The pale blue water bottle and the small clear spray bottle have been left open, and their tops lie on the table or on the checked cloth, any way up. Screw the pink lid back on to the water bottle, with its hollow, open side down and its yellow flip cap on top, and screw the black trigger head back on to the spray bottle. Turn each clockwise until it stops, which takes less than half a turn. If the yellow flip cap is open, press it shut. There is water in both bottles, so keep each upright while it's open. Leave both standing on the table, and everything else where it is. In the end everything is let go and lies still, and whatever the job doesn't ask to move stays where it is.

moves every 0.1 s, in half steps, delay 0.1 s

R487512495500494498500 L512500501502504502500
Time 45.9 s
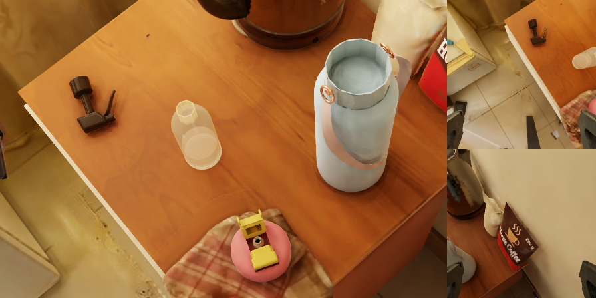C565 R561626331489556582599501513090 L423624315492588547599502514090

R475522491498490496500 L524498501506508503500
R458538483495482493500 L541498505511516507500
R445540478497474490500 L551490508517518508500
R441544477497472488500 L556486514521520510500
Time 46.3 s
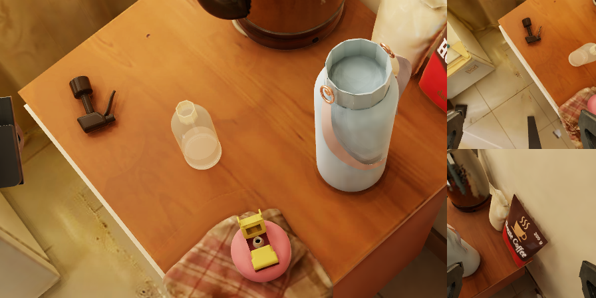C565 R556631329484559580598501519090 L427625315493587548600503507090

R441546479497472488500 L555484520523518509500
R439544479499472488500 L551486526525516507500
R439544479499472490500 L550484530525516507500
R441542479499474490500 L548482531527514505500
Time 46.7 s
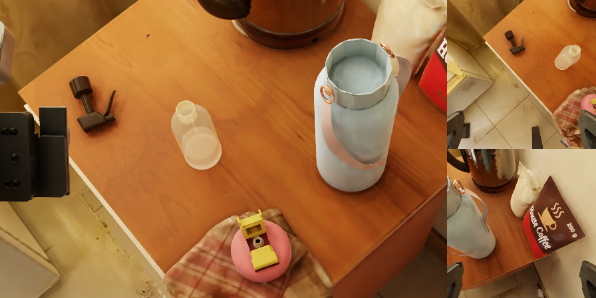C565 R545640325474563573594498535090 L437625317497583556600508495090

R441540479499474490500 L550480530527514505500
R441540479499474490500 L552478528527512505500
R441540479499476492500 L552478528527512505500
R441538477499476494500 L552476528527512503500
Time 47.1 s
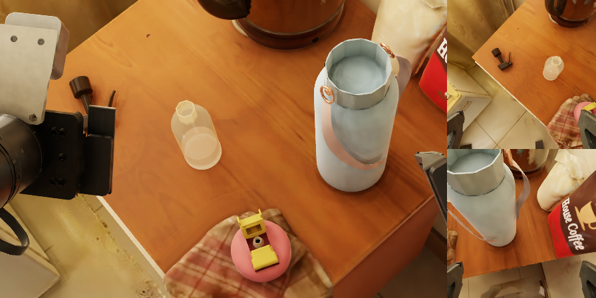C565 R534648321465567566586496551090 L447625321501577564598511484090

R441538477499476494500 L551478526527510503500
R441538477500476496500 L553474524529510503500
R441540477498476496500 L555474522528510501500
R439540477498476498500 L553472520528510501500
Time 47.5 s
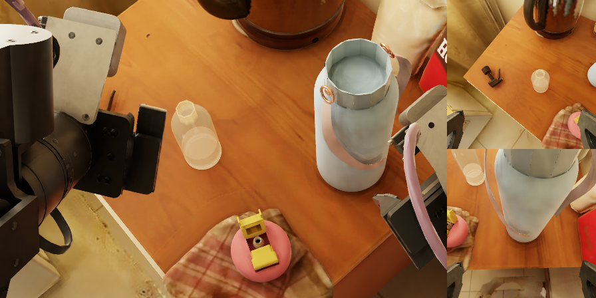C565 R524655315456569558576494564090 L457625323506571570596516476090

R439542477496474498500 L552472518528510499500
R439542477496472498500 L554472516528510499500
R437542479498470500500 L554472516528512499500
R435542479498466500500 L552470516528510497500
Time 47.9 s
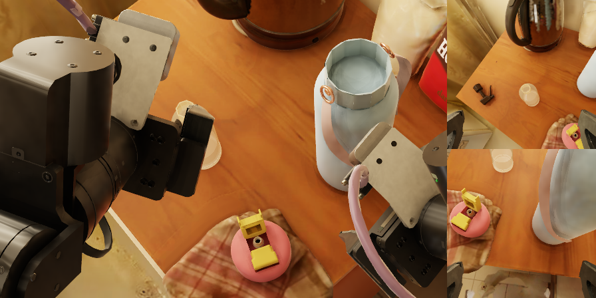C565 R515664311451573547565495575090 L467625324512565575593520469090

R431544478498462502500 L548470515528510497500
R431540482498458504500 L536470514524508495500
R434536486499458506500 L521472512520504496500
R444526488501462508500 L511472511516502496500
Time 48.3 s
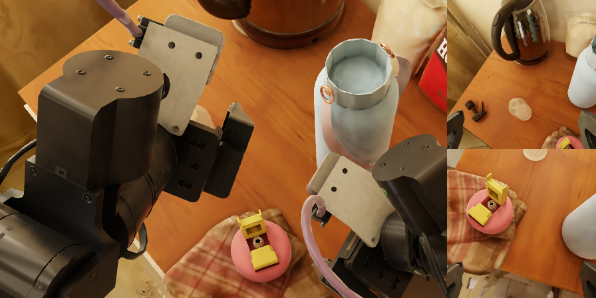C565 R505675308445577533550498587090 L474624326517558580591522465090

R451518492501466510500 L511476507514502498500
R457512491503468510500 L513480505512504499500
R467506494503476508500 L511482505510502499500
R473506493501478506500 L511484505510504499500
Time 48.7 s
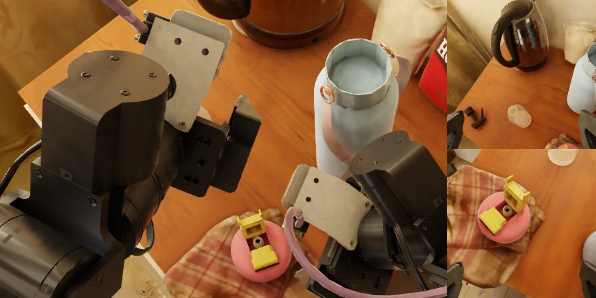C565 R500679308441576527540499592090 L476623326518556581591522464090

R475506493501480506500 L513484505510504499500
R479506492498482504500 L511486505510504499500
R479504494498484504500 L513486505510504499500
R479502496498484504500 L513486507510504499500
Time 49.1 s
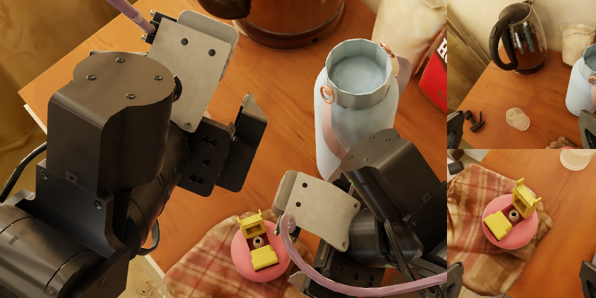C565 R498681308438576523533499594090 L477623327519555581590523463090

R481500496498486504500 L513484507510504499500
R480498498500486504500 L513484507510504499500
R476496501501484506500 L515486508510504499500
R478494503501486506500 L513488507508504499500
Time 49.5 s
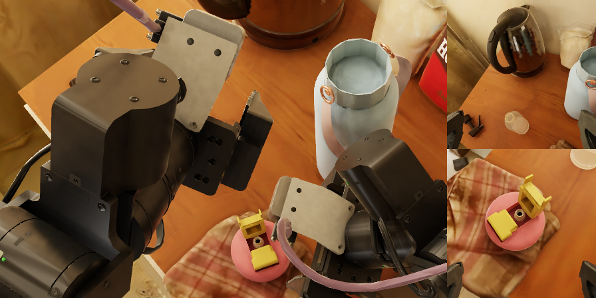C565 R497684307438576518529500596090 L479622327521553582590523462090

R480490502501488506500 L509490507508502501500
R480482502503492508500 L507492505506502501500
R482480504503494508500 L505492505506502501500
R484482504501494506500 L505492505
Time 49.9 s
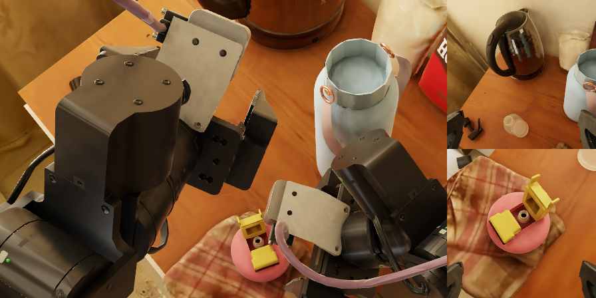C565 R496684307437576517526500597090 L479622327522552583589524462090

R488484503501494506500 L505492505
R490488501498494504500 L504494504
R496496496 L502496504
hold
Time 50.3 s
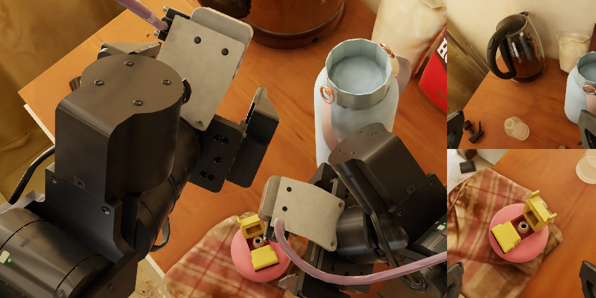C565 R494682307434574516523500597090 L480621328522550584589525462090

R504502498
R504502500
hold
hold
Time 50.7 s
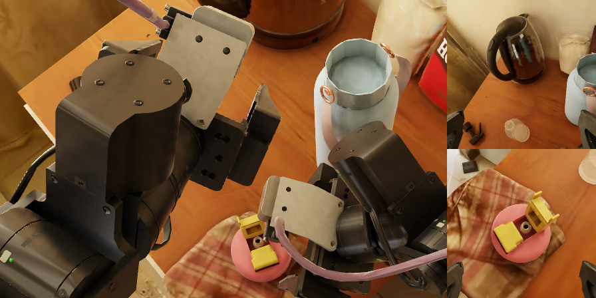C565 R494682307434574515523501597090 L480621328522550584589525462090

hold
hold
R482522504
R465542508
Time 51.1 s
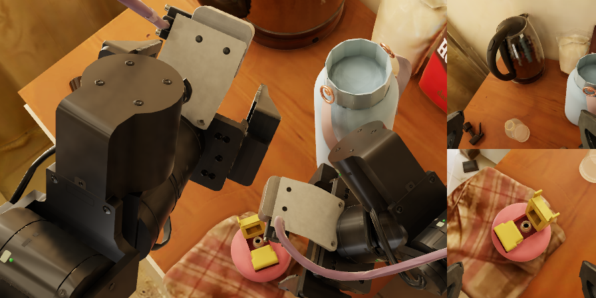C565 R494683307435574514523501597090 L480621328522550584589525462090

R453552512
R450544516506502503500
R452528522511504507500
R457518525511506507500
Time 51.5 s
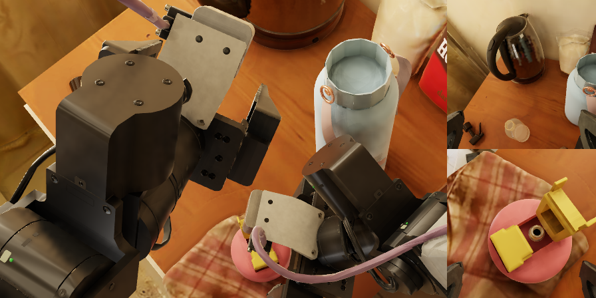C565 R489693306437577510521505598090 L480621328522550584589525462090

R463510525511506507500
R468508522509506505500
R480502516509504505500
R487500512506504503500
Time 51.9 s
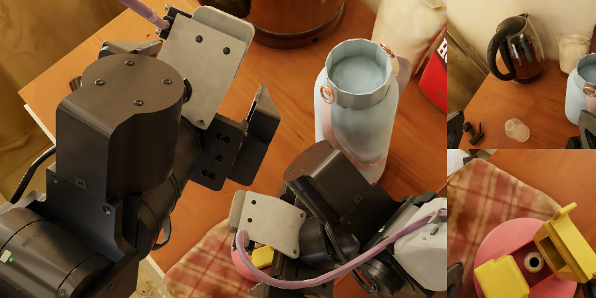C565 R485696308435575512521503598090 L480621328522550584589525462090

R493496509506504501500
R495498507504504502500
R496500504504504500492
R496500504504504500492
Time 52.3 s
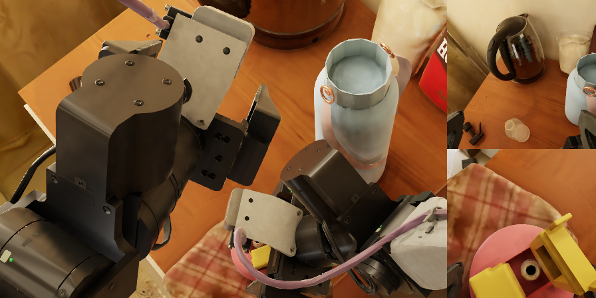C565 R484696309435574513521502598087 L480621328522550584589525462090

R498500502504504500484
R500502502502504500484
R502502500500502500484
R504504498500502498484
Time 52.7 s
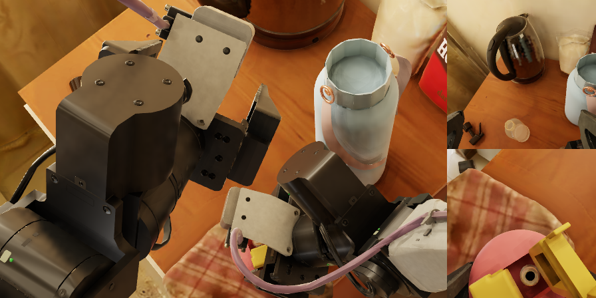C565 R483695310435574515523500597070 L480621328522550584589525462090

R504504498500500498492
R504504496498500498492
R504504496498498500492 L502500482501500494500
R504504496 L502500466505500489500
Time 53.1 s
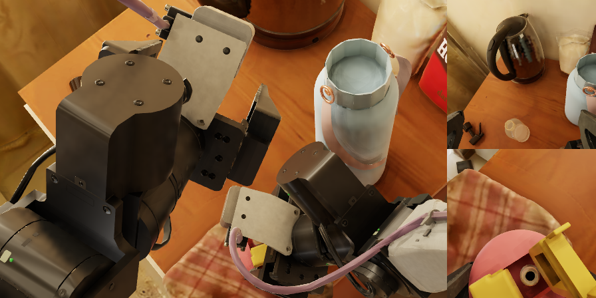C565 R483695310435574516523500597070 L480621328522550584589525462090

R504474496 L501494439510502481500
R504444496 L499478426515500474500
R504444496 L498472448515498476500
R494422503499498494490 L498472450515496476500
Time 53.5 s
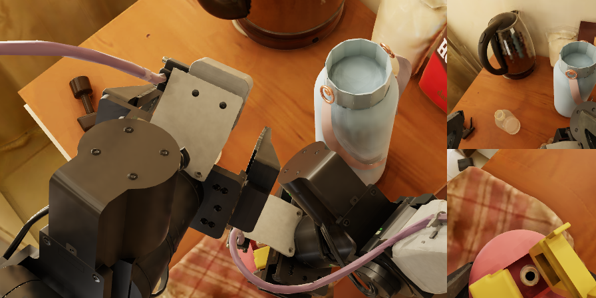C565 R484692309436575515523500597070 L481623316529545584589520459090

R493414507496496486490 L498480448513494476500
R498430504496496486490 L499486454510496481500
R504426502496496486490 L493478455512494479500
R515430494494498483490 L487482459510490479500
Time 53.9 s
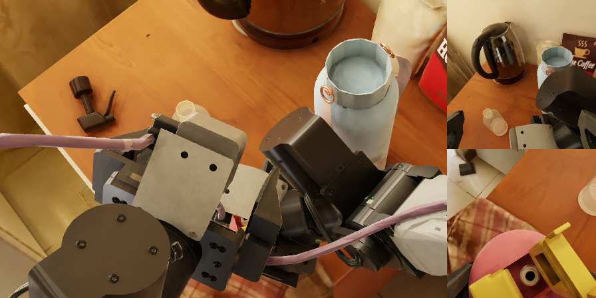C565 R481680312437577514523500597069 L481621309533537587590514459090

R514420498494498483490 L490490453510492479500
R512404503498498486490 L488488451509490477500
R518400502499500488490 L484488452509486477500
R524406499499500488490 L482490454509484477500
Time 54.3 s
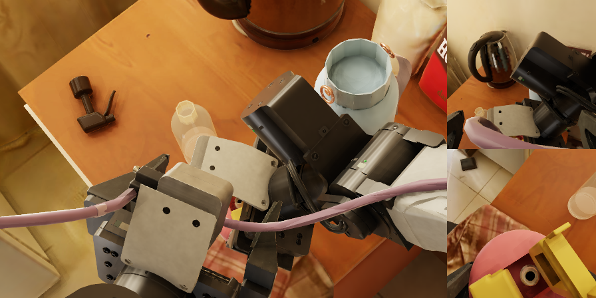C565 R481669313442580513523501597069 L483619300538530587590508458090

R530406502499502488490 L484500466509478477500
R535406504499502490490 L483506478511472477500
R539404507499504492490 L484506484513470474500
R548406513501504494490 L492504503515468472500
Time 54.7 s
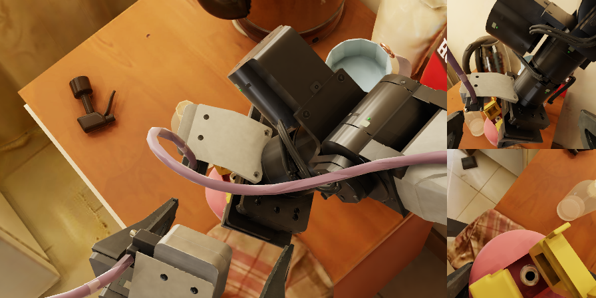C565 R482656315445582513524501597069 L485621293539523589592502460090

R552406514501504494490 L499502522515466472500
R554408514502504496490 L506504534513468474500
R558414517502506498490 L516506536512472479500
R563422519500506500490 L523504538512478480500
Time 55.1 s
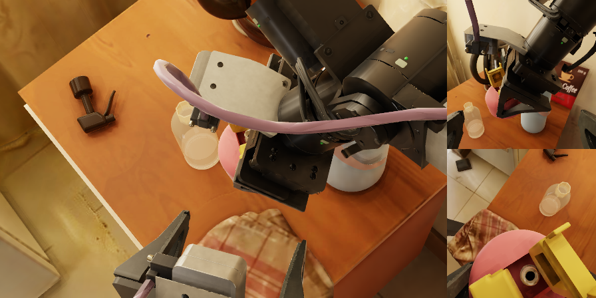C565 R488643320446583516528499596069 L487626294529515595596497471090

R563428519500504502490 L525502537510480483500
R561434521500504504490 L531508543510480485500
R557444524501502506490 L540512546511480487500
R560458529501504508490 L544520549511478489500
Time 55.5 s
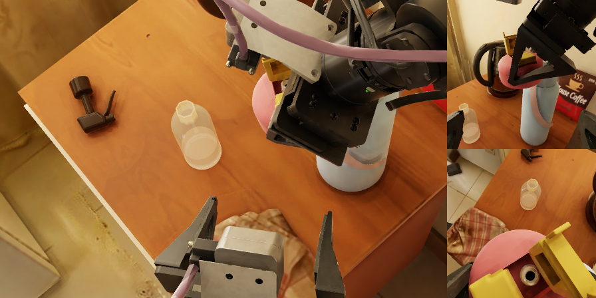C565 R497633327447582522535498594069 L492631301519511598598495481090

R558468533501504510490 L546518547513480488500
R550480534501506512490 L546516545513478488500
R542486533504506514490 L543510543515478488500
R527490525504502514490 L545510541513476490500
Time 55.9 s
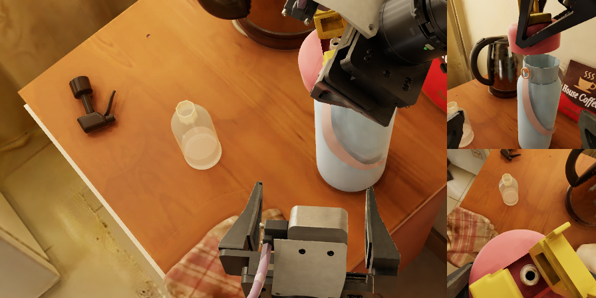C565 R508630334447580527543498590069 L501641308509509599600500491090

R514496516504500514490 L543498537513478488500
R505498505503498512490 L534484528513480486500
R502500502503500512490 L525484523511482489500
R502498502505502511490 L520490520509484493500
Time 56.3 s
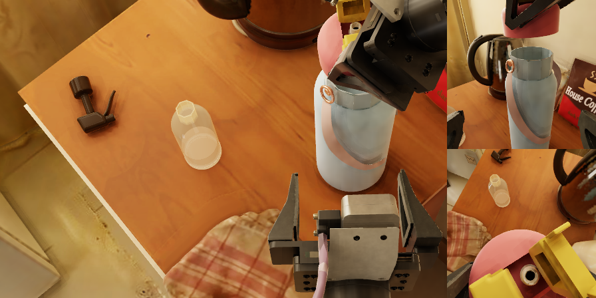C565 R511632338445578529546500589069 L509646313500505600600501500090

R502492502505502511490 L514492516507488495500
R502488500508502513490 L512492513506490497500
R502486500508502513490 L509492511504490498500
R502484496505502511490 L509490511504492498500
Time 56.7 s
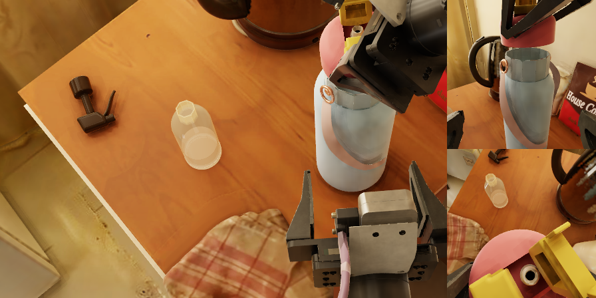C565 R512634339444577530547500588069 L511648314496502600600500504090

R499484494505500509490 L509494511502492500500
R497486494505500507490 L511498511502492502500
R499488492505500507490 L511498509502494502500
R499484492503498508490 L511500509502494502500
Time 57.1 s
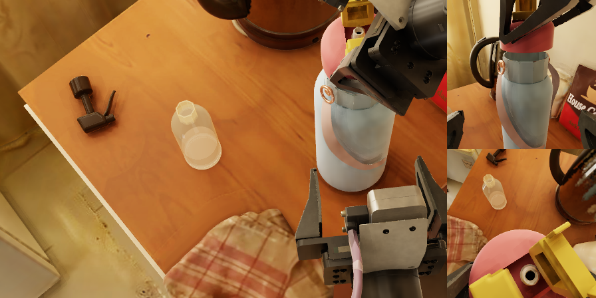C565 R512636339443576531548500588069 L513648315492501600600500508090

R499480492505498507490 L511500509502494502500
R499478492505498507490 L511498509502494502500
R499478492505498505490 L509496509
R501480492503498506490 L505492505
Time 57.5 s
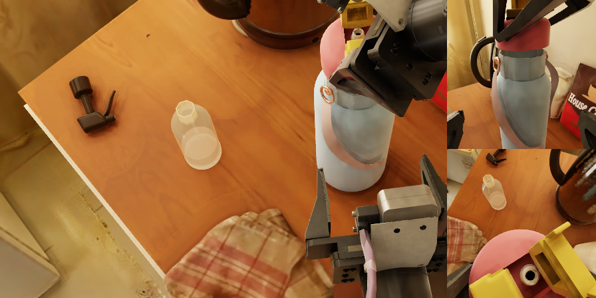C565 R512636339443576532548500588069 L514649316490501600600502510090

R501482492503498506490 L505492505
R501488494 L505494505
R500494496 L505494505
L505496505
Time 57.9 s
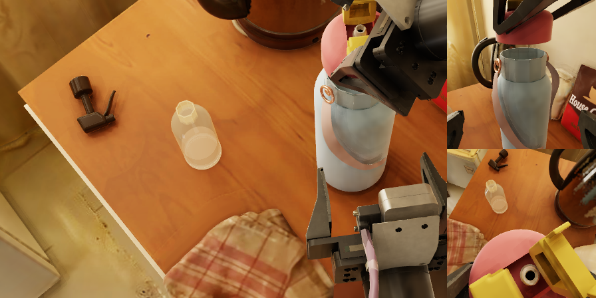C565 R512633338440573533548500588069 L514648316489500599599501511090

L500498504
hold
hold
hold
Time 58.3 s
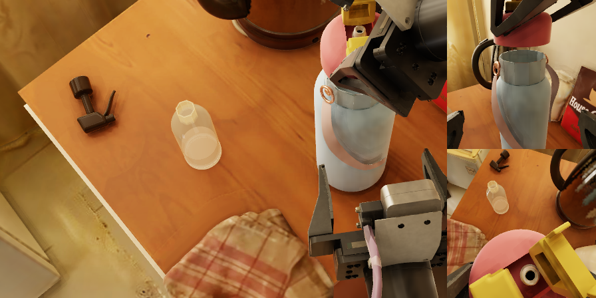C565 R512633338440573532547500588069 L514648316489500599599501511090

hold
hold
R500500504 L501516508
R499498506 L502532514
R499510506 L507554521
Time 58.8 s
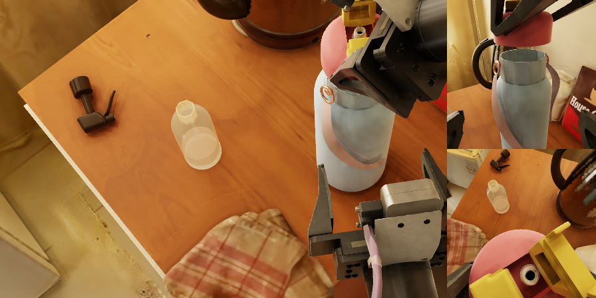C565 R512633338440574532547500588069 L514649317488500599599502512090

R499520506 L511564525
R499530506 L511568525499504494500
R499540506 L509566525501506490500
R499538506 L504558532502506486500
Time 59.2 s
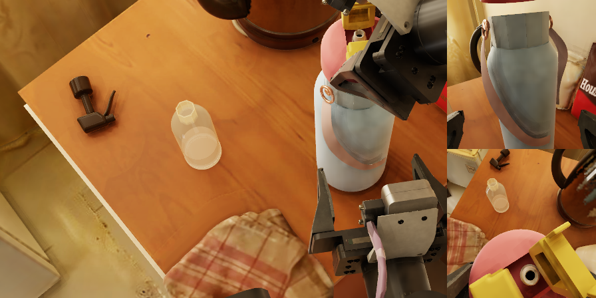C565 R512637338440574531547501588069 L514663322486502599599508514090

R499534506 L499556540502506486500
R500534504 L498534549502506486500
R500536502 L500514552502506486500
R500520502 L506498536504508485500
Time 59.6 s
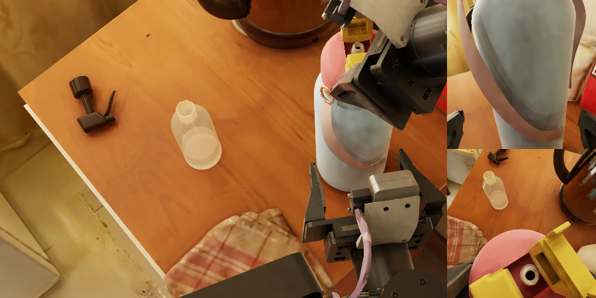C565 R512642339440574531547501588069 L511672329485503599599507515090

R500520502 L510496531503508488500
R500520500 L509500527501508492500
R500518500 L509502521501506494500
R500510500 L507504523502506496500
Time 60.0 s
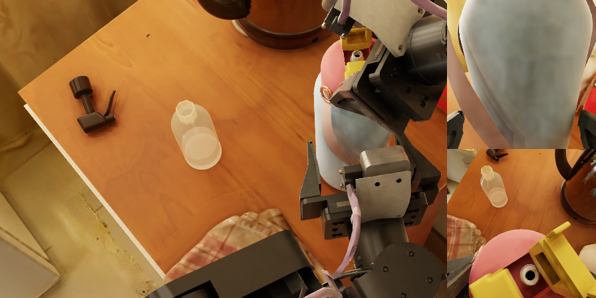C565 R512645339441574531547501588069 L512670334486502599599503514090

L506508519500506498500
L504506520500506498500
L504502518
L504504516
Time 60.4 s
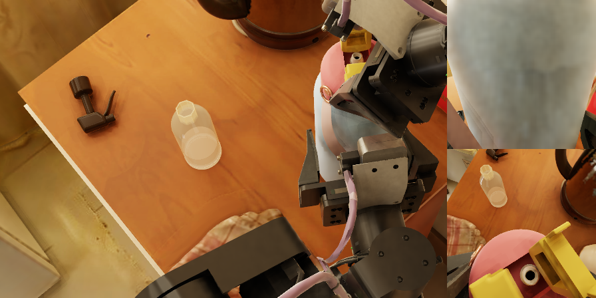C565 R512645339440574531547501588069 L512671337487502599599502513090

L503506512
L504506514
L502506514
L503508512
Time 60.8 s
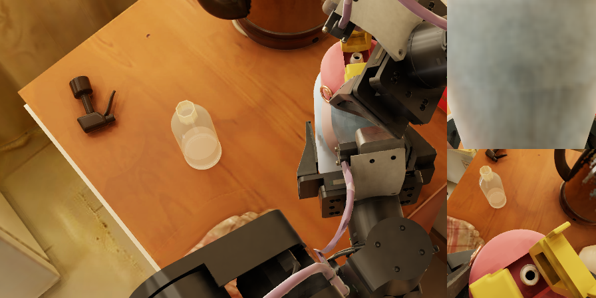C565 R512645339440573532547500588069 L512670339487502599599501513090

L505508507
L504508502
L504508500498504500492
L504506500498504500492
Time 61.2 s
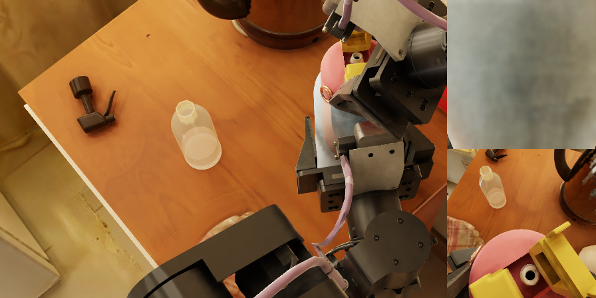C565 R512645339440573532547500588070 L512670341488502599599501512087

L502506500498502500484
L500506500498500500484
L500506500498500500484
L500506500498500500492
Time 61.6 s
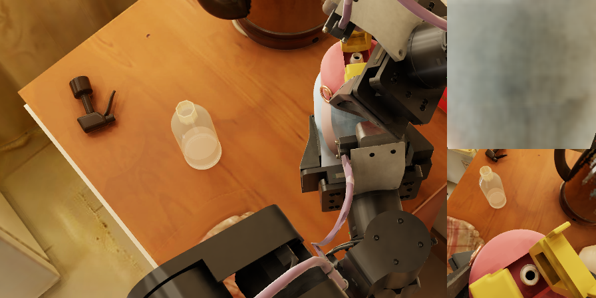C565 R512645339440573532547500588070 L512671341488502599599501511084

L500506500500500500492
R502504502500516498490 L500506500500500500492
R502506502498530500490 L500506500
R504504504498544498490 L500506500
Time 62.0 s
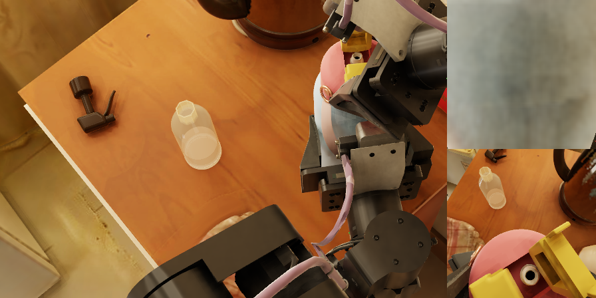C565 R512645339441573534550500587070 L512671341489502599599501511083

R507506505498552498490 L500506500
R507506505496556498490 L500506500
R507506505496558500490 L500506500
R509506505496558500490 L502506500
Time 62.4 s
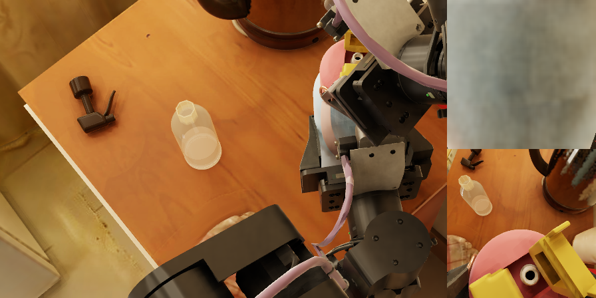C565 R512645339452573549570499571070 L512670341488501599599501512083

R511506505496560500490 L502506500
R511506505496560500490 L502506500
R511506505496560500490 L502506500
R513506505496560502490 L502506500
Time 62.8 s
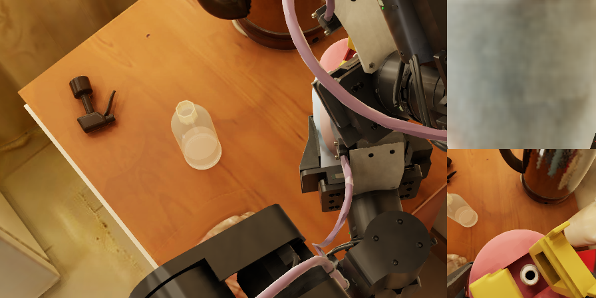C565 R512645339465573559585498553070 L512670341488501599599501512083

R513506505496560502490 L502506500
R513506505496560502490 L502506500
R512506503496560500490 L502506500
R510506503494562501490 L502506500
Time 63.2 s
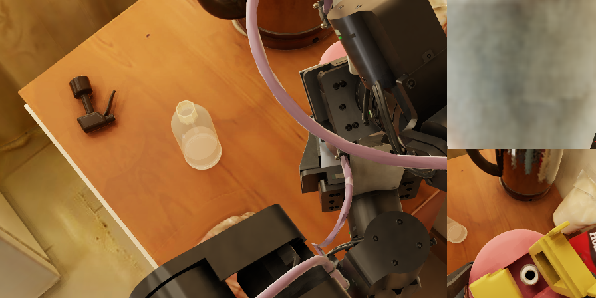C565 R512645339480572566595499530070 L512670341488501599599501512083

R510506503496562500490 L502506500
R512506503496562500490 L502506500
R512506501496562500490 L502506498
R512506501498562500490 L504506498
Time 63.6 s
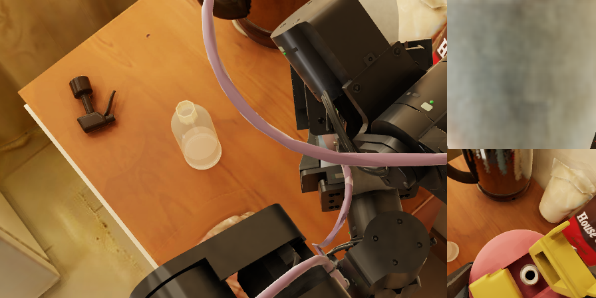C565 R512645339498573568600500503070 L512670341487501599599500513083

R512504501498562500490 L502506498
R512504501500562502490 L502506498
R512504499500562502490 L502506498
R512504499500562502490 L504506498
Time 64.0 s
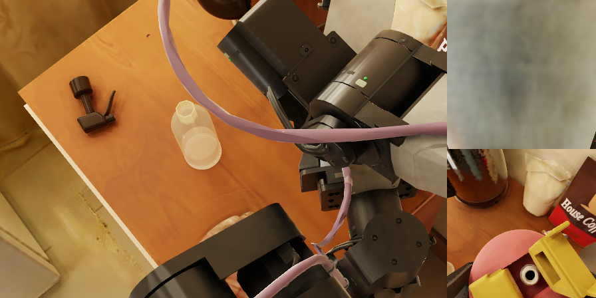C565 R512645339517574566597499476070 L512670341488501599599500512083

R512504497500562502490 L504506498
R512504497500546502490 L502506496
R509504495502532502490 L502506496
R507506493503524506490 L497506494497498506490
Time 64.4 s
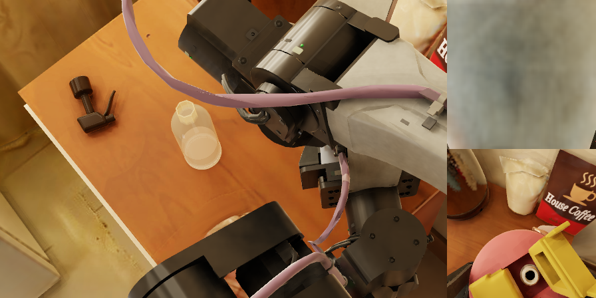C565 R513645340532573560590497456070 L513670342491501600600498509083

R503506494503520506490 L493506495497494506490
R500506496501518508490 L489506495497492506490
R500506496501516508490 L487508495495492509490
R498506496501514508490 L487508495495490509490
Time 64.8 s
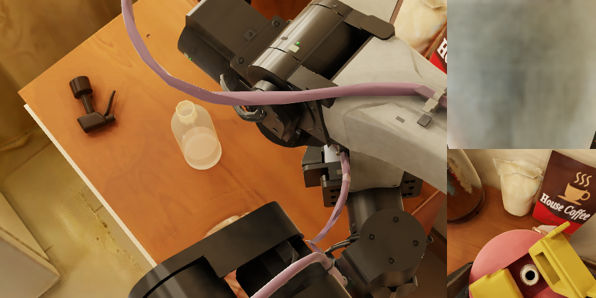C565 R514645340534573560589497454070 L514670342493501600600497507083

R498506496503512508490 L485506494495490511490
R496506496503512510490 L483506494497488508490
R496506496503510510490 L481506494495488511490
R494506499501508510490 L481506494495486511490
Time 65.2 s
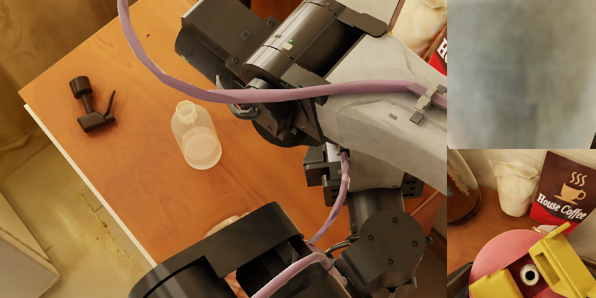C565 R514645339536572559587496451070 L515670341496500600600495504083

R494504501501506510490 L479506494495486511490
R494504501501506508490 L479506494495484511490
R492504501501504508490 L477506495495484511490
R492504501501504508521 L479506494495484511490
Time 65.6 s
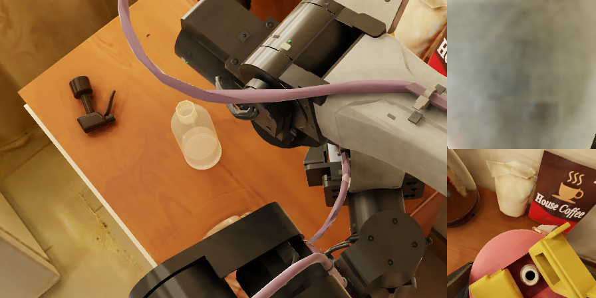C565 R514645339537572559587496450070 L515670341496500600600495504083

R492504501501504508521 L477506495495484511490
R495500505500498502515 L477506495495484511490
R503488510503488492500 L477508493495486511490
R505486509503486488500 L477506495497488508490
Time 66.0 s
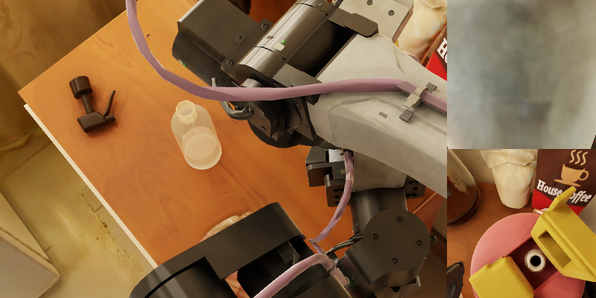C565 R513647338534576555582504443088 L515670341494501600600497506083

R507486507501486488500 L481506496497490506490
R509464505500488486500 L485504496498494504490
R510440503501488488500 L488504497498496504490
R510420503501490488500 L490504497
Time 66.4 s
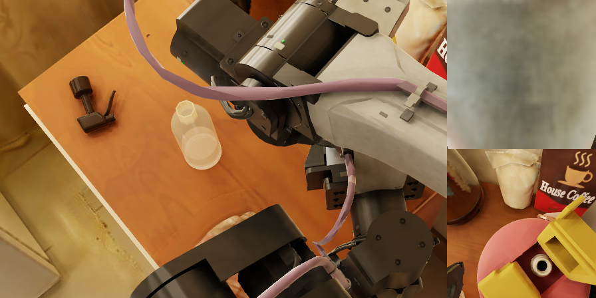C565 R512646339533575557583505445089 L514670341491501600600499509083

R512416501501492488500 L490504497
R514420498498494486492 L494502499
R518430496496494482492 L494502499
R530460495493488479484 L494504499
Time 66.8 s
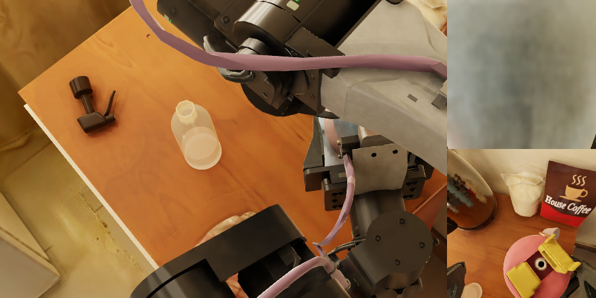C565 R511631340530575560584509446084 L513670341490501599599500510083

R540484495495482478484 L494504499
R550500494498476480484 L496502500
R552494496502474484484 L496502500
R536482502505478491484 L496502500
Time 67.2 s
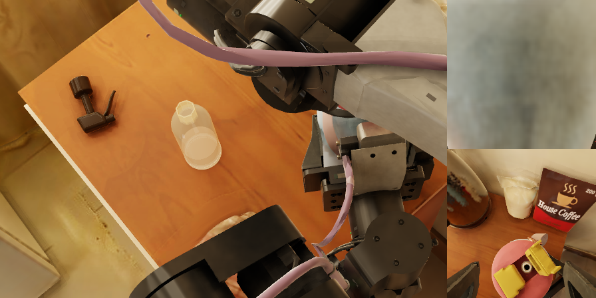C565 R516630338531574560588502452057 L513670341490502599599500510083

R525482507505478493484
R519492508503480492484
R523500505501480490484
R516498502501484494484
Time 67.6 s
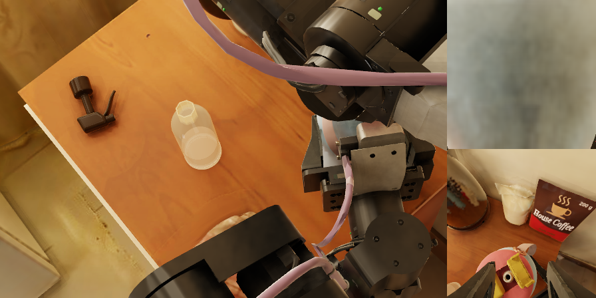C565 R520629338528572563590502457036 L513670341490502599599500510083

R514494502502484496484
R514494500502482496484
R518498500502482496487
R518498500502482496490
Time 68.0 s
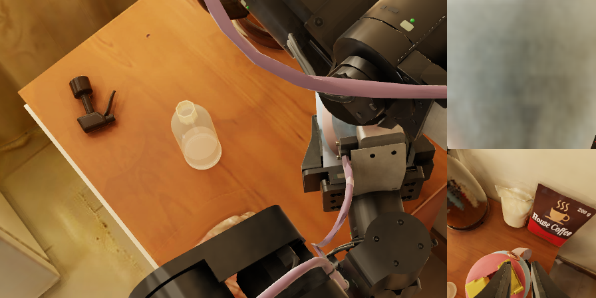C565 R522629338526571565592502462012 L513670341490502599599500510083

R510496503502484496492
R504496504500488496500
R500498502500490496500
R500500502498492496500
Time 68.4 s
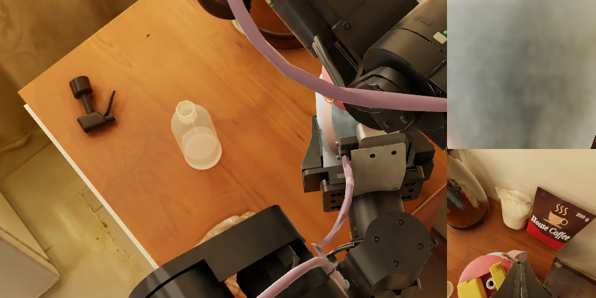C565 R524628338523571567594502466000 L513670341490502599599500510083

R502500502500492496500
R502500500500492496500
R502500500500494496500
hold
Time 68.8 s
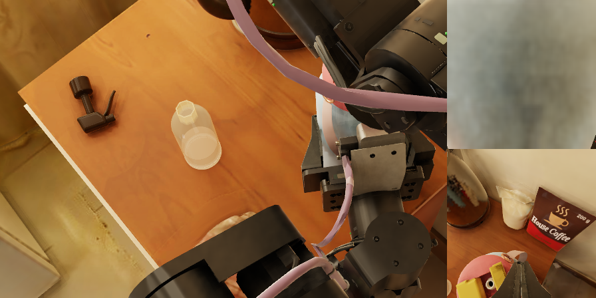C565 R524628338522571567595501468000 L513670341490502599599500510083

hold
hold
hold
hold
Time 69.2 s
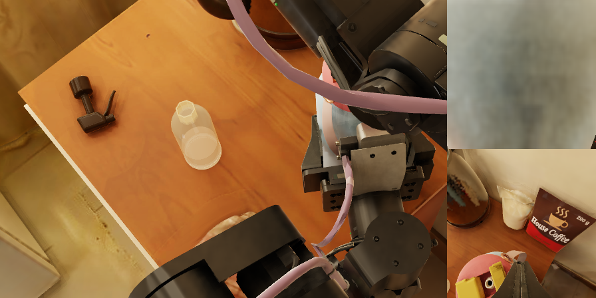C565 R524628338522570568595500469000 L513670341490502599599500510083

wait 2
R504516502
R506532503
R509542505
R505540507
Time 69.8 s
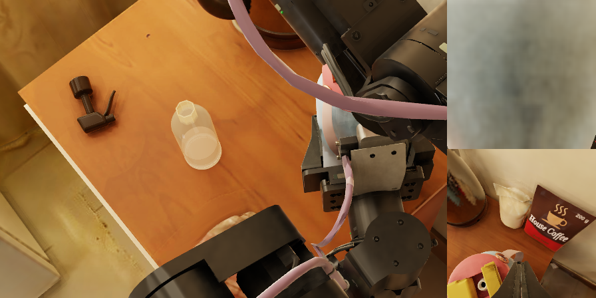C565 R525632338523571567595499469000 L513670341490502599599500510083

R481522506
R458508505
R442498503
R434500502
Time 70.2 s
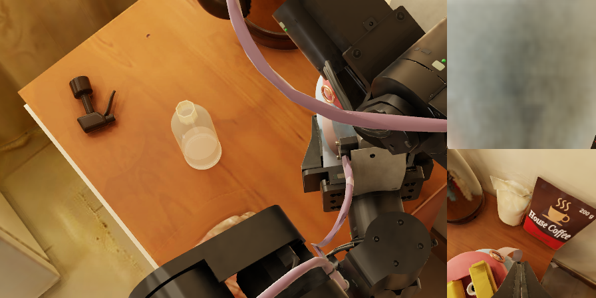C565 R524636338522571567595499469000 L513670341490502599599500510083

R442502503
R448506502504506502500
R462516502
R472524503 L502502502
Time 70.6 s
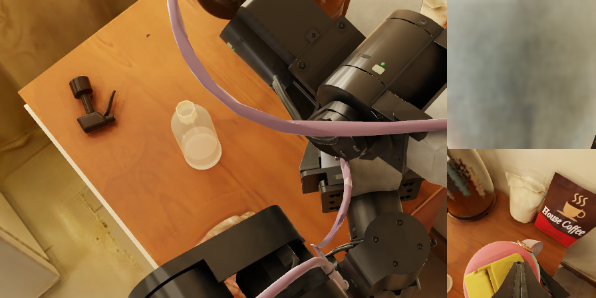C565 R515637338522570568595500469000 L512670340489502599599499511083

R486526504 L502502502
R488534501 L502502502
R490534499 L502502502
R491534495494500497500
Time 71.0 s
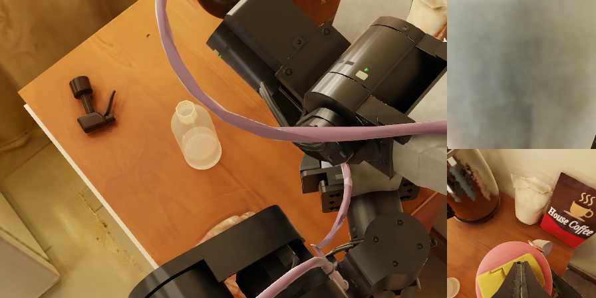C565 R515637339522568570595503468000 L512670340489502599599500511083

R491534493490498497500
R493534491489498495500
R493488491489498495500
R493442491489498495500 L502502502
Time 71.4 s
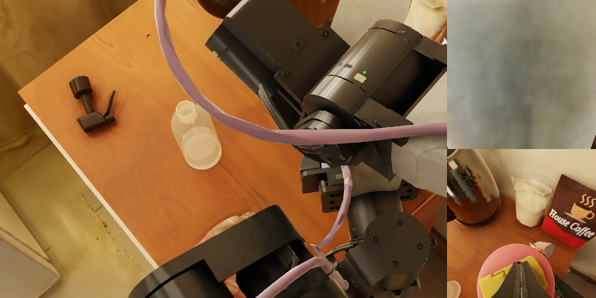C565 R514637339522568570594503467000 L512670340489502599599500511083

R493442491490498497500
R497456492
R505490489495500495500
R503500492495500495500
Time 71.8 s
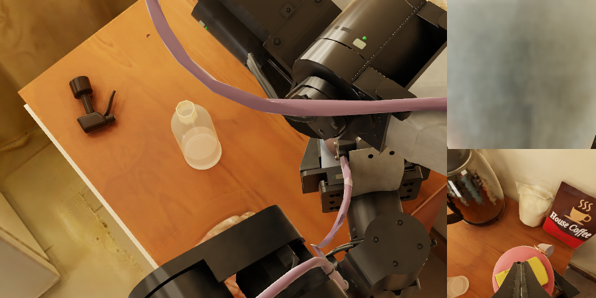C565 R513630339521570568595502468000 L512670340489502599599500511083

R500496496
R496496498
R496494500
R496494502
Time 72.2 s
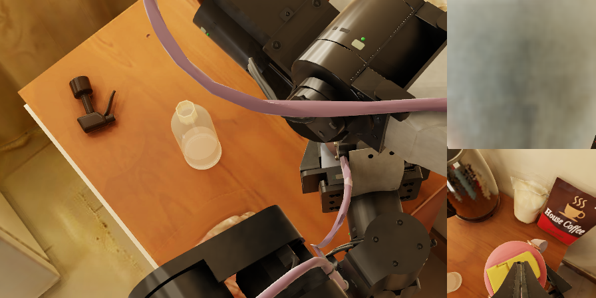C565 R514631338523571567595500468000 L512670340489502599599500511083

R498494502
R498496502
R500496502
hold
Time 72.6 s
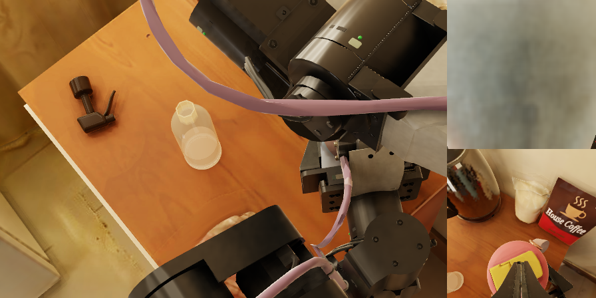C565 R513630338522571567595500468000 L512670340489502599599500511083

hold
hold
L502502502500502502514
L502502502500502502507
L502502502500502502505
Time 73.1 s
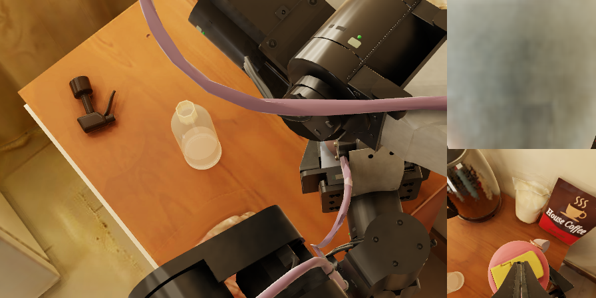C565 R513630338522571567595500468000 L511673340489504599599504511088

L507486505505502493500
L509474505509502487500
L509472505509500487500
R492496499504498500507 L511472491509500487500
R482494498506498501507 L511472477509500487500
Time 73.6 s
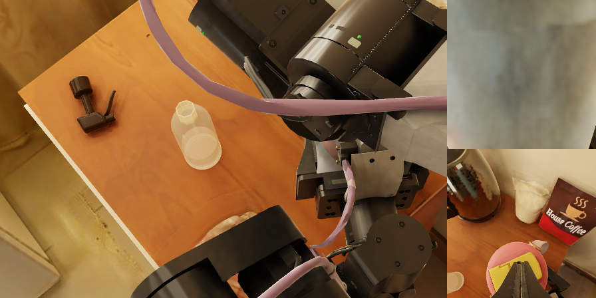C565 R513630338522571567595500468000 L511675340489505599599507511088

R466492500508496503509 L514476450507502489500
R454490503511494507506 L514476428507500489500
R449492508513496509508 L512478414503506488500
R447492510515496510506 L508470414500508484500
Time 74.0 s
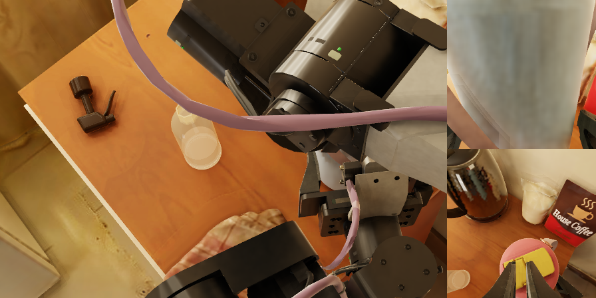C565 R509629337520569570596501471009 L512676333489505599599508511088

R447494514516498512508 L478466434493512479500
R446496516516498514505 L454472451487516477500
R446498518516498516508 L436484465482516480500
R444502519516498516506 L433496478480518482500
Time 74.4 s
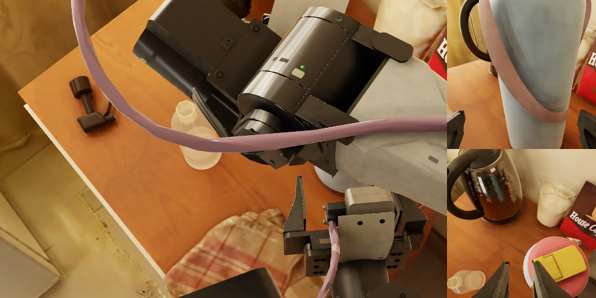C565 R500629339515565575596508474019 L505672322495510599600504505088

R446508516516498518509 L436504487478516484500
R445516514516498518506 L436510489478516486500
R449526510516498520508 L439510493479514488500
R449532508514498520506 L439508495479514488500
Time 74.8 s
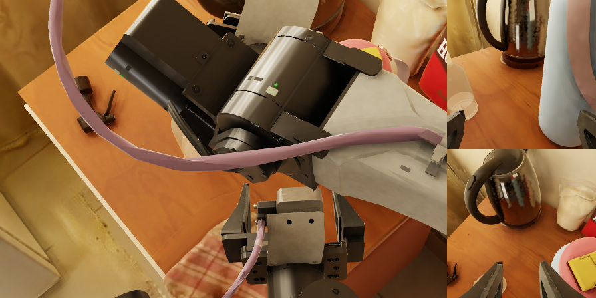C565 R493630340509560579596517477029 L492672321498520598600501502088

R450536506515498522509 L439508499479514490500
R452536506517498526506 L439510499479514490500
R456538501517498528508 L440514501479514492494
R457536497518498530506 L442516503477514495494
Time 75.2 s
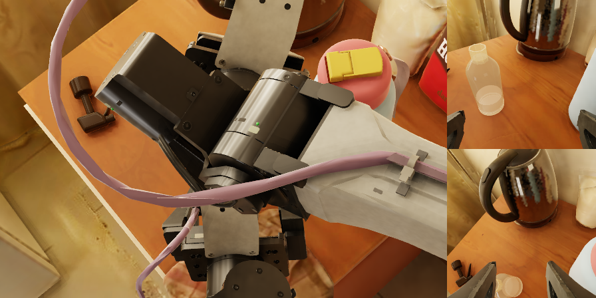C565 R486638340502555583594526480040 L476673322499530595600497502087

R461520496518500532508 L444516505475514495492
R467510496518500532505 L448516506475516497500
R473502497517502528500 L451520508473516497494
R481502496515500524500 L451524510471516497500
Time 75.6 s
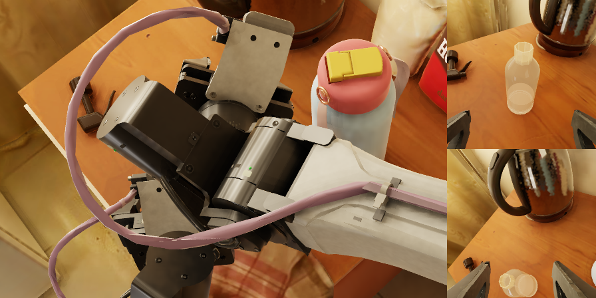C565 R482643339497551586592535483047 L464673325497538593600495505078

R486496498513500523500 L455520513471516497495
R490498497510500519500 L460506523475516495500
R492494497508500517500 L466494534479516492495
R491494495508500517500 L464494538479514492500
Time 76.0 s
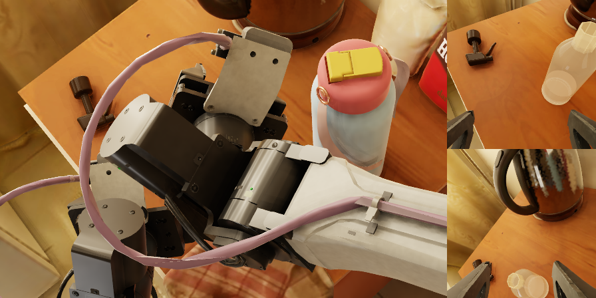C565 R480645339494546588589542484047 L450678327494553585600497509073

R493498493508500515500 L465498542477512493494
R493500493508500515500 L465502544475510493500
R493502493506500513500 L466498550475506493494
R493500495506500513500 L466498554473504493500
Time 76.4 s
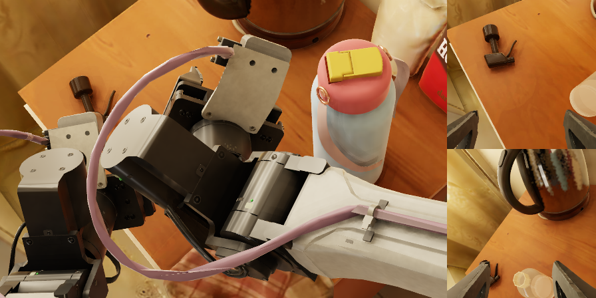C565 R478646338492544590587547485047 L439679334494564576599496512066

R493502495506500513500 L469498558471500493495
R493508495505500511500 L469500560469496494500
R495508495505498509500 L473502562465492492494
R498506496503498508500 L475504561463488490500
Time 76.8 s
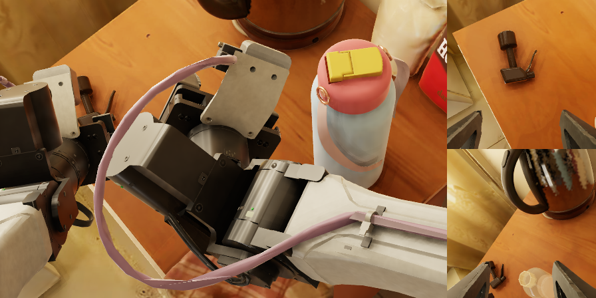C565 R477646338490541591585551486047 L431680345492576565599496516060

R500506496503498506500 L479506559461484491495
R500502496 L483506546461480491500
R500504496 L493506523469482492500
R502504496 L495506513471484493500
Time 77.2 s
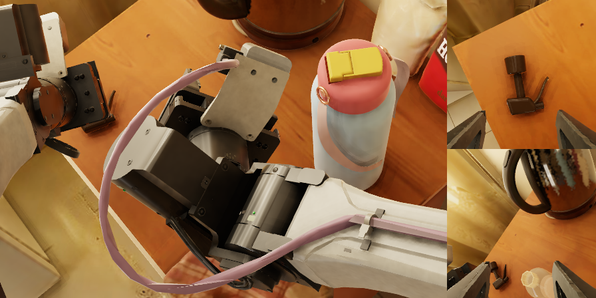C565 R477646338489540591584553486047 L427681357491586550597497522054

R502502496 L499506508473484493500
L500502514479486494500
R500494498 L503500512483486494493
R500492498 L507498507483488494493
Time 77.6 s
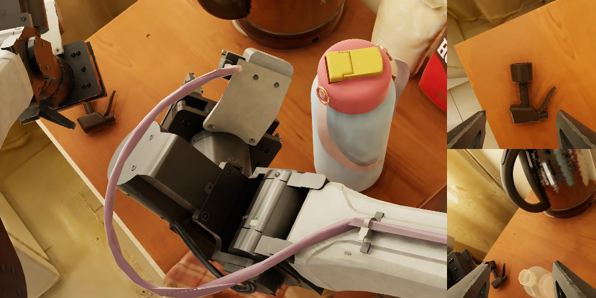C565 R477648338489540591584553487047 L425683361489592538596499529052

R500494498 L509496505489490495500
R500496500 L509494507490490497500
L509494507490490497500
L507494511492492497500
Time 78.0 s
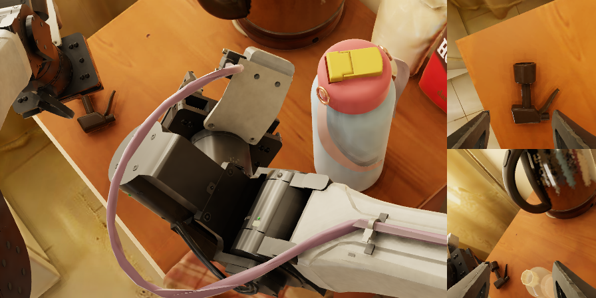C565 R477647338489539591583554487047 L424683362489594532594500533048

L507494511492492497500
L509496509489492495500
L509494511492492497500
L511494505496494496500
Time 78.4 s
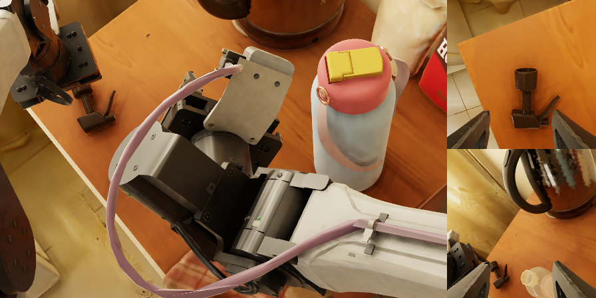C565 R477647338489539591583554487047 L423683365489595527593501536048

L512494497498494496500
L514494498
L512492501
L512492503
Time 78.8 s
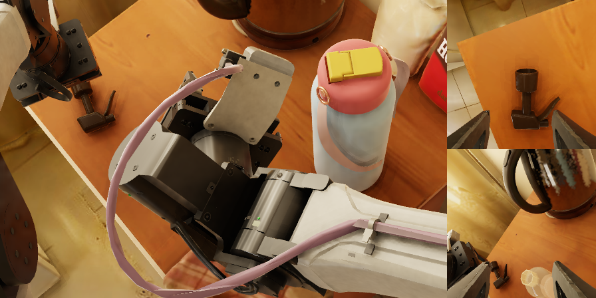C565 R477647338489539591583554487047 L423684364489596526593501537048

L512492503
L511492505
L507492505
L502494504
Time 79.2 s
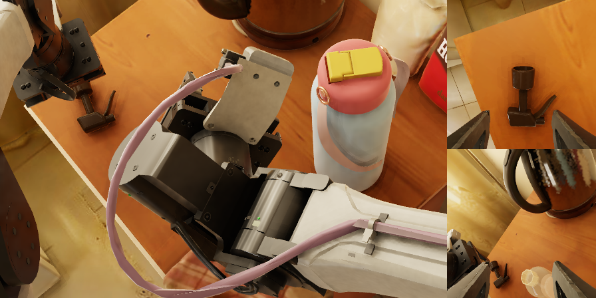C565 R477647337488539591583554487047 L425683364489596525592500538048

L500496502
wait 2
L497524508500502500500
L492550517
L488570521500504500500
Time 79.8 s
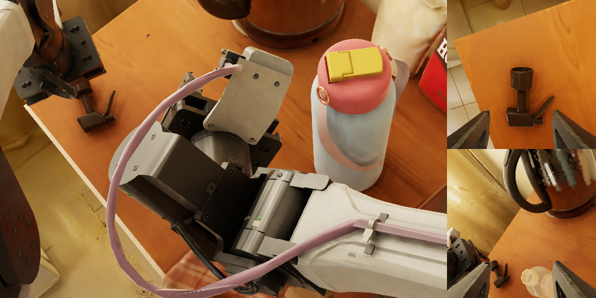C565 R477647337488539591583554487047 L425684365489596526592500539048

L489582523
L490574519
L488562518500506502500
L487550514
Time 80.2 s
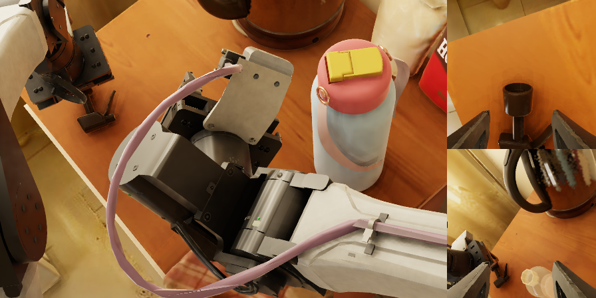C565 R477647337488539591583554487047 L424694369489596526593500538048

L489544509
L488534503
L488524501
L490520499
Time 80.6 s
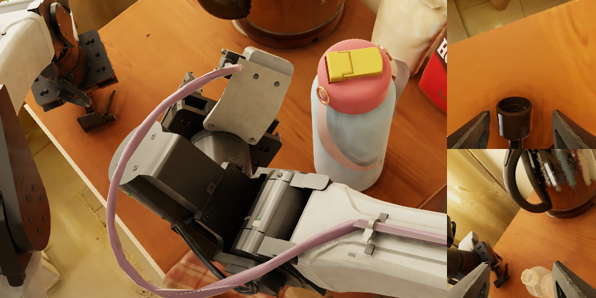C565 R477647337488539591583554487047 L424697370489596526593500537048

L490518497
L491520495
L491520495
L493518495498502500492
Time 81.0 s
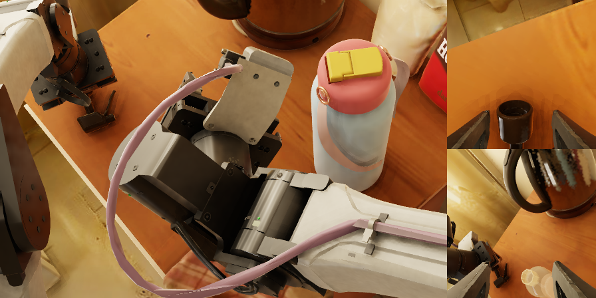C565 R477647337488539591583554487047 L423697370489596527593501537048

L495516493498502498492
L499510494498502498484
L502504498500500498484
L502500500500500500484
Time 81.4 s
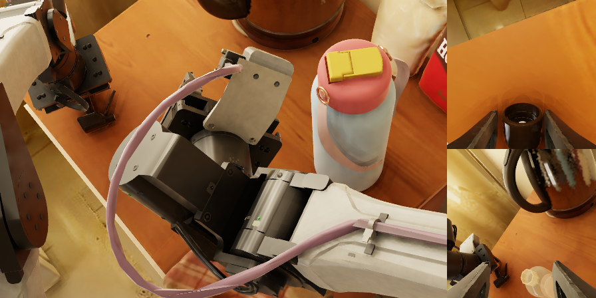C565 R477647337488540591583554487047 L422699370489596526593501536032

L502500500500500500484
L502500500500500500484
L502500500500500500492
L502500500500500500492
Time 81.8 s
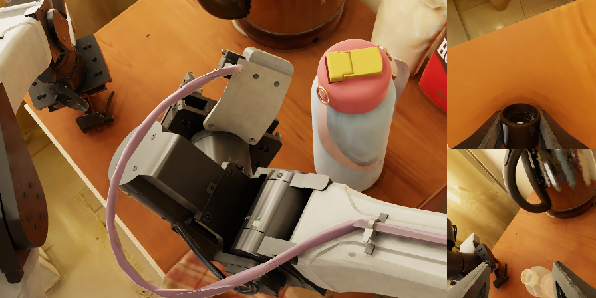C565 R477647337488540591583554487047 L422700370490596526593500536027

R489508489505498507500 L502484498500500500492
R479514478510496515500 L502466498
R462528466517492524500 L505438495501494492490
R447532460522490534500 L509408491504488483490
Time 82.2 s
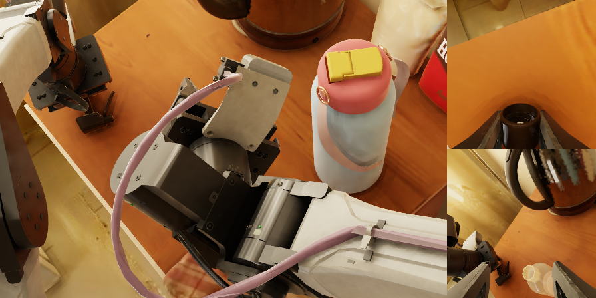C565 R475649335485538591582556490047 L423700369490596525593500536027

R457516475520496530500 L507410495506488485490
R453516479522496530500 L513398486512478479490
R451516476524496533500 L523398475513472472490
R450526466526494535500 L535406454512468464490
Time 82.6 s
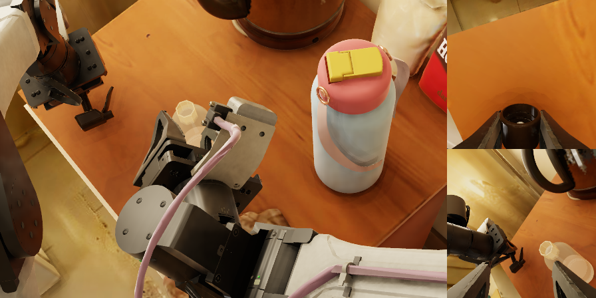C565 R468653330475528593574567500047 L424693367496597525591493541027

R449530460526492535500 L541418439509466461490
R462516468524494535500 L544428432507466461490
R473502475522496536500 L545432434507468461490
R486494482518500532500 L545430438507468461490
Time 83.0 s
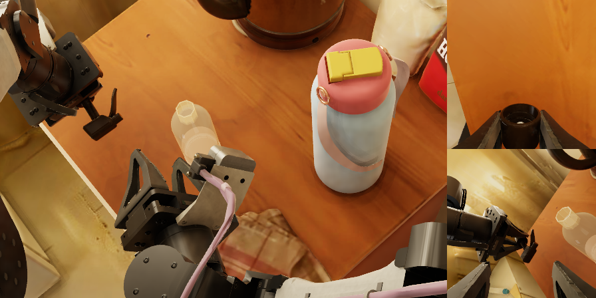C565 R460660324466514593564576512047 L430684357509596527582478553027

R492496485515500524500 L542428445509470461490
R499500488510500517500 L530438466509476471490
R501508490509500511500 L527440471507478473490
R501514490507500507500 L525444475505480475490
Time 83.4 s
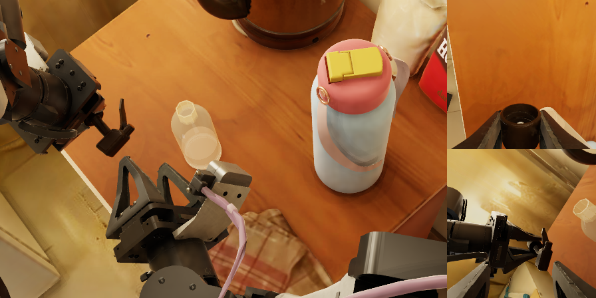C565 R458658322464504593554582518047 L435678349520593531570465562027

R501520488507500505500 L527446469503482475490
R501522488 L523446471504484479490
R503520492 L518454478504488483490
R503520492502498500500 L514460480502488486490
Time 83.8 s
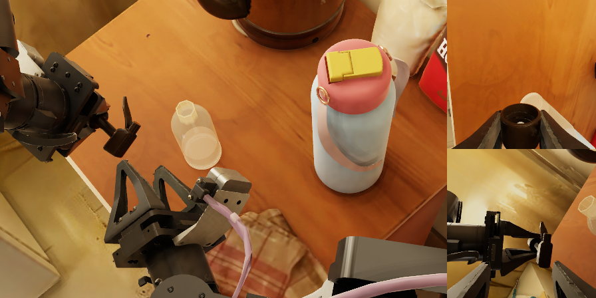C565 R457658321463499593550584521047 L439673345527590533561457567027

R501522492502498500500 L512462482503490488490
R501526492504498500500 L512462482503490488490
R499528490 L512458482503490488490
R499528488504498500500 L510458483503490488490
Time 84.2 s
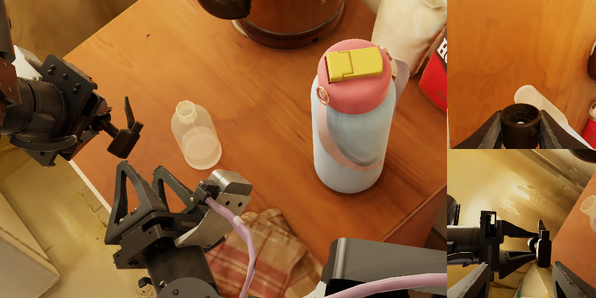C565 R457658321463497593548585522047 L440671344529589534557455569027

R499524488 L510460481503492488490
R499522490 L508466483503492490490
R501520494 L507470487503494492490
R502520496 L507474491502496496490
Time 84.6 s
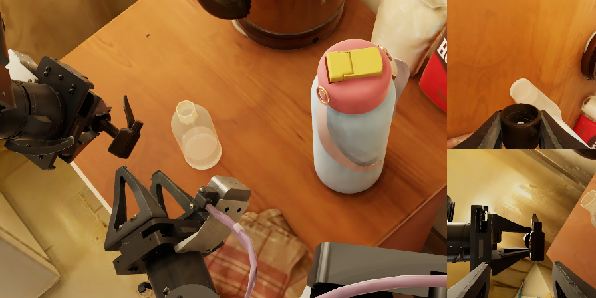C565 R456659320462495593547585523047 L441669342532588535553453571027

R502522496 L505474493
R502522496 L503474494
R502520496 L503474494
R502512496 L504476498
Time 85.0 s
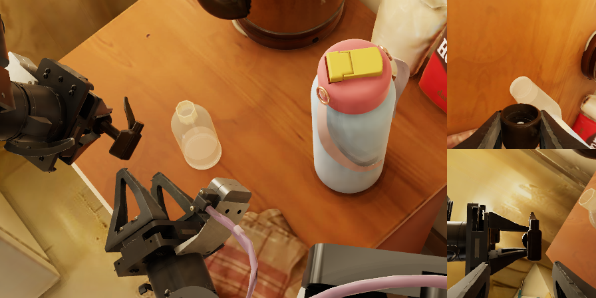C565 R456660319462495593548585524047 L441668341532588535552453572027

R502506498 L502480500
L500490502
L500494504
L498494504
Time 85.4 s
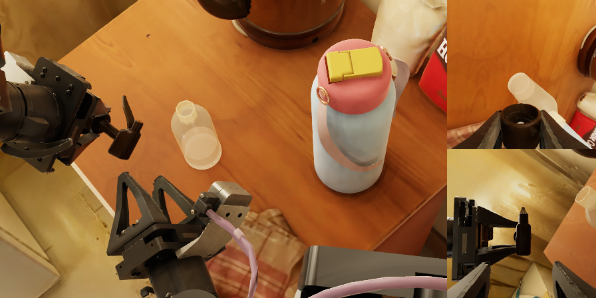C565 R456661319462495593548585524047 L442666340532588535551452572027

L498496504
L498498504
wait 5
R489498527500498502500
R476498555
R467494566498498502500
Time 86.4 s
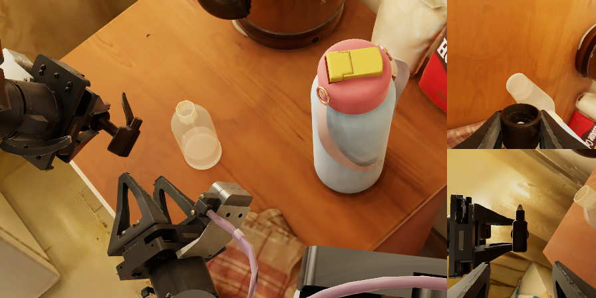C565 R456662320462496593548584524047 L442665341532587536551452571027

R464488569
R465488548496494504500
R469494532496492502500
R476500519496494502500
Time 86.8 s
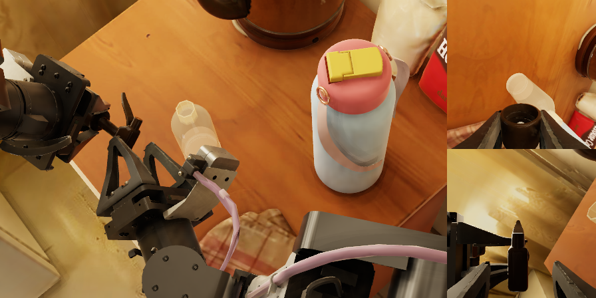C565 R453661329464496593548585522047 L442665341532587536551452571027

R483498512
R487496510498496502492
R489492509498496504492
R489490509500496504484
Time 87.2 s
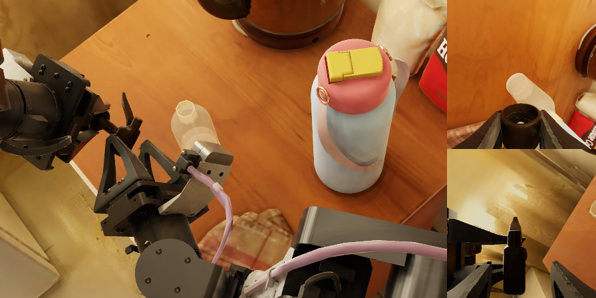C565 R452662330463497593549584522042 L442665341532587536551452571027

R489490509501496506484
R493490509500498504484
R495494505500498504484
R498498500500500502486
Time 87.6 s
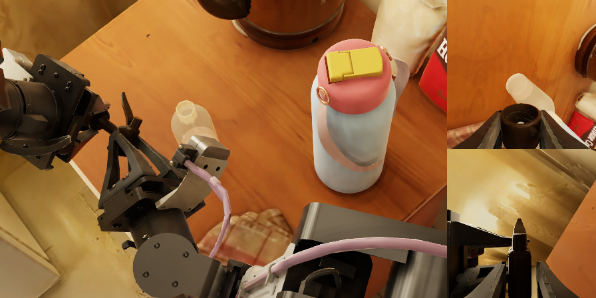C565 R451661331462497592547585523019 L442665341532587536551452571027

R498498500500500500489
R498498500500500500490
R498498500500500500494
R500498500500500500494
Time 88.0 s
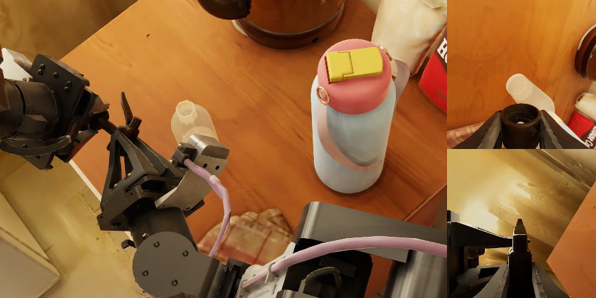C565 R451661331462497592547585523015 L441665341532587536551452571027

R500498500500500500494 L502502500500500500529
L502502500500500500529
L502502500500500500520
hold
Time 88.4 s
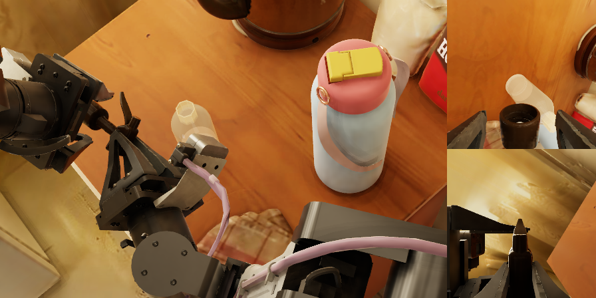C565 R450661331462497592547585523015 L441665341532587537551451571054

L502502498
L502502498
L497488490
L492476485
R505496509499494492490 L483450474504504502500
R511490521496490484490 L472426465510508503500
R518482534495482472490 L474430465523520509500
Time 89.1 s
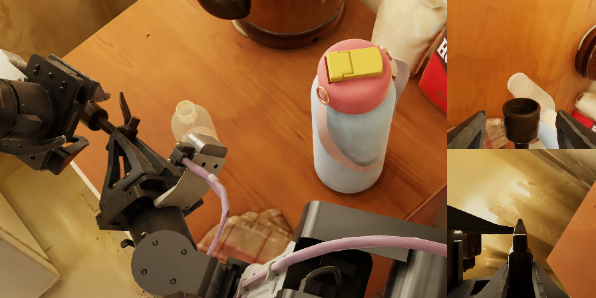C565 R450661332461498592548585523015 L440663340532587536550452572054

R523468542494474464490 L482450468532530512500
R519460538495468460490 L495486474536538514500
R514470533495462454490 L501514478536542516500
R508486519494458448490 L505526489540542517500
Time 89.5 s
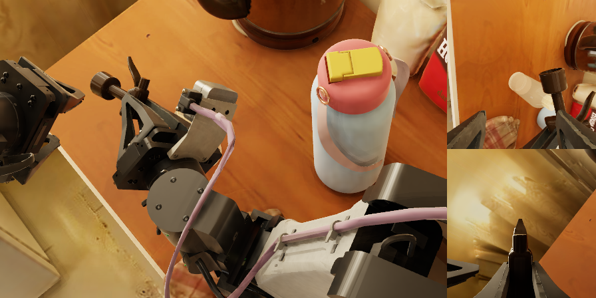C565 R455656341453506588557578525015 L436657336532583545560445559054

R507494511491458445490 L508522501548544518500
R505488505492456447490 L513518509553544520500
R502476502494456450490 L518518514557544520500
R504470496497456454490 L522518518557542520506
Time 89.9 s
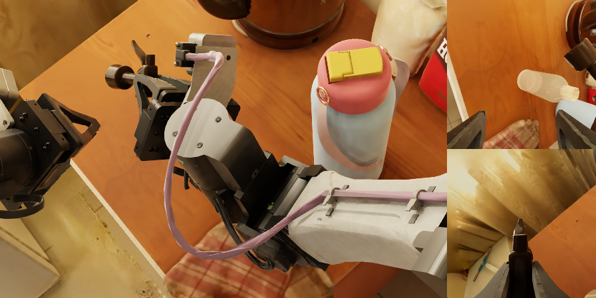C565 R458655346442524578570564532015 L438664333537578551572441537054

R505472491497456454490 L525516521559542519506
R508476485496456452490 L527512523559542519506
R510476481496458452490 L529510525561542519500
R514474478499458454490 L533506524561544519505
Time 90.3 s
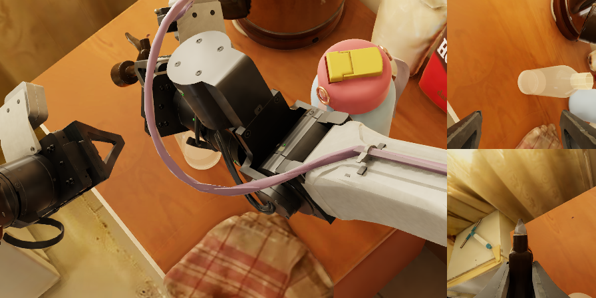C565 R459651348436540565575549544015 L442672333542569559580441511061

R515476476499458454490 L533508524561544519500
R519476476499458454490 L535508524561544519505
R521478475501458456490 L539510520559544519500
R521486475501456454490 L538504518559544519500
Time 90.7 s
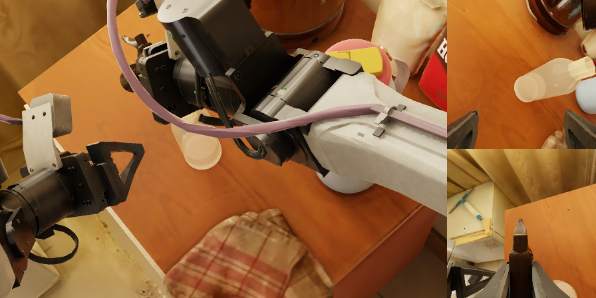C565 R460647347435555552574534558015 L446677334549558566583447484067

R522498477498456452490 L536500518561544519500
R518510480496458450490 L532494516558544517505
R520524480496458448490 L530494513556542516505
R522534477494458448490 L529490509556542516506
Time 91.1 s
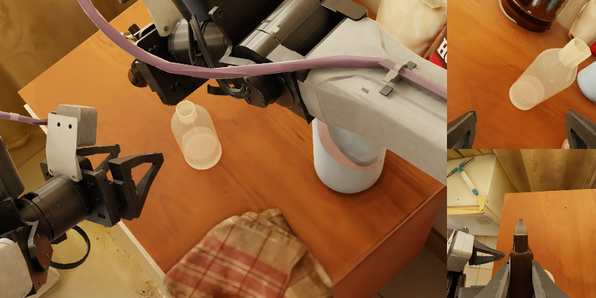C565 R462642347438567541567518572015 L450680336558547567581459459071

R524536479494458448490 L529492505556542516500
R522534481496462452490 L526490501554542516500
R520536482497464456490 L524490499554542516500
R520532482496474466490 L518486498544532513500
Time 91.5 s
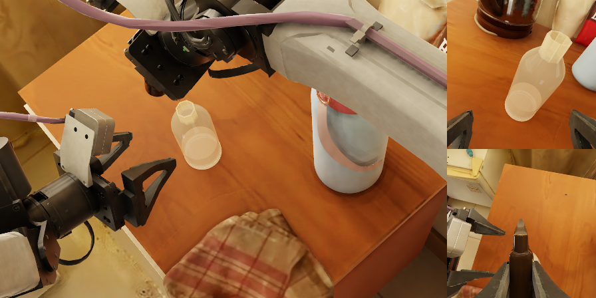C565 R462645346448580529556506583015 L453681337567536564574474438075

R516530486497482476490 L514484500544532513500
R513526488498490484490 L510482503546532513500
R507520495501494490490 L506486503540528511500
R504514498501498494490 L506490497529520507500
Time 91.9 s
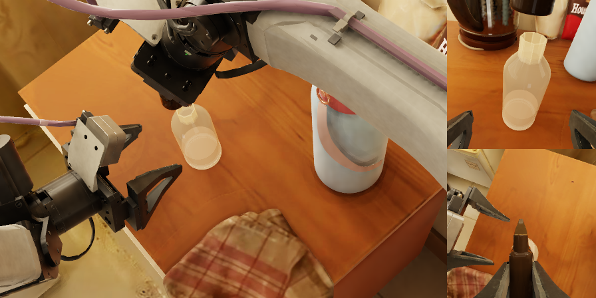C565 R464648345454586523549502587015 L455681338574530560565490425075

R504514500 L504490496521512504500
R504514500 L504492496514508500500
R504514500 L502494496510506501500
R504514500 L501496494506504499500
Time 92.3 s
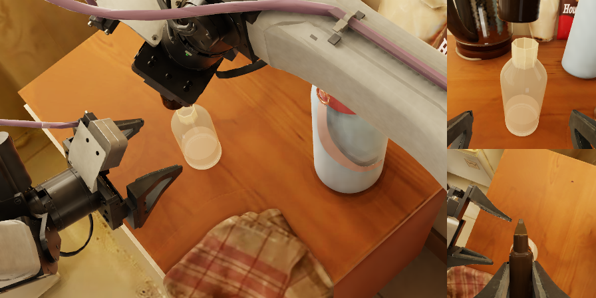C565 R464648345454586523548502588015 L456680338577526558561498421075

R504514500 L501498494
R504512500 L500500496
R502510500 L502502496
R500506500 L502504496
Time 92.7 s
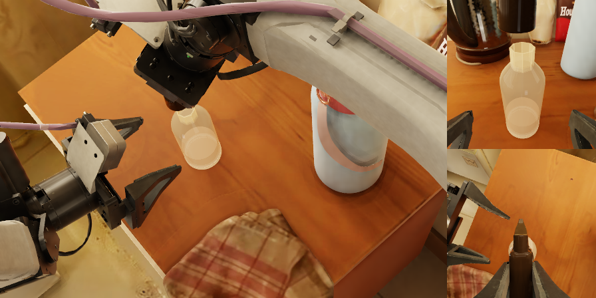C565 R465649345456586524548501587015 L456679338578524558560500420075

R500504500 L502504496
L502504498
hold
hold
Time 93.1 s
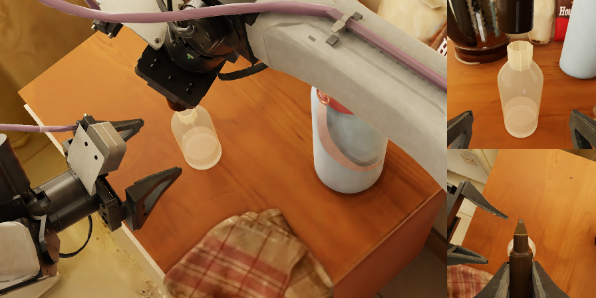C565 R465649345456587524548500587015 L456679337578524558560500420075

hold
R502500498 L518518514496500502500
R504500498 L534534528495500505500
R504498498 L529530527496500504500
R502504498 L528524537499496508500
R500508500 L519516546503494510500
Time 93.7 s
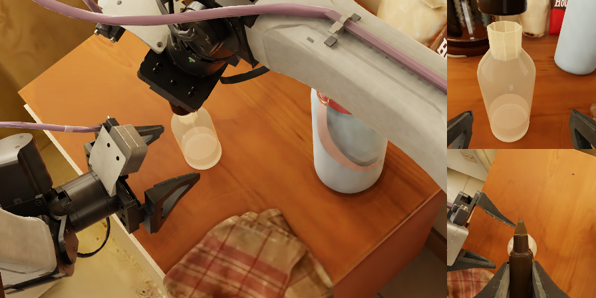C565 R465651344457587523548501587015 L461685338580527554557496418075

R500506500 L513512545503492510500
R498502502 L517514538501494508500
R496500502505500505490 L514512535501492506500
R498498502504500504490 L510510533501494506500
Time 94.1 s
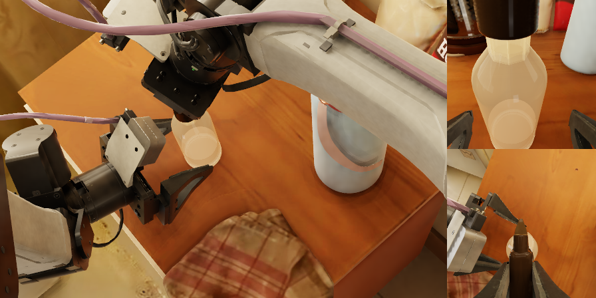C565 R466655344458588522548501587015 L464688341578529555558498418075

R498496502505500505490 L510508531501494506500
R498494502505500505490 L505504530503494506500
R500496500504500504490 L505504526503494506500
R502502496 L503502522502496504500
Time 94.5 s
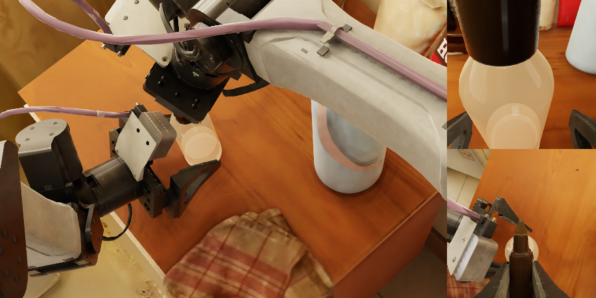C565 R465658345457587523548500587015 L466690344578531555558498419075

R502502496 L500498518
R505506493 L500496518
R505506493 L500496516502496504492
R505506493 L500496516502496502492
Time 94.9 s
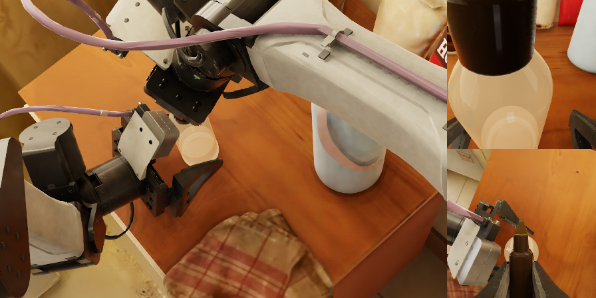C565 R465658345456586524548500588015 L467691344577531555558499419074

R505506495 L500496514502496502484
R505506495 L499498508500498502484
R505506495 L498500504500498502484
R505506495 L500500502500500500484
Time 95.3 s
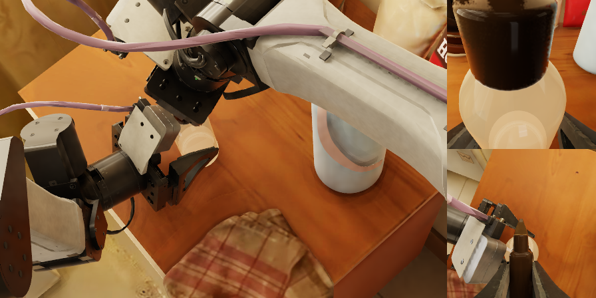C565 R465658345456586524548500588015 L466690346576531557560500420053

R505506495 L502500498498500500484
R505504495 L502500496498502498484
R504506496 L502500496498500498492
R504504496 L502500496498500498492
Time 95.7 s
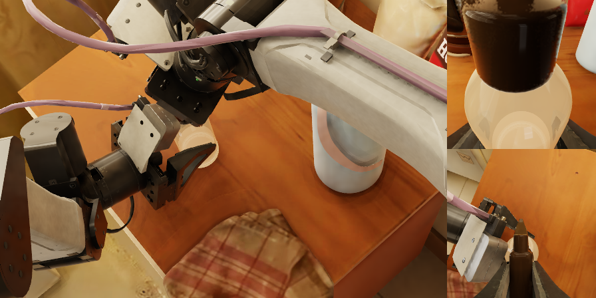C565 R465658345455586525548500588015 L466690347576532557560501420048

R504506496498516498490 L502500496498502498492
R504508496498532498490 L502500496
R504508498496546498490 L502500496
R506508497496554498490 L502500498
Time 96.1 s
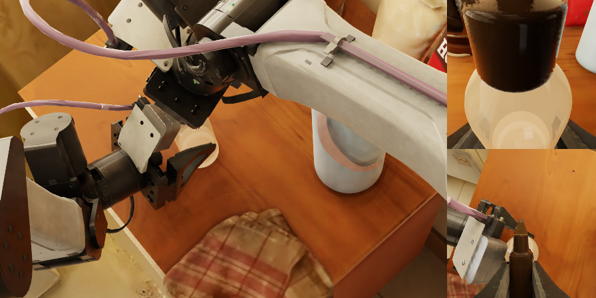C565 R465658345458586529556499583015 L466690347576532557560501420048

R506508499496558500490
R506508499496560500490
R506508499496560500490
R508506501494562501490
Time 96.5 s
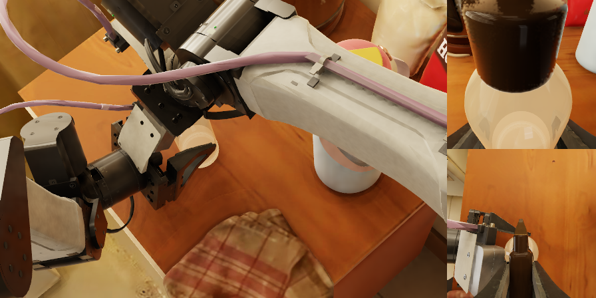C565 R465658345467586539576499565015 L466690347576532557560501420048

R506508501494562501490
R504506504496562500490
R504506502496546498490
R506508501496532498490
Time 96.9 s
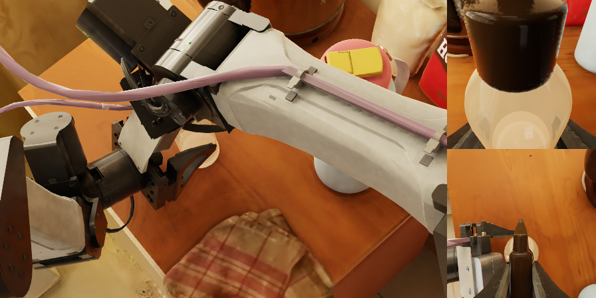C565 R465658344476586545588500547015 L466690347576532556559501419048

R506508501496520500490
R504506502496514500490
R504506502498512498490
R502506502498510498490
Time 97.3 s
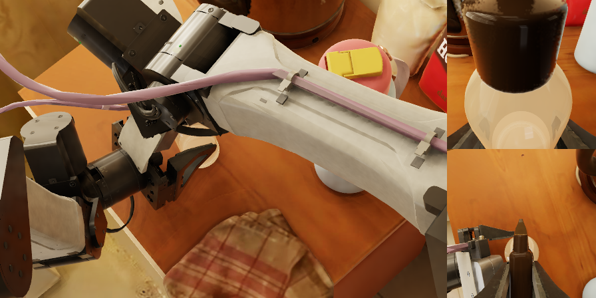C565 R465658344478586547591501540015 L466690346576532556559501419048

R502506502498508498490
R504506502
R502506500
R502506500
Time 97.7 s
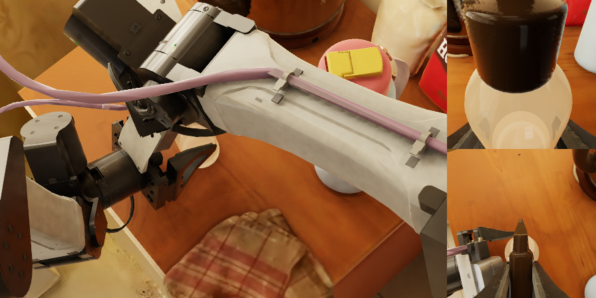C565 R465658345480586547593501537015 L466690346576532556559501419048

R502504500
R502504500
R502504500
R504508500500516498490 L500500498500494500490
R504510500500532498490 L500502498500490500490
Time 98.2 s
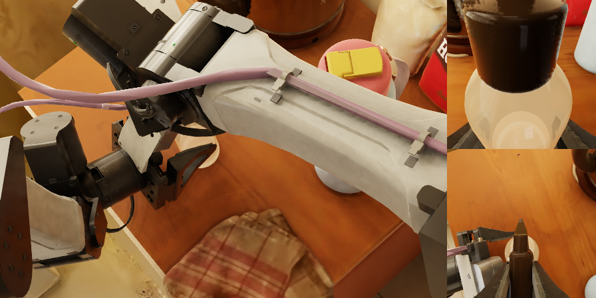C565 R465658345481586547593501536015 L466690347576532556559500420048

R504510500500544498490 L500500500500486500490
R506510501498552500490 L498500500500486500490
R508510503498558502490 L498502502500484500490
R508510501498560502490 L498502502500484502490
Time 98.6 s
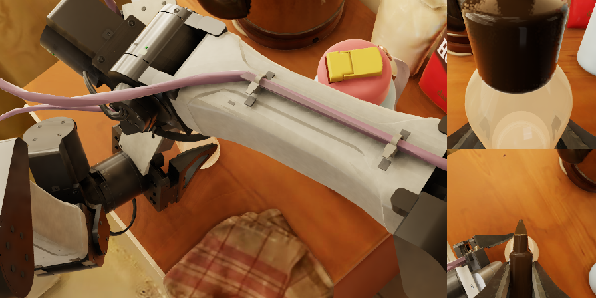C565 R465658344491586550598500519015 L466690346574531559563500422048

R510512501498562502490 L498502502500482502490
R510512499500562502490 L496502502500482502490
R512512499500562504490 L496502502502480502490
R510512503501572508490 L491502507503478506490
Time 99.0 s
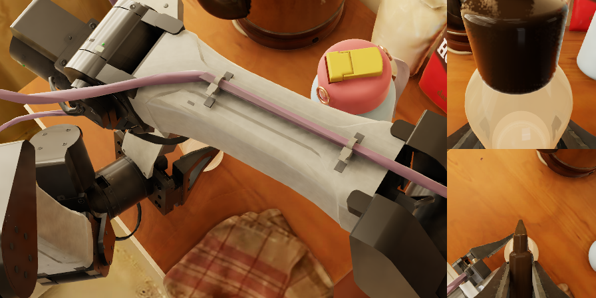C565 R465658343505587550600495499015 L468690345573530561565497424048

R509512507502564516490 L486502516505476509490
R507514511505556522490 L478504523507476511490
R506514513507548523490 L475504525510476515490
R502514518507542525490 L471504528508474515490
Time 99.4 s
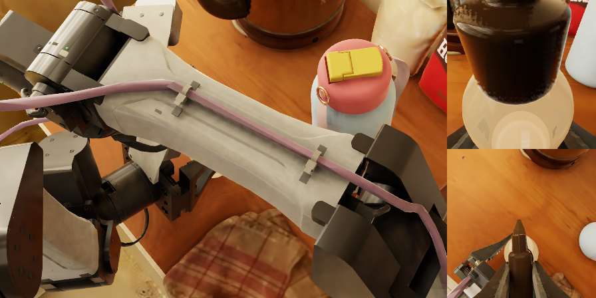C565 R465658341516586548598489487015 L470690343575529559563493423048

R498514518507540525490 L467504528508474515490
R494514521507536525490 L467504528508474515490
R496512521507536525490 L467504528508476513490
R494512521507534523490 L469504528508478513490
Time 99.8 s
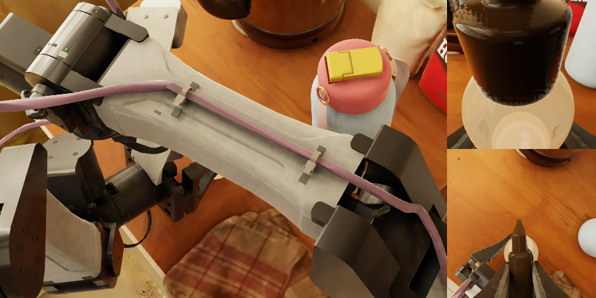C565 R466658341517586548598489484015 L471690343574530561565493424048

R494512521505534524490 L469504528508478513490
R495512523505532524490 L469504528508480513490
R495512523507532523490 L471504528507480511490
R494512521505530524490 L471502526507482511490
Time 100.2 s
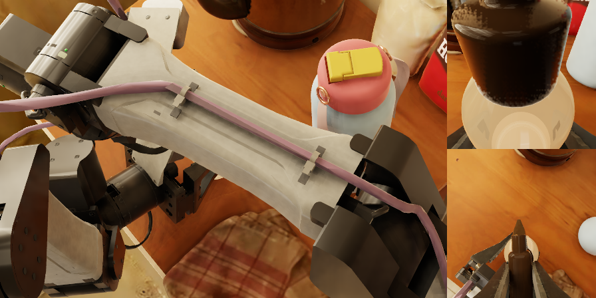C565 R466658341517586548598490483015 L471690343573530562566494425048

R494512521505530522490 L473504525505482511490
R496512519505528522490 L475504523505484509490
R498512518502528520490 L478504519503488508490
R500512514502526518490 L482504514503490506490
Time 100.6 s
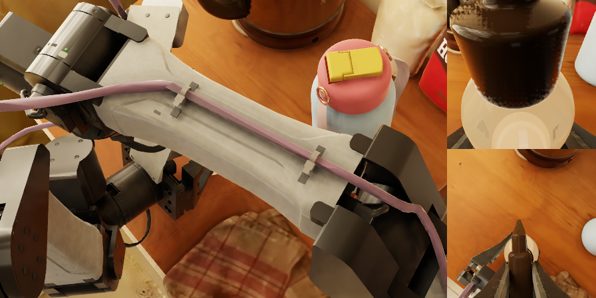C565 R465658342516586549598492481015 L469690344570530565569497427048

R501512512502526516490 L487504510500494504490
R501512510500522514490 L491502507
R501512508499518512490 L494502503
R502512504499514508490
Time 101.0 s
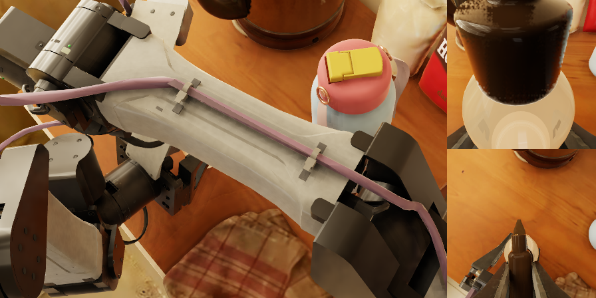C565 R465658344515586550597498475015 L467690347565532569572500431048

R504510500499512506490 L505500493
R504510500498512504490 L507500493
R504510500498512504490 L507500493
R506510499498512504490 L507500493
R504510500498512504490 L507500493
R504510500498512504490 L507500493
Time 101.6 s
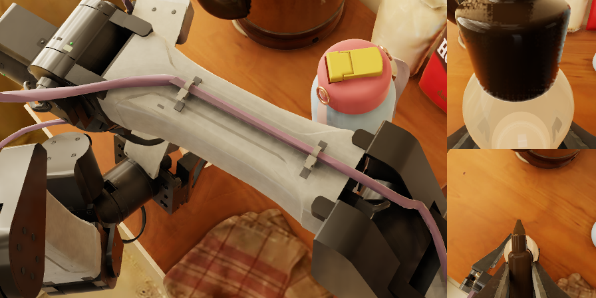C565 R464658344514586550597499475015 L466690347565532569573501431048

R504510500498512504490 L507500493
R504510500498510504490 L507500493
R504510500498510504490 L507500493
R504510498496510504540 L505500495
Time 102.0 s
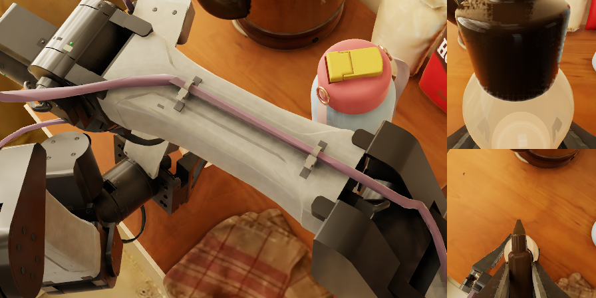C565 R464659344514586550597499474015 L466690347565532569572501431047

R504510498496510504540 L505500495
R504506498498502500528 L509500493
R495478489502488498500 L526502485500512498490
R494462485502482496500 L526500485500514498490
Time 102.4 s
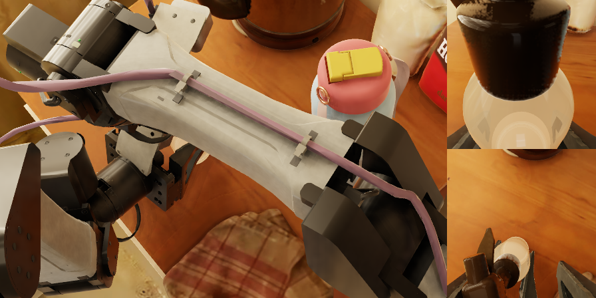C565 R466665346517587546592502461055 L463690348562532572576500435048

R499462488502484496500 L524502485500512500490
R499462488502484496500 L520502486500512500490
R496456484502486498500 L520502486500510500490
R492452483504488502500 L519502488500510498490
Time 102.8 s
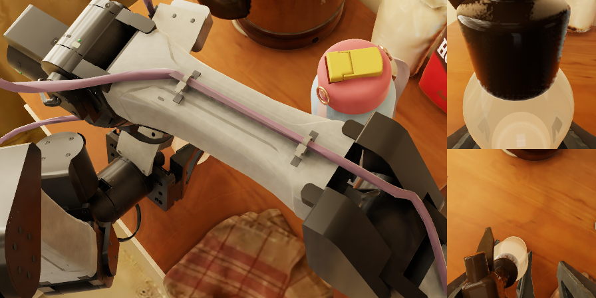C565 R467664345518587545594499465055 L464690348562532571575500434048

R488448483507492507500 L515502488500508498490
R489448489507498509500 L509502491500506498490
R491448491507500509500 L503502494
R491452493507502509500
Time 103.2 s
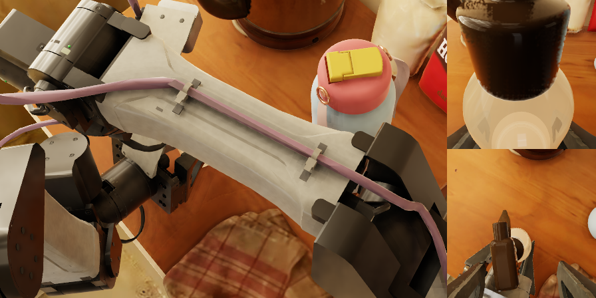C565 R465656341514587547595501469055 L466690347565532569573500432048

R493460491507502509500 L500502498500500500531
R493462489507504509500 L500502500500500500531
R493464493507504509500 L498500502500498502521
R492464499507504509500 L496498504
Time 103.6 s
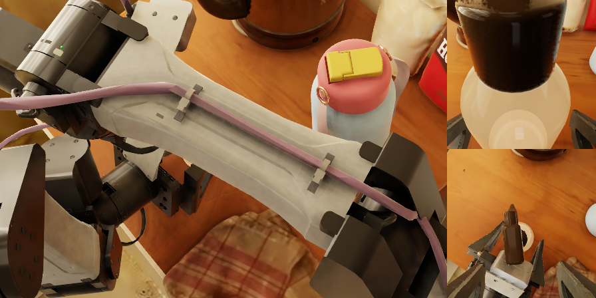C565 R464653338513587548595502470055 L466690346566532568572499431076

R495474505507504507500 L487494495
R497486508505504505500 L479488488
R499504508 L471484477
R497504508 L463472476506498501500
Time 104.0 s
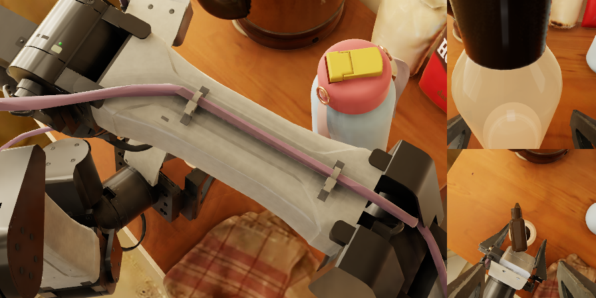C565 R464648337511586549595505470055 L466692344566534567572497431077

R495504511 L466466482508500501500
R495504511504504504500 L474468485508502501500
R495504511 L480472484508502501500
R495506511 L482476484506502501500
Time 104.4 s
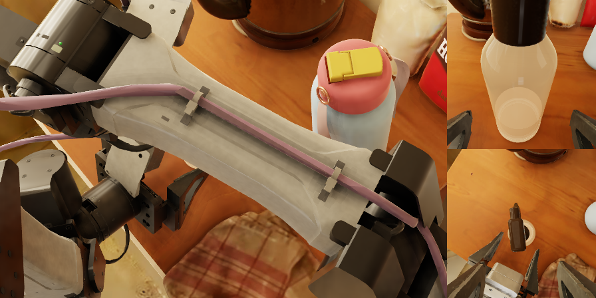C565 R464649337511586549595506469055 L461689340565533568573497432077

R497502508 L485480490506502501500
R499502508 L485478494506502503500
R501502506 L485478492506500503500
L483478490506500503500
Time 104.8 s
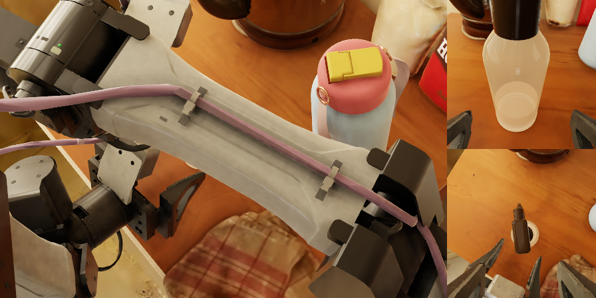C565 R463649338510586550595507469055 L460689338566533568572497431077

L481478490506500501500
L483480490506500501500
L487482493506500501500
L492482497506500501500
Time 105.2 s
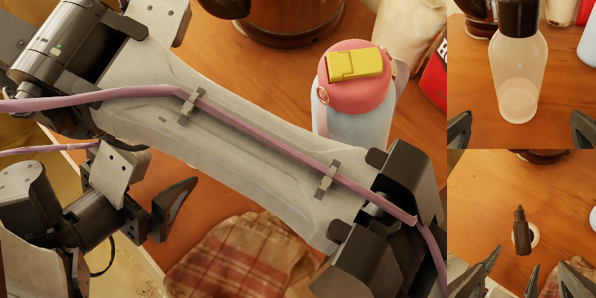C565 R463649338511586550595507469055 L458688336565533568573497431077

R500496498 L494484503506500501500
L492482503506500501500
L492482503506500501500
R502496500 L492482503506500503500
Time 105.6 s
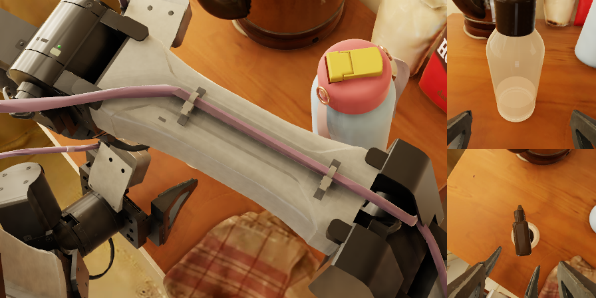C565 R463649338511586550595507469055 L458688336566533568572497431077

L495486505506500503500
L496492502
hold
hold
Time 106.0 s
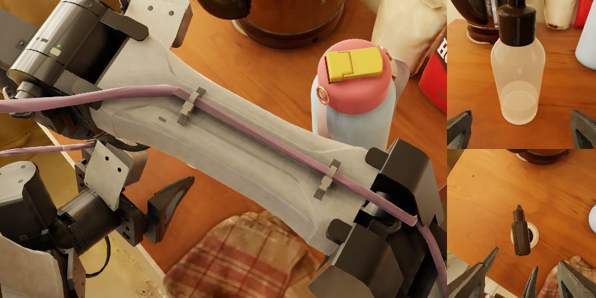C565 R463649338511586550595506469055 L457686336566532568572500431077

hold
hold
hold
hold
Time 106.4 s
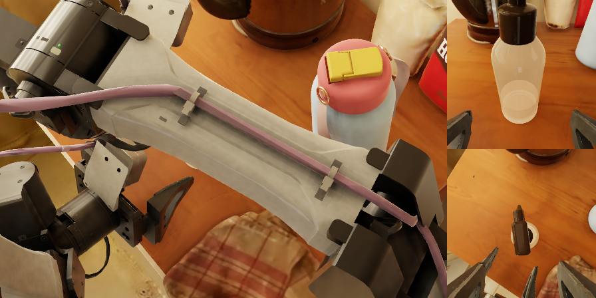C565 R463649338511586550595507469055 L457686336566532568572500431077

hold
hold
hold
hold
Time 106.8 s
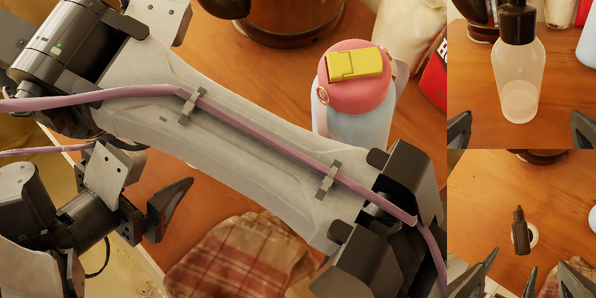C565 R463649338511586550595507469055 L457686336566532568572500431077

hold
hold
hold
hold
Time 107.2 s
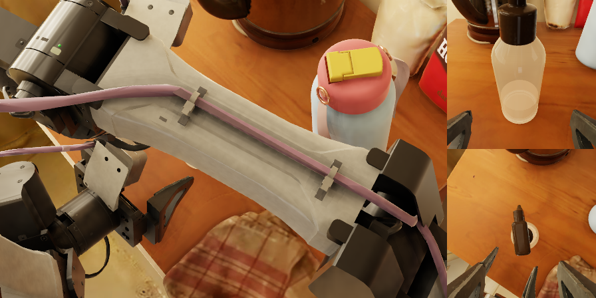C565 R463649338511586550595507469055 L457686336566532568572500431077

hold
hold
hold
hold
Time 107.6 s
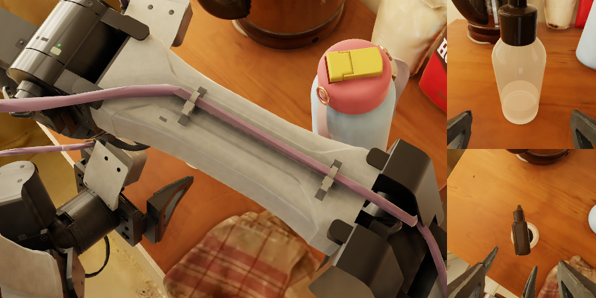C565 R463649338511586550595507469055 L457686336566532569572500431077

done
